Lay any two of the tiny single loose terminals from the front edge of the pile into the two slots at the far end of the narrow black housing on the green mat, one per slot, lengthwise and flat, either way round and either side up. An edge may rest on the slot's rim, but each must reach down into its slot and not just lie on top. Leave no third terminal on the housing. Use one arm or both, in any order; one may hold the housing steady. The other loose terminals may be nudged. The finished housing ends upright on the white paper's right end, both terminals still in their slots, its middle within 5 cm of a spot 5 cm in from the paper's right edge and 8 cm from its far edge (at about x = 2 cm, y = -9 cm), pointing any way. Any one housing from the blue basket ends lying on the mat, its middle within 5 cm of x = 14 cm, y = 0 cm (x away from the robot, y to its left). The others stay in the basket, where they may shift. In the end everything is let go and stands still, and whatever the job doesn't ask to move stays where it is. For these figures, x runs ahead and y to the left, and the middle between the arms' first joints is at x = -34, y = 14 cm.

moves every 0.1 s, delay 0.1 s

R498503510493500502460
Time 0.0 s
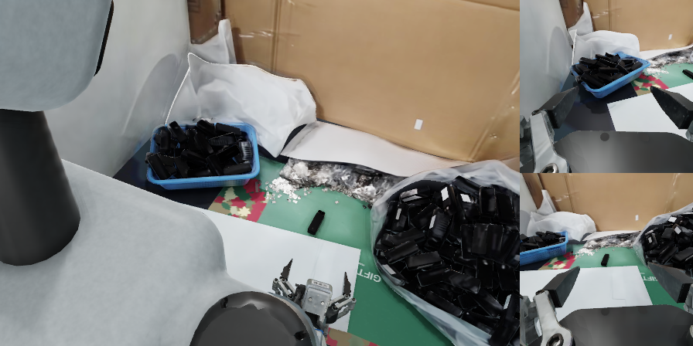C550 R529687350525527593596502473102e490633199 L436684393553524582584503445102e355633257

R496505520486500504460
R494497528486500504460e525536516
R494496529485500503460e530546525
R491498530485499503460
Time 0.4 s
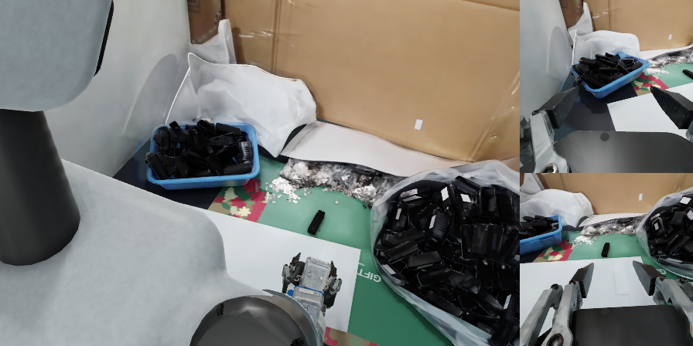C550 R528692356524548584596501472056e497642204 L436684393553524582584503445102e355633257

R492496532486499504465
R492498532485500505480e663526576
R492506529480497502491e669511603
R493511528476497501500e646498626
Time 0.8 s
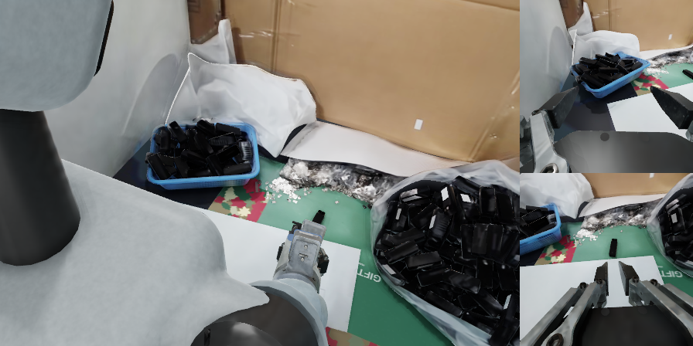C550 R524691367520563575595506470017e524658223 L436684393553524582584503445102e355633257

R497515527473497500500e613494634
R502516526471498499500e580492631
R504514527472499499500e560483627
R502511530477505501500e563451625
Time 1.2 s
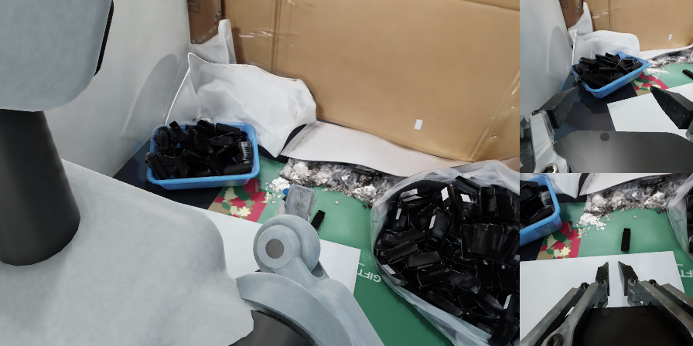C550 R519696375513581557596505471016e557658259 L436684393553524582584503445102e355633257

R502509532483512502500e555432614
R504511528486515501500e536433596
R504511527489515501500e514448575
R502507517494508500500
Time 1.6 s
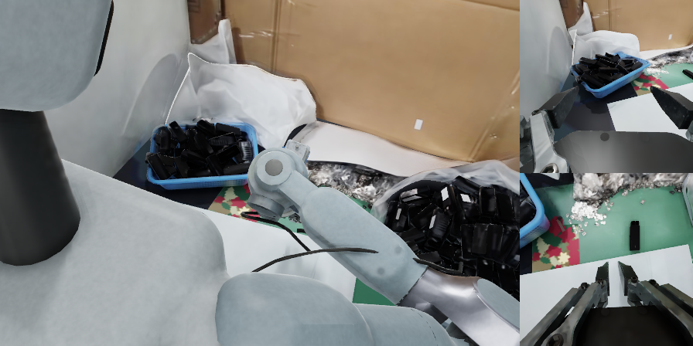C550 R516701386514593534590503456016e573640297 L436684393553524582584503445102e355633257

R501507513495507500500
R496509511494508502500e495488528
R495508514495508502500
R500506510496506501500
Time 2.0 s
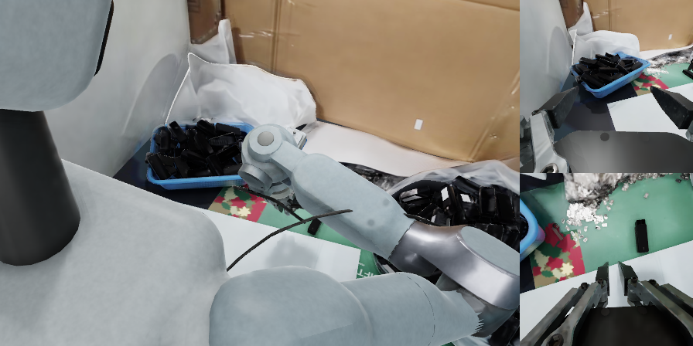C550 R515704391515596525584501446016e572633311 L436684393553524582584503445102e355633257

R498506506497504502500e499486516
R499504506497504501500e501481516
R500503507497504500500
R499504506497504501500
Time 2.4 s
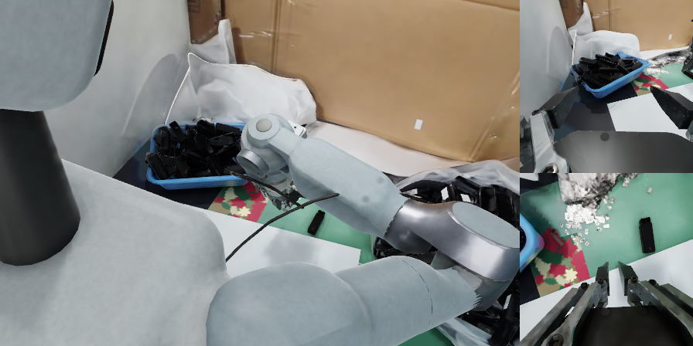C550 R513706394514597519581500441016e571628318 L436684393553524582584503445102e355633257

R499505505497504501500e498486513
R498504506498504501500e499480516
R501501506
R501501502
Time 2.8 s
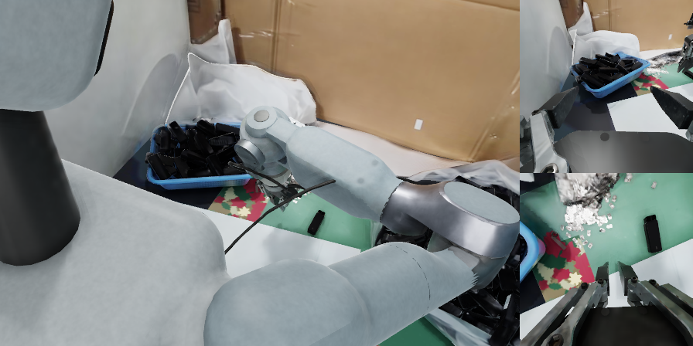C550 R513707396513598515578499437016e570624323 L436684393553524582584503445102e355633257

Re500495503
Re500495502
hold
hold
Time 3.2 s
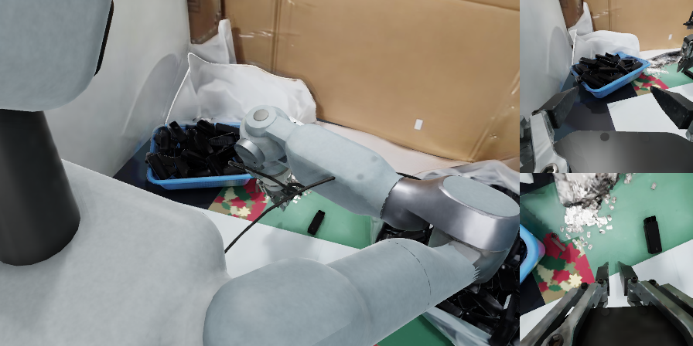C550 R513707396514598515577499437016e570622324 L436684393553524582584503445102e355633257

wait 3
R512502503498503502500
R523503507497507503500
R535503513497511503500
R536503513497511504500e506491495
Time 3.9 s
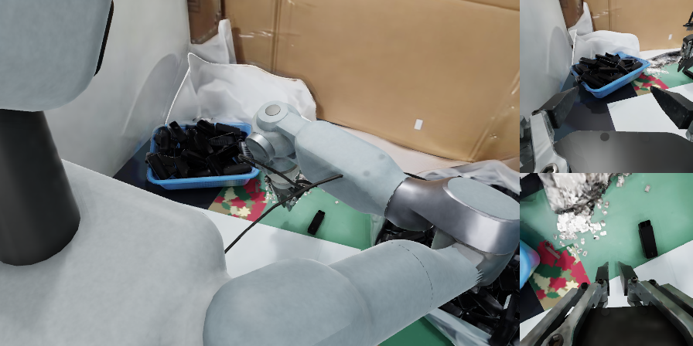C550 R518708397511599511574499432016e571622323 L436684393553524582584503445102e355633257

R534503512498510503500e506491496
R536503512497510503500
R534505511496511504500
R536503513497511503500
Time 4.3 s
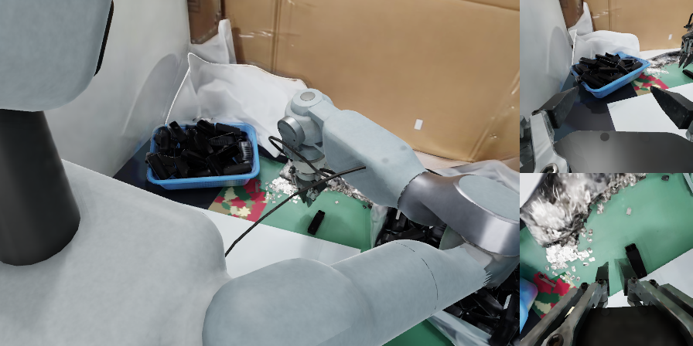C550 R530710402507600505564500423016e572620321 L436684393553524582584503445102e355633257

R532503511498510503500
R527503510498508503500e498508498
R522503508498506502500e497510499
R516503506499505502500
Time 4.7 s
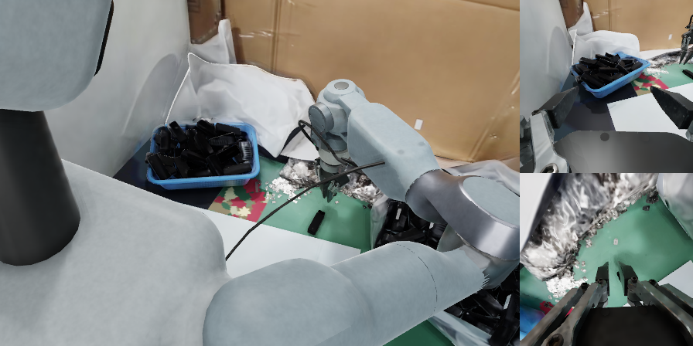C550 R542711406503600501554499416016e572621321 L436684393553524582584503445102e355633257

R512502505499504502500
R508501503499503501500
R505503502
R503505502500501501500e497510498
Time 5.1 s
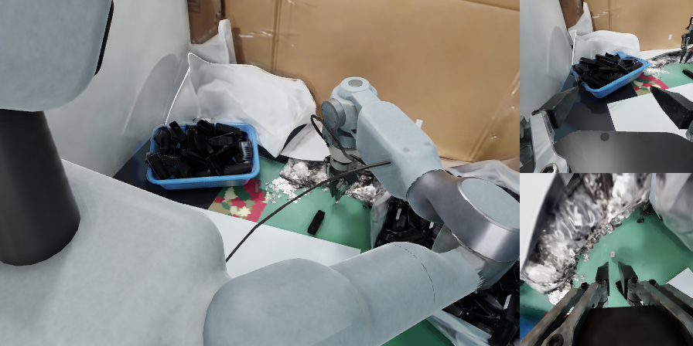C550 R546712408502600499550498413016e571623322 L436684393553524582584503445102e355633257

R504506501500502501500e497512498
R503507500
R503506502500502501500
R503505502
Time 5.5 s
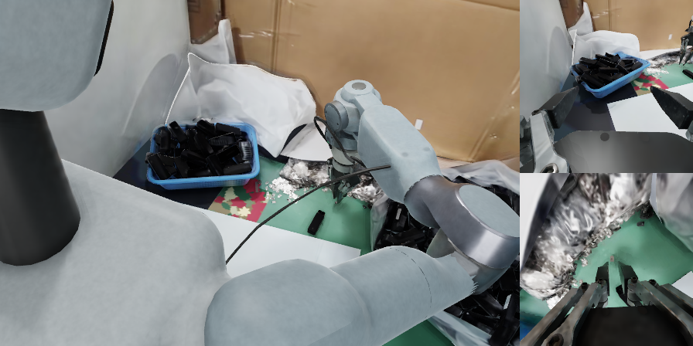C550 R548715408501600499548499412016e570625321 L436684393553524582584503445102e355633257

R502503501
hold
hold
hold
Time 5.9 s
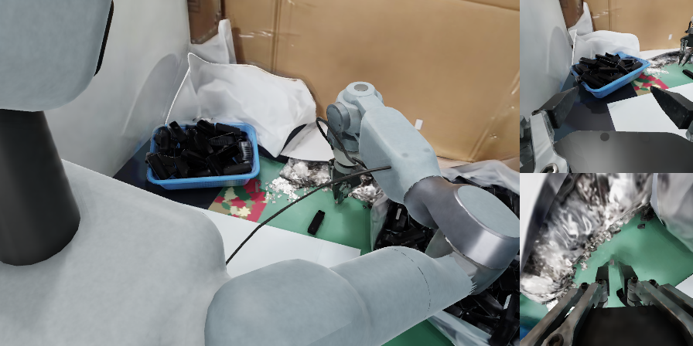C550 R548716408500600499547499412016e570626321 L436684393553524582584503445102e355633257

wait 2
R499501500
R499503500500501500500
R500504500
R500504500
R501503500
R500502499
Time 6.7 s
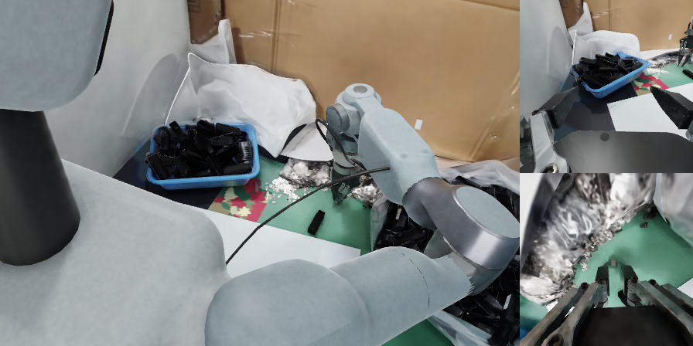C550 R548717408500600499546499411016e570627321 L436684393553524582584503445102e355633257

R501502499e497508499
R501503499e497509499
R499503499499500501485
R499502499499500500485
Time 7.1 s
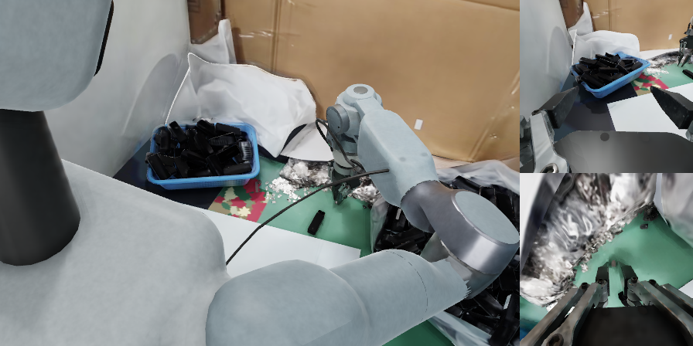C550 R548717409500600499546500411012e569628321 L436684393553524582584503445102e355633257

R500502498499500500491
R500502498
R500502498
R500501498
R500501498
R500501498
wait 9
R499489498
R497477496
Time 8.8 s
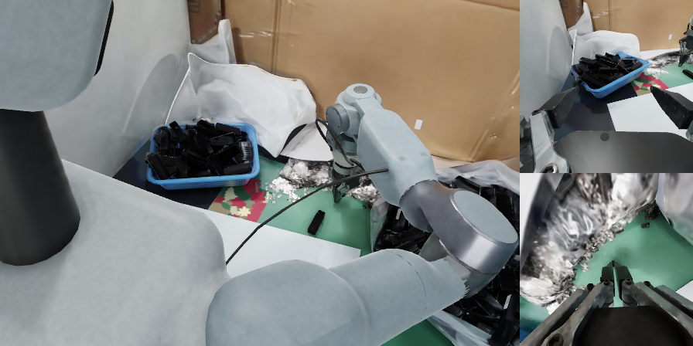C550 R548717408500600498546498411005e569628321 L436684393553524582584503445102e355633257

R494476499502493500496
R491482500502486500496
R489490496501483500496
R489494494501482500496
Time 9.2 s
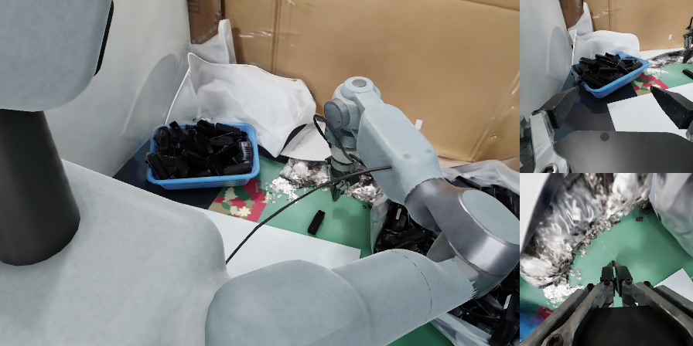C550 R545711405500600498557498418005e571626320 L436684393553524582584503445102e355633257

R488495493501482500496
R487496493501483500496
R491496497502490500496
R493497497502492500496e506484499
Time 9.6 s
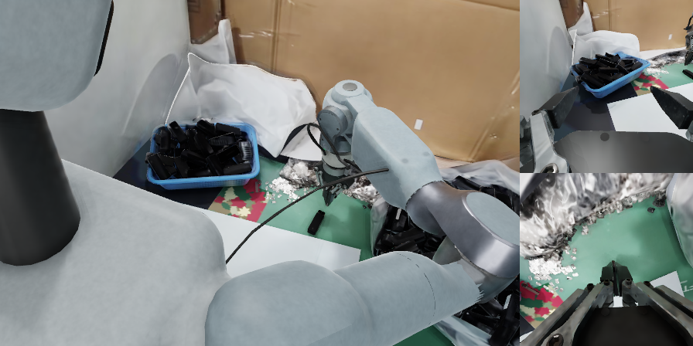C550 R541711402500600498574498433005e572625318 L436684393553524582584503445102e355633257

R493497497501492500496e506481501
R495496497500492499496
R494497498501493500496
R494497499501494500496
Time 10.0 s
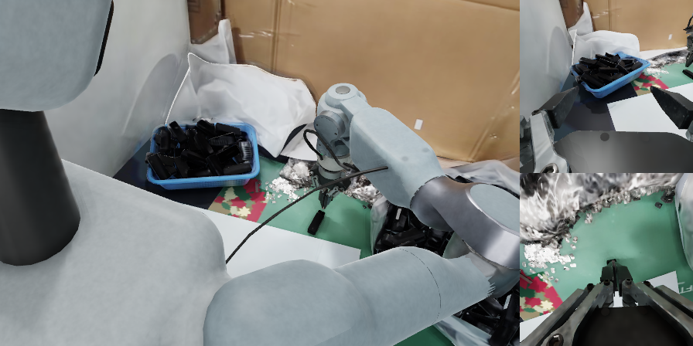C550 R538711399501600498581498442005e574621318 L436684393553524582584503445102e355633257

R495498499501492500496e504485502
R495500499501489500496e504482503
R499499499501491500496
R500499501501496500496
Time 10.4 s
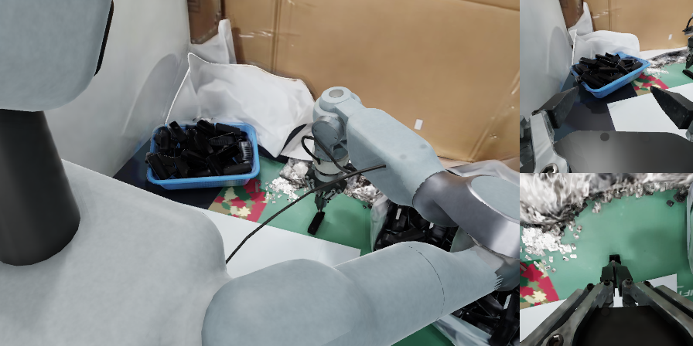C550 R536712398501600498588498452005e574617319 L436684393553524582584503445102e355633257

R500497502
R499497503
R499497503
R500497503
R500497502
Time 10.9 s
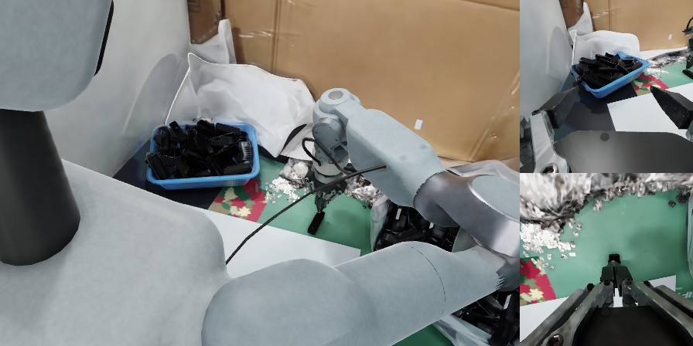C550 R536712398501600498589498454005e575617319 L436684393553524582584503445102e355633257

R500498502
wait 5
R499502500
R499505500
R499506499
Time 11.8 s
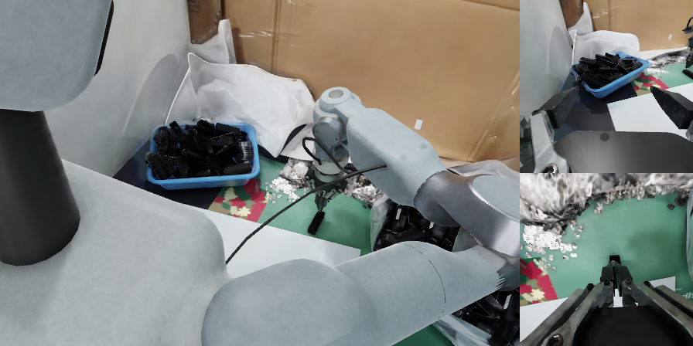C550 R536711398501600499589499454005e575616319 L436684393553524582584503445102e355633257

R499506498e500491504
R499504499e500488505
R501503499
R500502499
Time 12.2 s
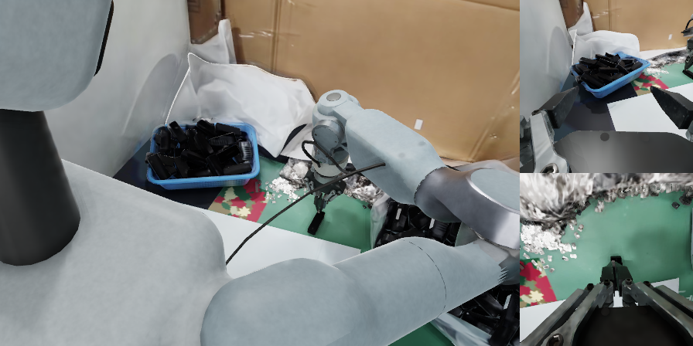C550 R536713398501600499589499454005e575614320 L436684393553524582584503445102e355633257

R500502499
hold
R500501499
R500501499
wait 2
R499500499500500500514
R499500499500500500511
R500500500500499500508
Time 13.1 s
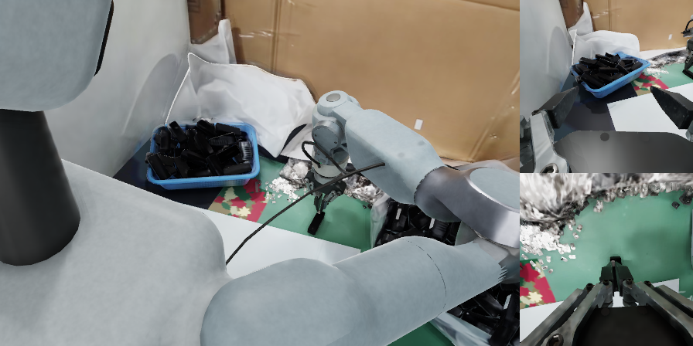C550 R536713398501600499589499454010e575614320 L436684393553524582584503445102e355633257

hold
hold
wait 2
R492496505500503500500
R483491510500506500500
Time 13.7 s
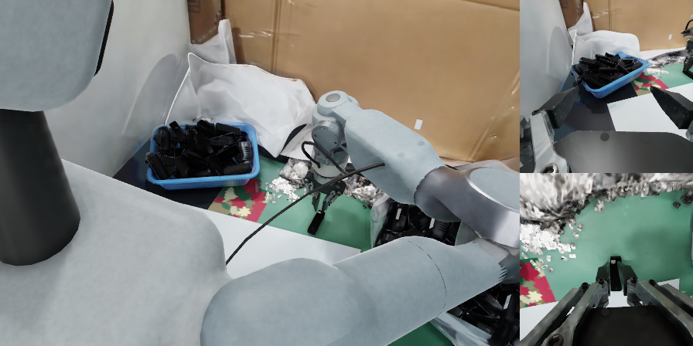C550 R536713398501600499588499453015e574614321 L436684393553524582584503445102e355633257

R473492516500508500500
R470496520501509500500
R472499519500508500500
R475500516500508501500
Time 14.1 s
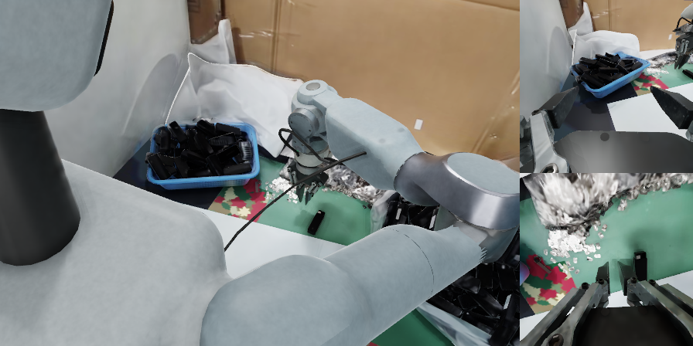C550 R525711404501600499583498444015e569615328 L436684393553524582584503445102e355633257

R479501514500507501500
R483501511500505500500e487515510
R486501509500504500500e488516507
R486501507500504501500
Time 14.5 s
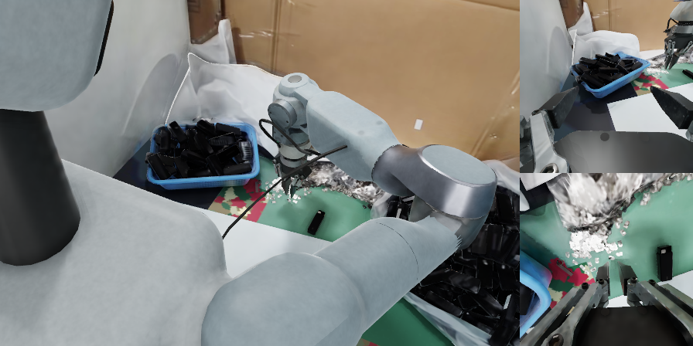C550 R517712409501600499578498437015e564618334 L436684393553524582584503445102e355633257

R492500505
R495502504500502500500
R497505503
R496506503500502500500e495512500
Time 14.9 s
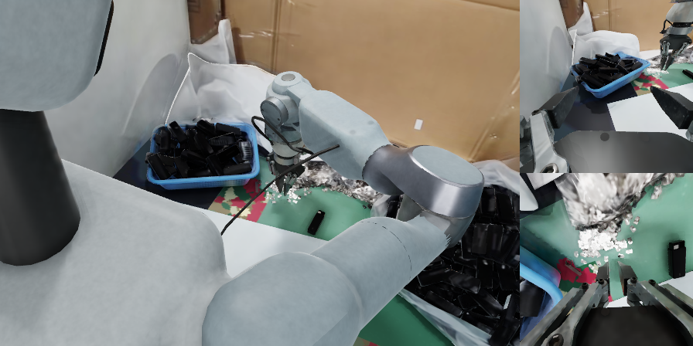C550 R514712411501600499575499434015e561621336 L436684393553524582584503445102e355633257

R496506502e495513500
R494506502500502501500
R495504503
R498502502
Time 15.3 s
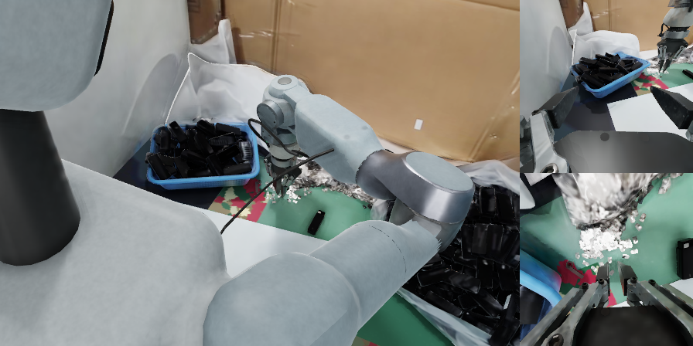C550 R513715412501600498574498433015e559624336 L436684393553524582584503445102e355633257

hold
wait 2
R500501501
R500503500500502500500
R500504500
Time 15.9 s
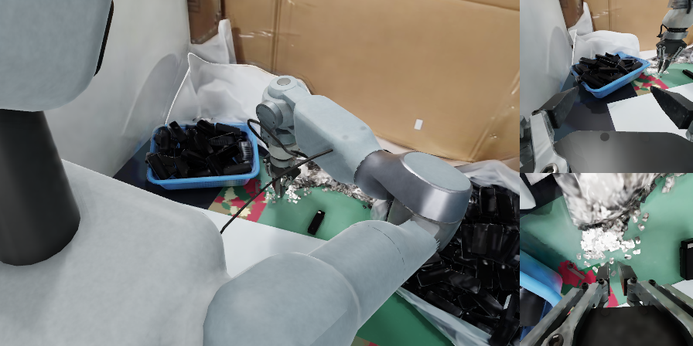C550 R513716412501600499573499432015e559625336 L436684393553524582584503445102e355633257

R499504500
R499503500
R500503500
R500503500e498507498
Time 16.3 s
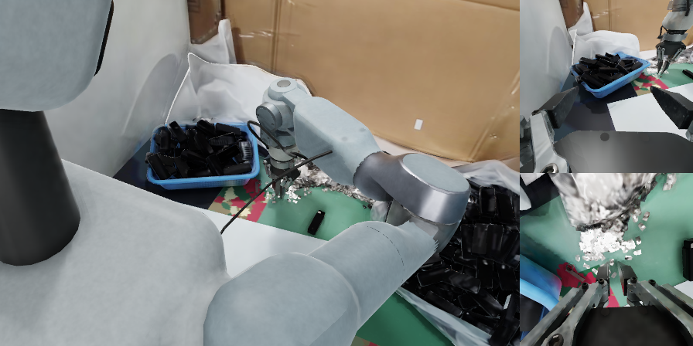C550 R513717412500600499573499431015e559626336 L436684393553524582584503445102e355633257

R499503500e498508498
R498502499500500501485
R499502498500499500485
R500502498499499500492
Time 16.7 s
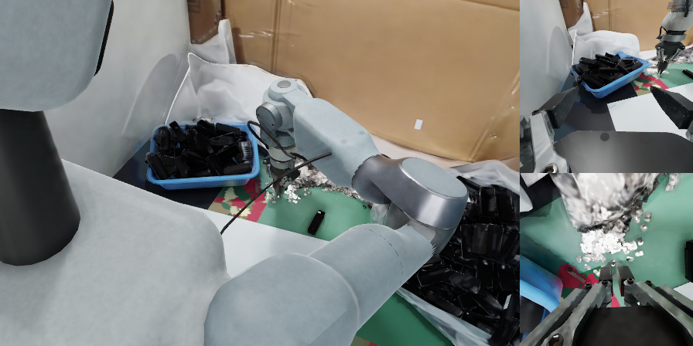C550 R512717413500600499573499431007e558627336 L436684393553524582584503445102e355633257

R500501498
hold
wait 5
R503487498
R506474496
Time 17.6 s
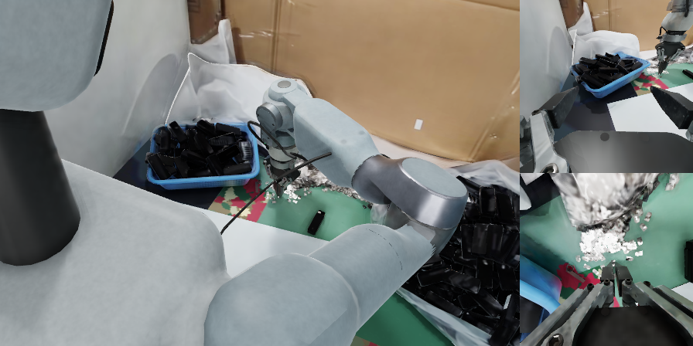C550 R512717412500600498573498432005e559627335 L436684393553524582584503445102e355633257

R518476494502495500496
R526485490502491500496
R532493484501490500496
R518494491501494500496
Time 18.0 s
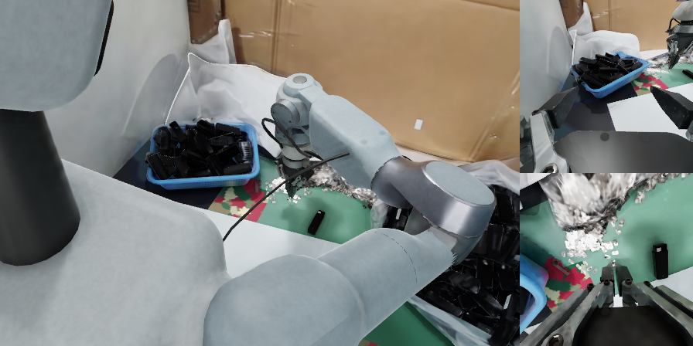C550 R521711407501600497579498438005e565624330 L436684393553524582584503445102e355633257

R517495492501495500496
R518496491501494501496
R524497490501495500496
R517497493502495500496e512483489
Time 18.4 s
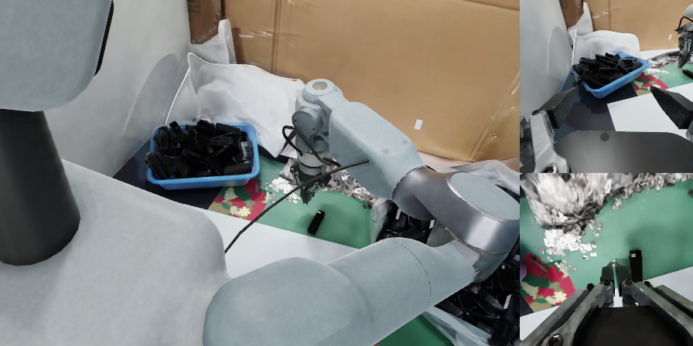C550 R529711401501600497583498445005e570621324 L436684393553524582584503445102e355633257

R512497495502496500496e510481493
R509496498
R506497499501498500496
R505498499501497500496
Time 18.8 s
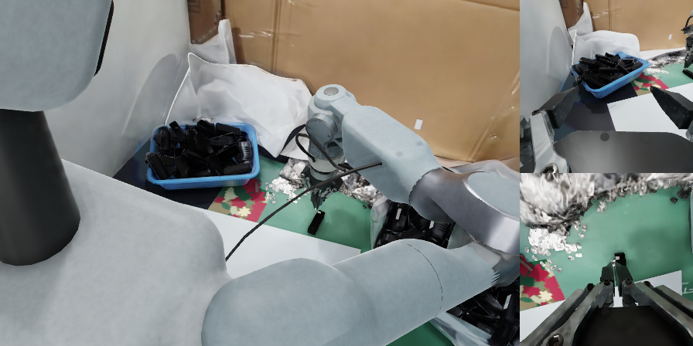C550 R534711399501600498586498449005e574617320 L436684393553524582584503445102e355633257

R508499499e504488498
R506499500501498500496e504486499
R508498499
R507498499501498500496
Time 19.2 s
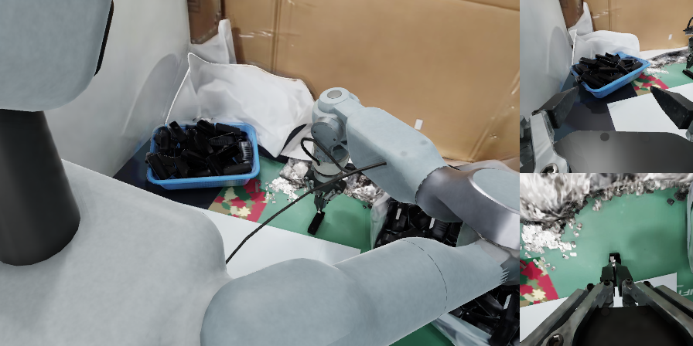C550 R536711397501600498587498451005e575614319 L436684393553524582584503445102e355633257

R505498500
R502498502
R501498503e500493502
R500497503e500493502
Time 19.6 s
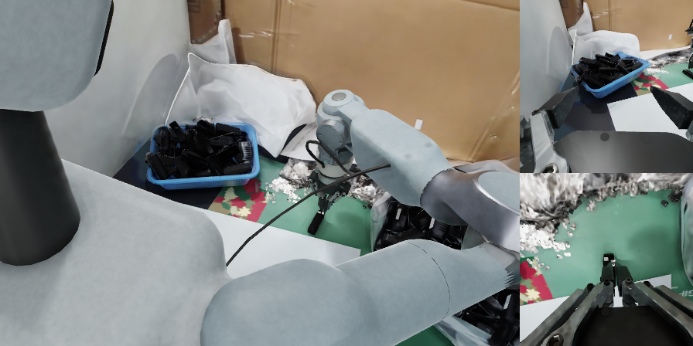C550 R538712396501600498588498453005e576613318 L436684393553524582584503445102e355633257

R501496503
R499497503
R499497503
R499497503
R500498503
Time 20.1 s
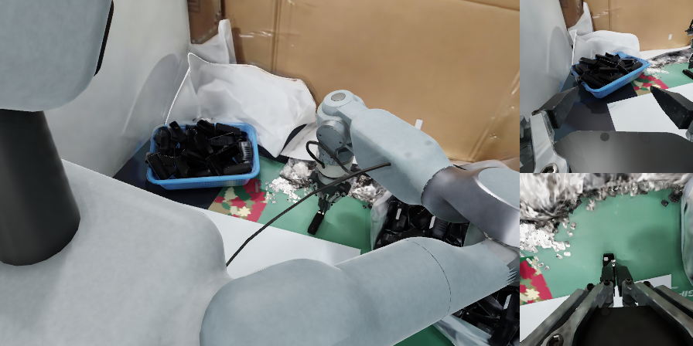C550 R538711396501600499588498453005e576612318 L436684393553524582584503445102e355633257

R500499502
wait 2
R500502501
R500505501
R500506500
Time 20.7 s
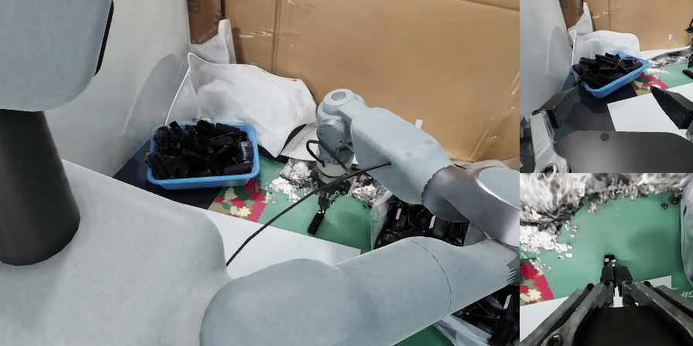C550 R538711397501600499588499453005e576612318 L436684393553524582584503445102e355633257

R500506499
R500505499
R500504499e499495503
R500503498e499494503
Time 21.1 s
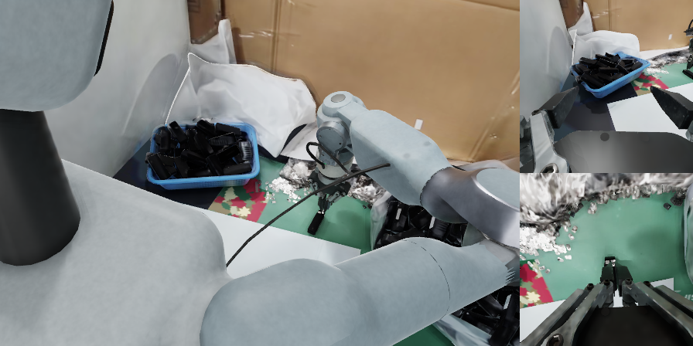C550 R538713397501600500588499453005e576612318 L436684393553524582584503445102e355633257

hold
hold
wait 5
R499500500500500500514
R499500500500500500511
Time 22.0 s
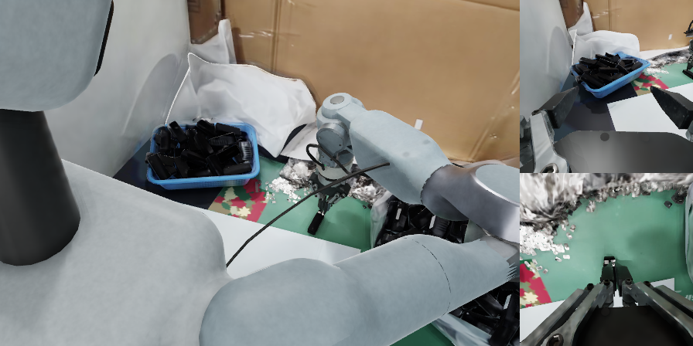C550 R538713397501600499588499453006e576611319 L436684393553524582584503445102e355633257

R500500500499500500508
hold
hold
hold
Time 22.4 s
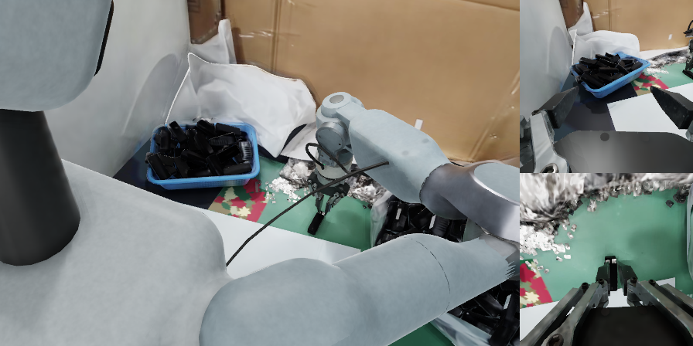C550 R538713397501600499588499453015e576611319 L436684393553524582584503445102e355633257

hold
R500497500
R500495500
R497494497501500500527
R494495494501500501527
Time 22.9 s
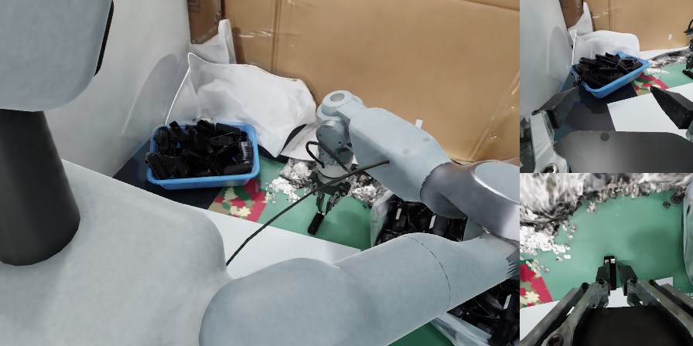C550 R538712397501600499588498453018e576611319 L436684393553524582584503445102e355633257

R494496494500500501520
R494497495500500500506
R494498495
R494499494
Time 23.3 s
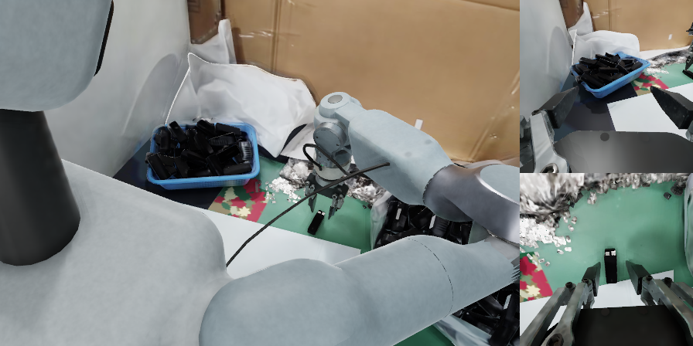C550 R536711394501600499588499453041e577610318 L436684393553524582584503445102e355633257

R495500494
R495501496
R497501497
R499501498e500495501
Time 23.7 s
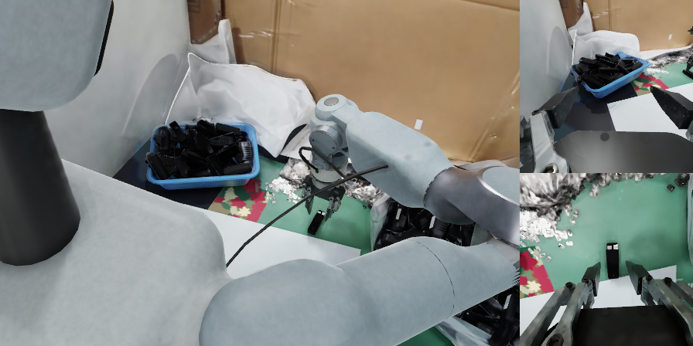C550 R534711393501600499588499453041e577610317 L436684393553524582584503445102e355633257

Re500495501
hold
hold
hold
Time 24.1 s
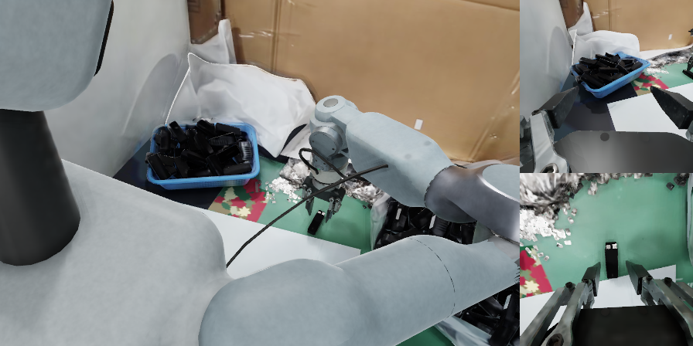C550 R535711392501600499588499453041e577609317 L436684393553524582584503445102e355633257

R499503500
R499507500
R499509500500499500500
R500507500
R500506500
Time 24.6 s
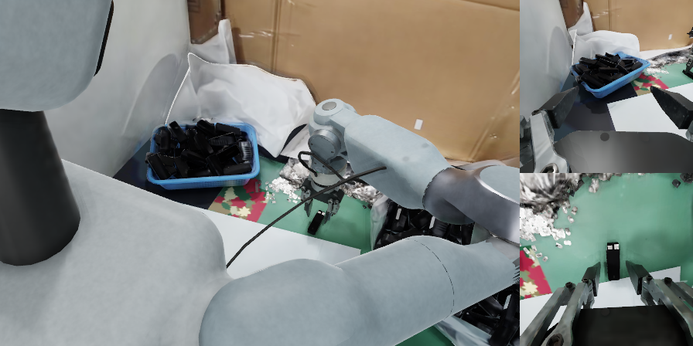C550 R534713392501600499588499453041e577610317 L436684393553524582584503445102e355633257

R501507500
R500509499
R501506499
R500503499499500500460
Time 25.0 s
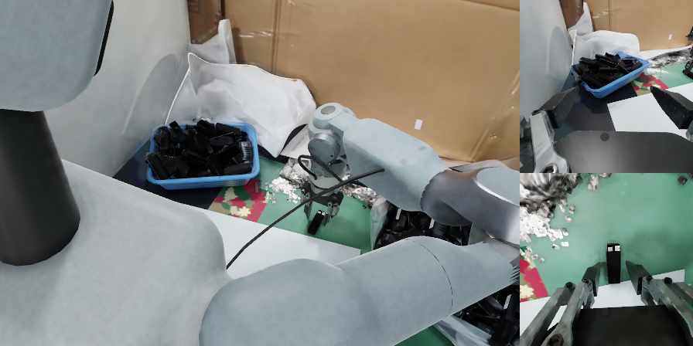C550 R534716392501600499588499453041e576611318 L436684393553524582584503445102e355633257

R501501500500500500460
R500500500500500500470
R501500500500500500480
R500501499500500500480
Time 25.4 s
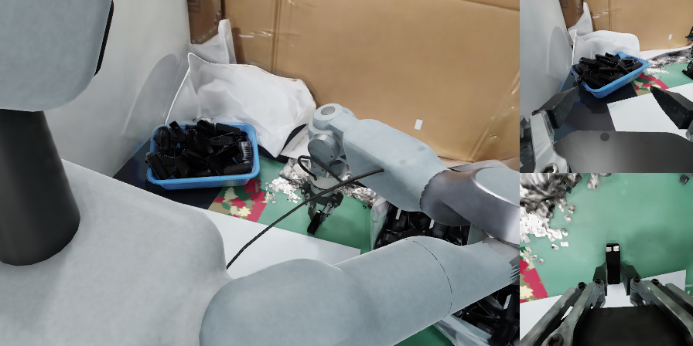C550 R534716393501600499588499453020e577611317 L436684393553524582584503445102e355633257

R500501500500500500480
R501500500
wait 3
R501490494
R502480489
R504482479
R503489471
R504495467
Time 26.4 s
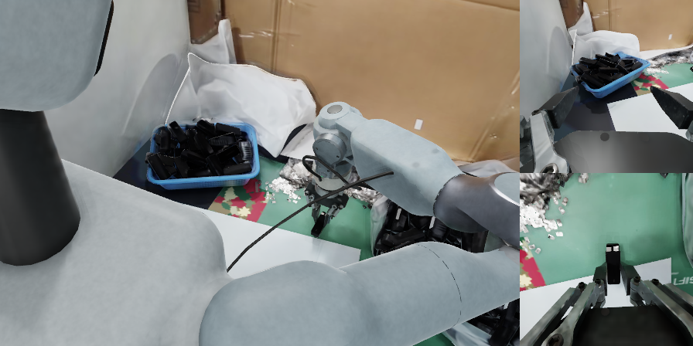C550 R536711386501600499588499453020e580608312 L436684393553524582584503445102e355633257

R503497466
R503499464
R503499465
R501502469
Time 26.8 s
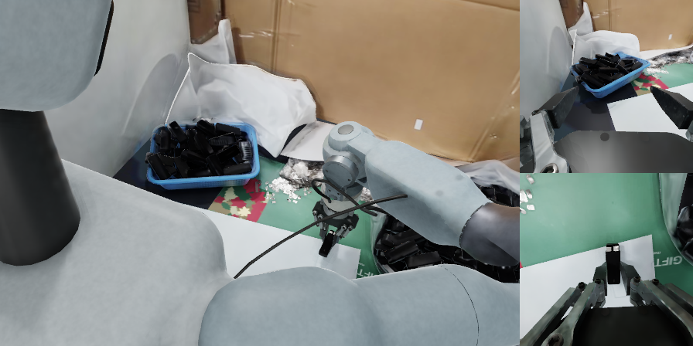C550 R539710372501600499588499453020e584606299 L436684393553524582584503445102e355633257

R501503475
R500503479
R500502484
R500502487
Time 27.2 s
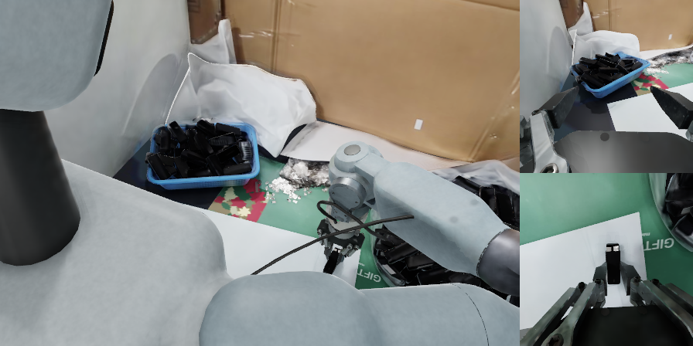C550 R540711363501600499588499453020e586606291 L436684393553524582584503445102e355633257

R500502491
R499504495
R499505498
R499507498
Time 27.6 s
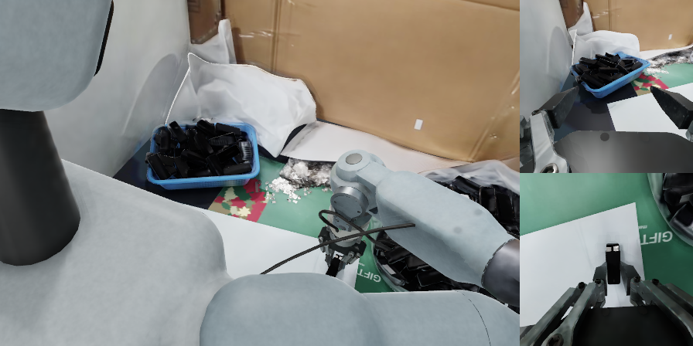C550 R540713360501600499588499453020e586606288 L436684393553524582584503445102e355633257

R500507498
R500507498e500498503
R500505499e500496503
hold
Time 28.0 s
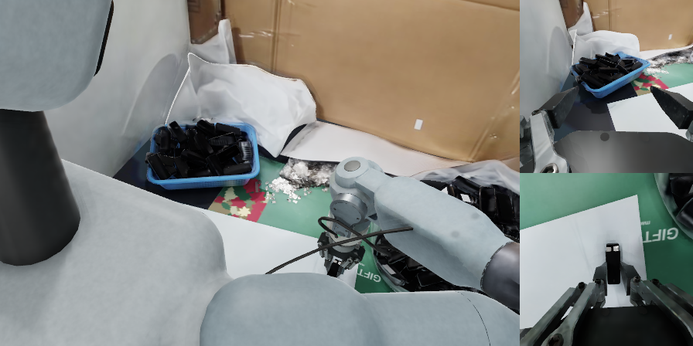C550 R540715358500600499588499453020e586606288 L436684393553524582584503445102e355633257

hold
hold
hold
R501500501500500500516
R500500500500500500516
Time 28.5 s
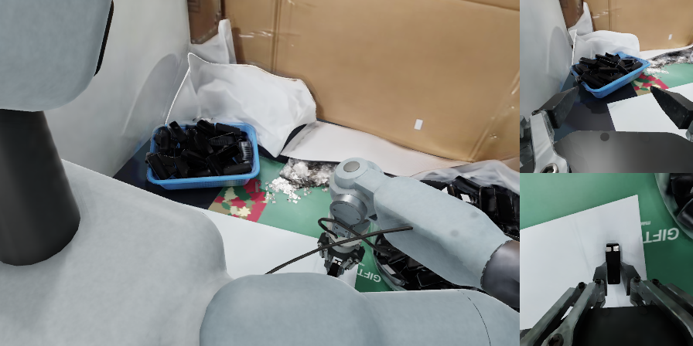C550 R540716358500600499588499453021e586606288 L436684393553524582584503445102e355633257

R500500500500500500514
R499499500500500500506
hold
hold
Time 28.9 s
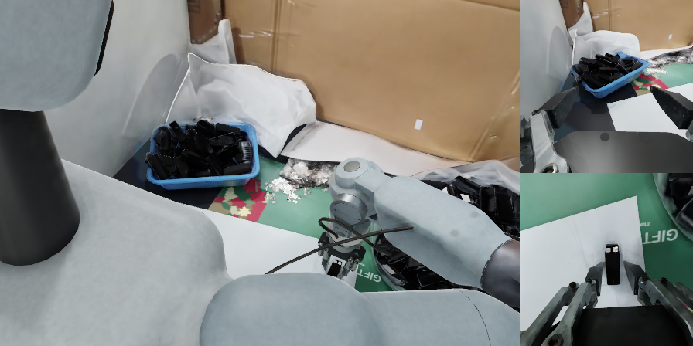C550 R541716359501600499588499453035e586605288 L436684393553524582584503445102e355633257

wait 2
R498487503
R496475505
R489474517503504500500
R482480525504507501500
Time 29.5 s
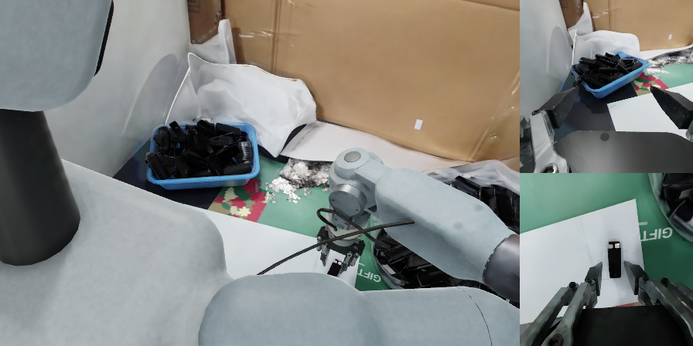C550 R539710360501600499588499452036e586604290 L436684393553524582584503445102e355633257

R478483527504508501500
R480486528504508500500
R479490529504508500500
R478492530503508501500e493512525
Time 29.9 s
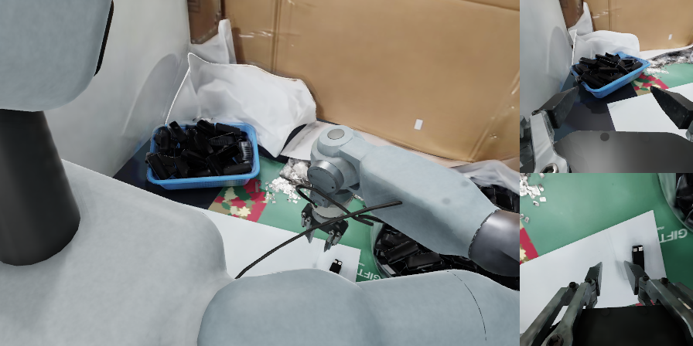C550 R530704370500600504581502442036e585604297 L436684393553524582584503445102e355633257

R488495519502504501500e495511513
R487496518502505501500
R483494523503508500500
R477491530504508501500
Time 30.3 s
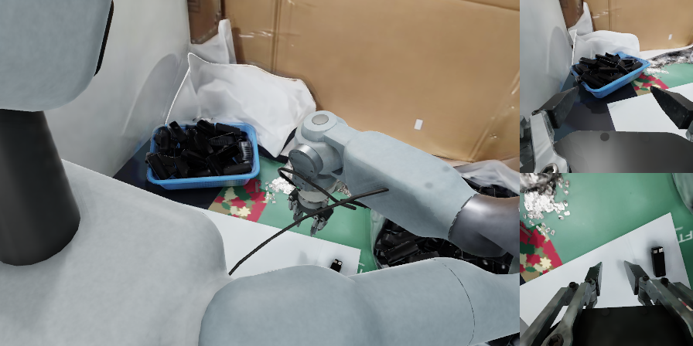C550 R524702379500600507576505435036e582607305 L436684393553524582584503445102e355633257

R488495518502505501500e494512512
R489496518502505501500e493515512
R482496523503508501500
R476493530504508501500
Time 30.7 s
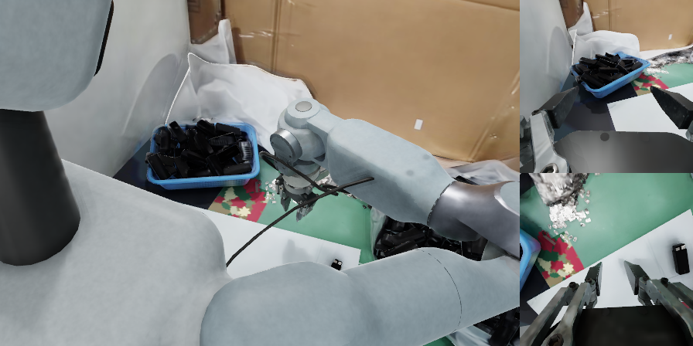C550 R517699387499599511570508429036e579611313 L436684393553524582584503445102e355633257

R487495518502505500500
R489497518501506501500e489514514
R484497525501508501500e484518520
R476496531502509502500
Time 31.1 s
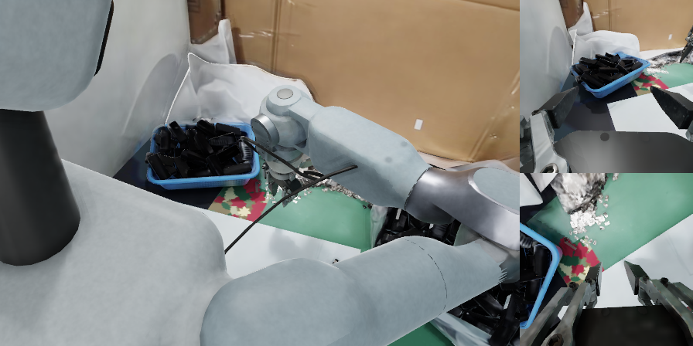C550 R510697396500599514563511423036e574614321 L436684393553524582584503445102e355633257

R487498519501506501500
R489499518500506502500
R484500524499509503500
R477499530499510503500e473518526
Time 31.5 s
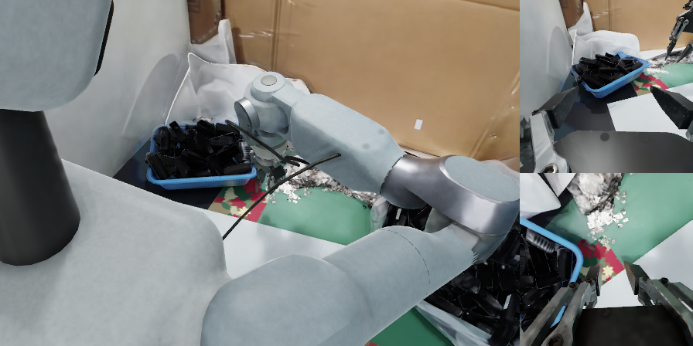C550 R502696405499599515554513417036e568618329 L436684393553524582584503445102e355633257

R488500519499506502500e482517514
R488502516498506503500
R488501519498507502500
R485500520499507502500
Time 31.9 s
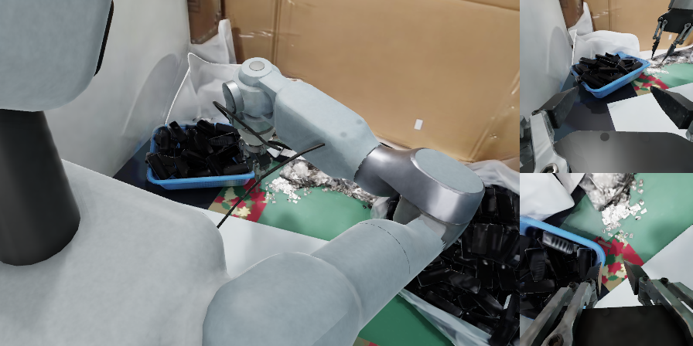C550 R495697413497599513546513412036e560622336 L436684393553524582584503445102e355633257

R490501517499506501500e484509511
R493501513500505501500e487509508
R492501510500504502500
R496501508499503501500
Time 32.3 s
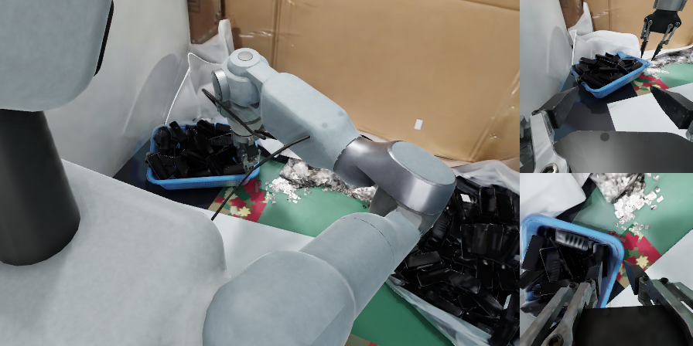C550 R490697419496599513539513409036e553625341 L436684393553524582584503445102e355633257

R496500508
R496500507500503501500
R497500507500503501500
R496500507
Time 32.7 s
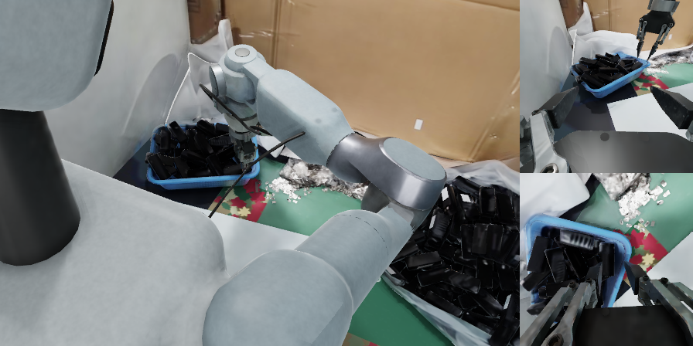C550 R488697422496599512536513408036e551625343 L436684393553524582584503445102e355633257

R497500506500502501500
R499500504
R501500502
hold
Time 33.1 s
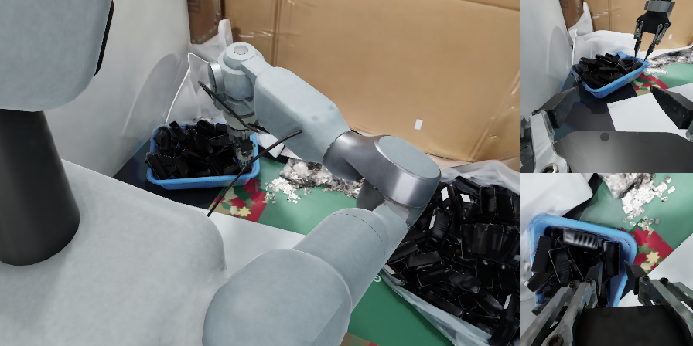C550 R487697423495599512534513407036e549625344 L436684393553524582584503445102e355633257

hold
R500506502
R501513503500499500500
R501511501
R502510500
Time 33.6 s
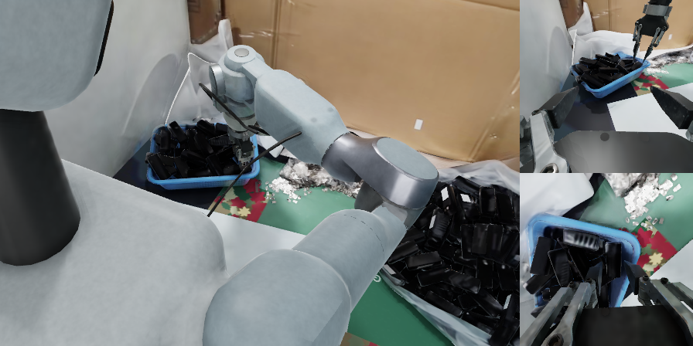C550 R487699424494599512535513407036e549626344 L436684393553524582584503445102e355633257

R501510502
R501511501e495511499
R501509500e495511498
R499508500
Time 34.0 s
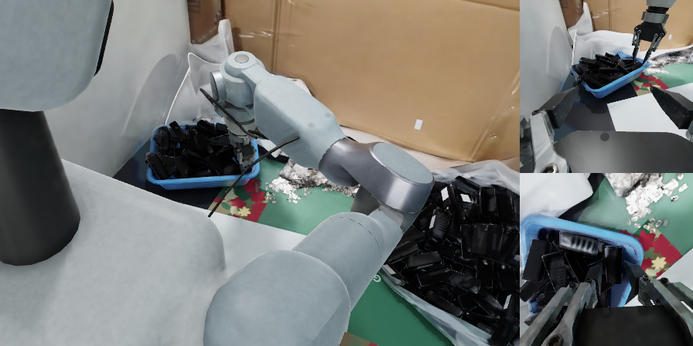C550 R488703425495599512535513407036e548629344 L436684393553524582584503445102e355633257

R499507501
R500508501
R500507500
R501504500500500500464
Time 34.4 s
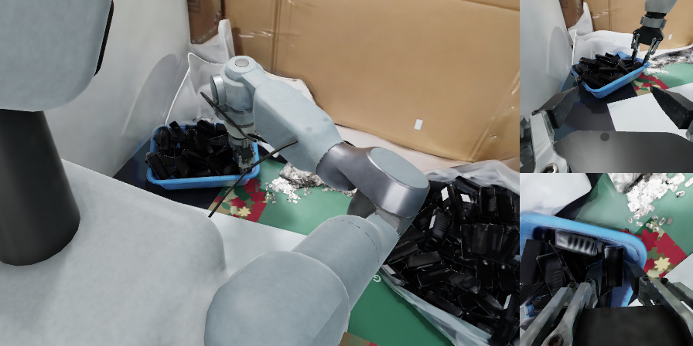C550 R487705425495599512535513407036e547631344 L436684393553524582584503445102e355633257

R500502500500499500464
R501501500500499500474
R501501500500500499474
R501501500500500499474
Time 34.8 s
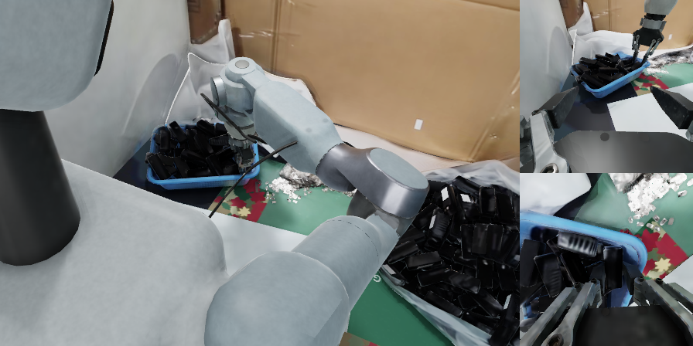C550 R487706425494599512535513407027e547631344 L436684393553524582584503445102e355633257

hold
hold
hold
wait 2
R500487500
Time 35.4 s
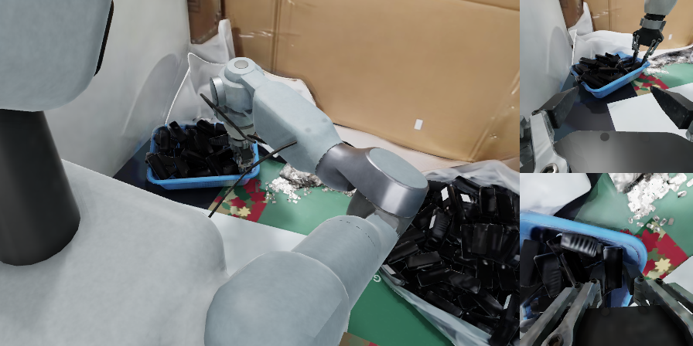C550 R487706425495599512535513407027e547630344 L436684393553524582584503445102e355633257

R500473501
R505463498502500500490
R512462496505500499490
R521477488503500499490
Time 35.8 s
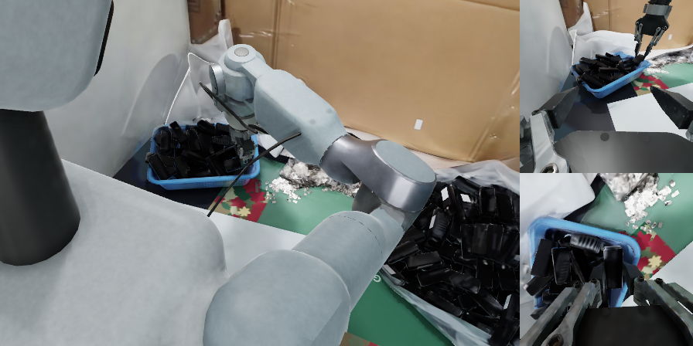C550 R490697424496599513535514407027e550627343 L436684393553524582584503445102e355633257

R525489483
R529497480499500500490
R516497487
R515500488499500500490
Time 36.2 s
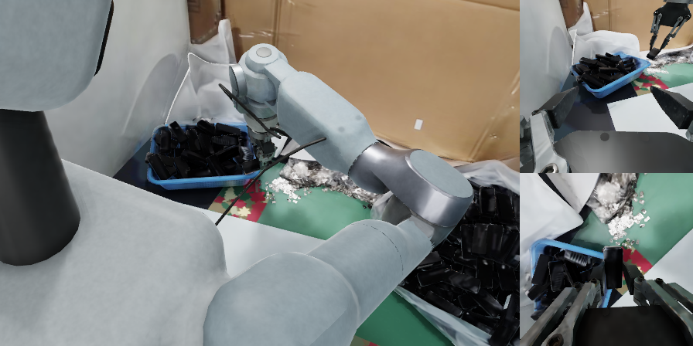C550 R501693418498599514535514407027e559625336 L436684393553524582584503445102e355633257

R522503484498499500490
R531505480
R517501488
R514505489498500500490
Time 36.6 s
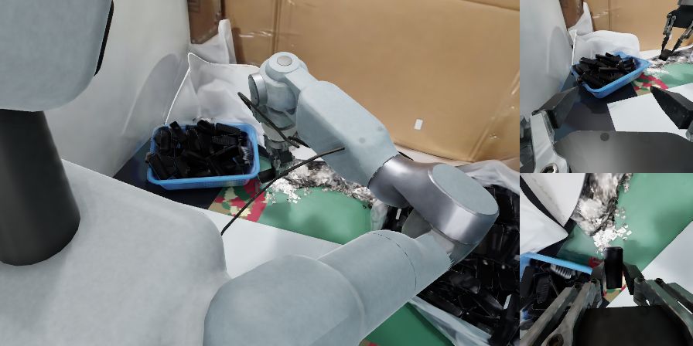C550 R510695412499599512536511407027e564625330 L436684393553524582584503445102e355633257

R519510486497500500490
R528515482496501500490
R517510488
R515510489497500500490
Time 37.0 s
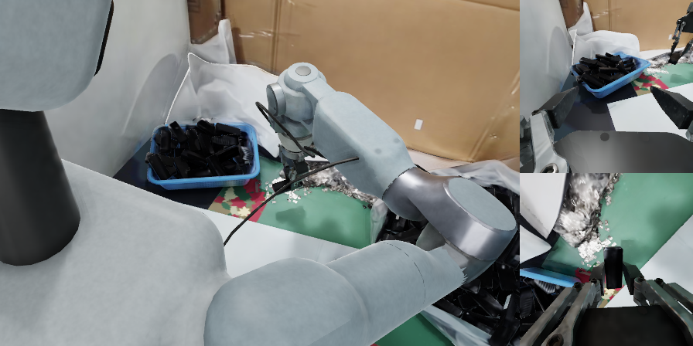C550 R519699407499600508535507407027e568626324 L436684393553524582584503445102e355633257

R520513486497500500490
R529517482496501500490
R517510489
R513510492498500500490
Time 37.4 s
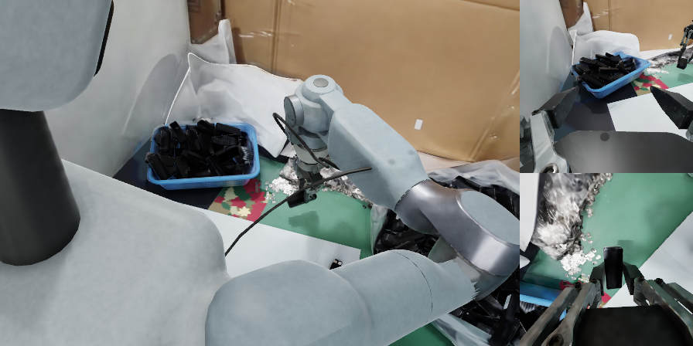C550 R527705401500600503535503406027e571626319 L436684393553524582584503445102e355633257

R512512492498499500490
R515515489497501500490
R512511492
R509508494498500500490
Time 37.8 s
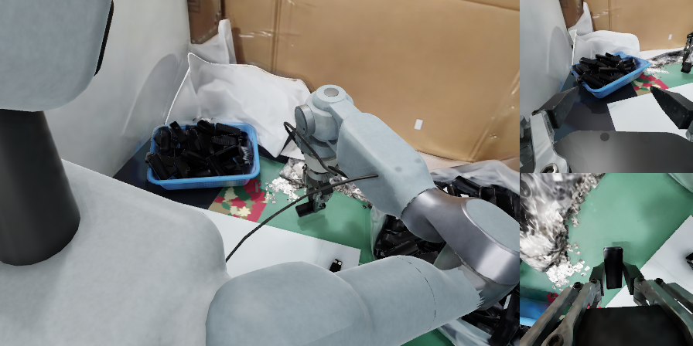C550 R532710398500600500536500407027e572627317 L436684393553524582584503445102e355633257

R505505496
R502505498
R500506499
R501507499
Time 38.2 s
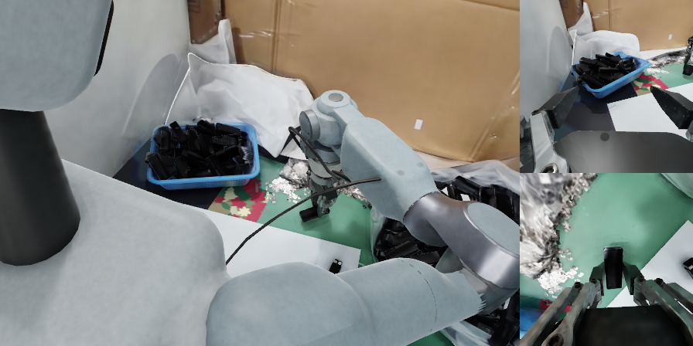C550 R534712397500600499536499407027e572628316 L436684393553524582584503445102e355633257

R500507500
R500507500
R500506500
R499503500
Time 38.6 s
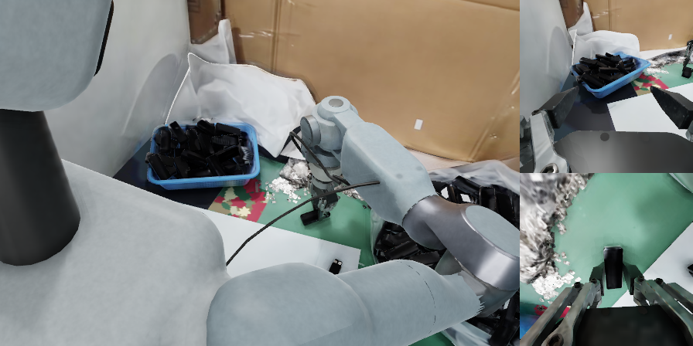C550 R535715397500600498536498407027e572629315 L436684393553524582584503445102e355633257

hold
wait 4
R499500500500500501518
R500500500500500501518
R501499500500500500516
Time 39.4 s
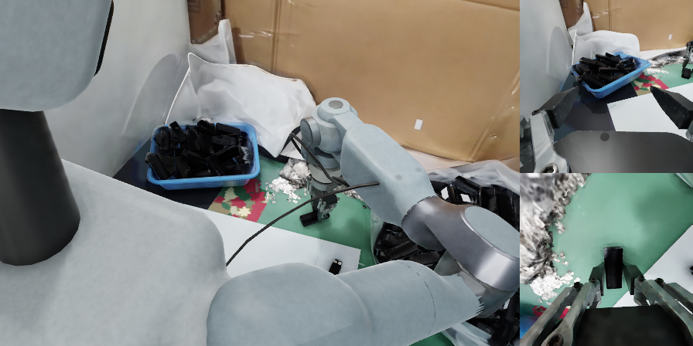C550 R535716396500600498536499407033e572629315 L436684393553524582584503445102e355633257

R501499501500500500506
hold
hold
hold
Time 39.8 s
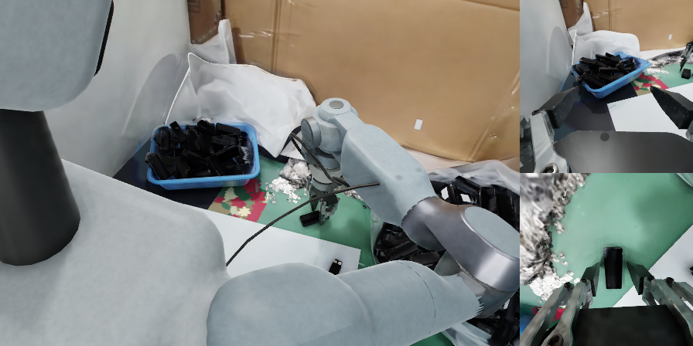C550 R535716396500600498536499407044e572629315 L436684393553524582584503445102e355633257

hold
R500489500
R500480499
R499471499504500499500
R498469497506500498500
R496473495506499498500
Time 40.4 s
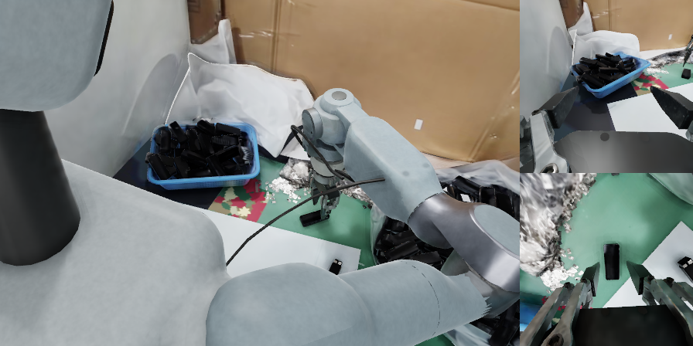C550 R535708396500600501535501406044e574626313 L436684393553524582584503445102e355633257

R495478495506499499500
R497489496503500499500
R498496499
hold
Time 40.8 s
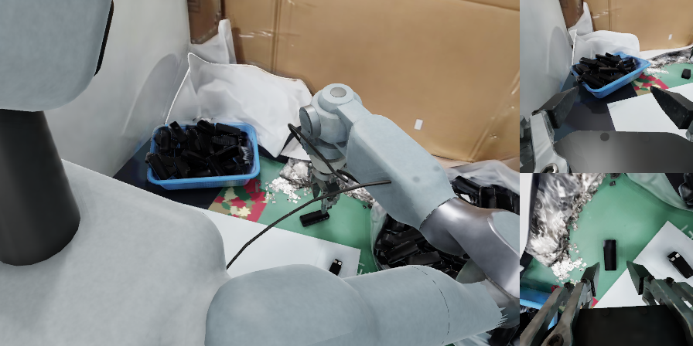C550 R534701394502600507535505407044e577624310 L436684393553524582584503445102e355633257

hold
hold
hold
hold
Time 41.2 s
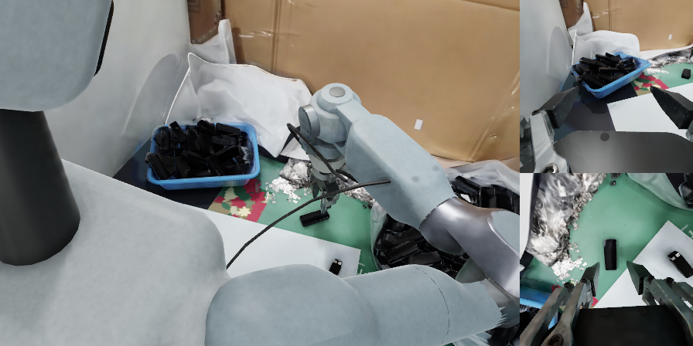C550 R534701394502600507535506407044e577624310 L436684393553524582584503445102e355633257

hold
hold
hold
hold
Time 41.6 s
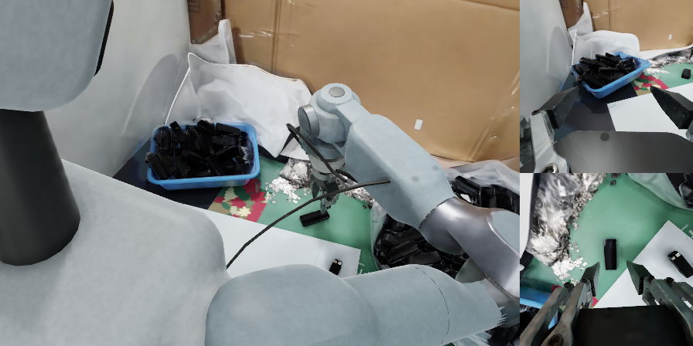C550 R534701394502600507535506407044e577624310 L436684393553524582584503445102e355633257

hold
hold
hold
hold
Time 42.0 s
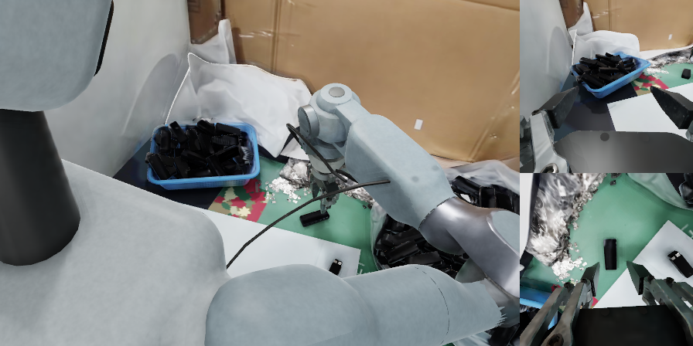C550 R534701394502600507535505407044e577624310 L436684393553524582584503445102e355633257

done
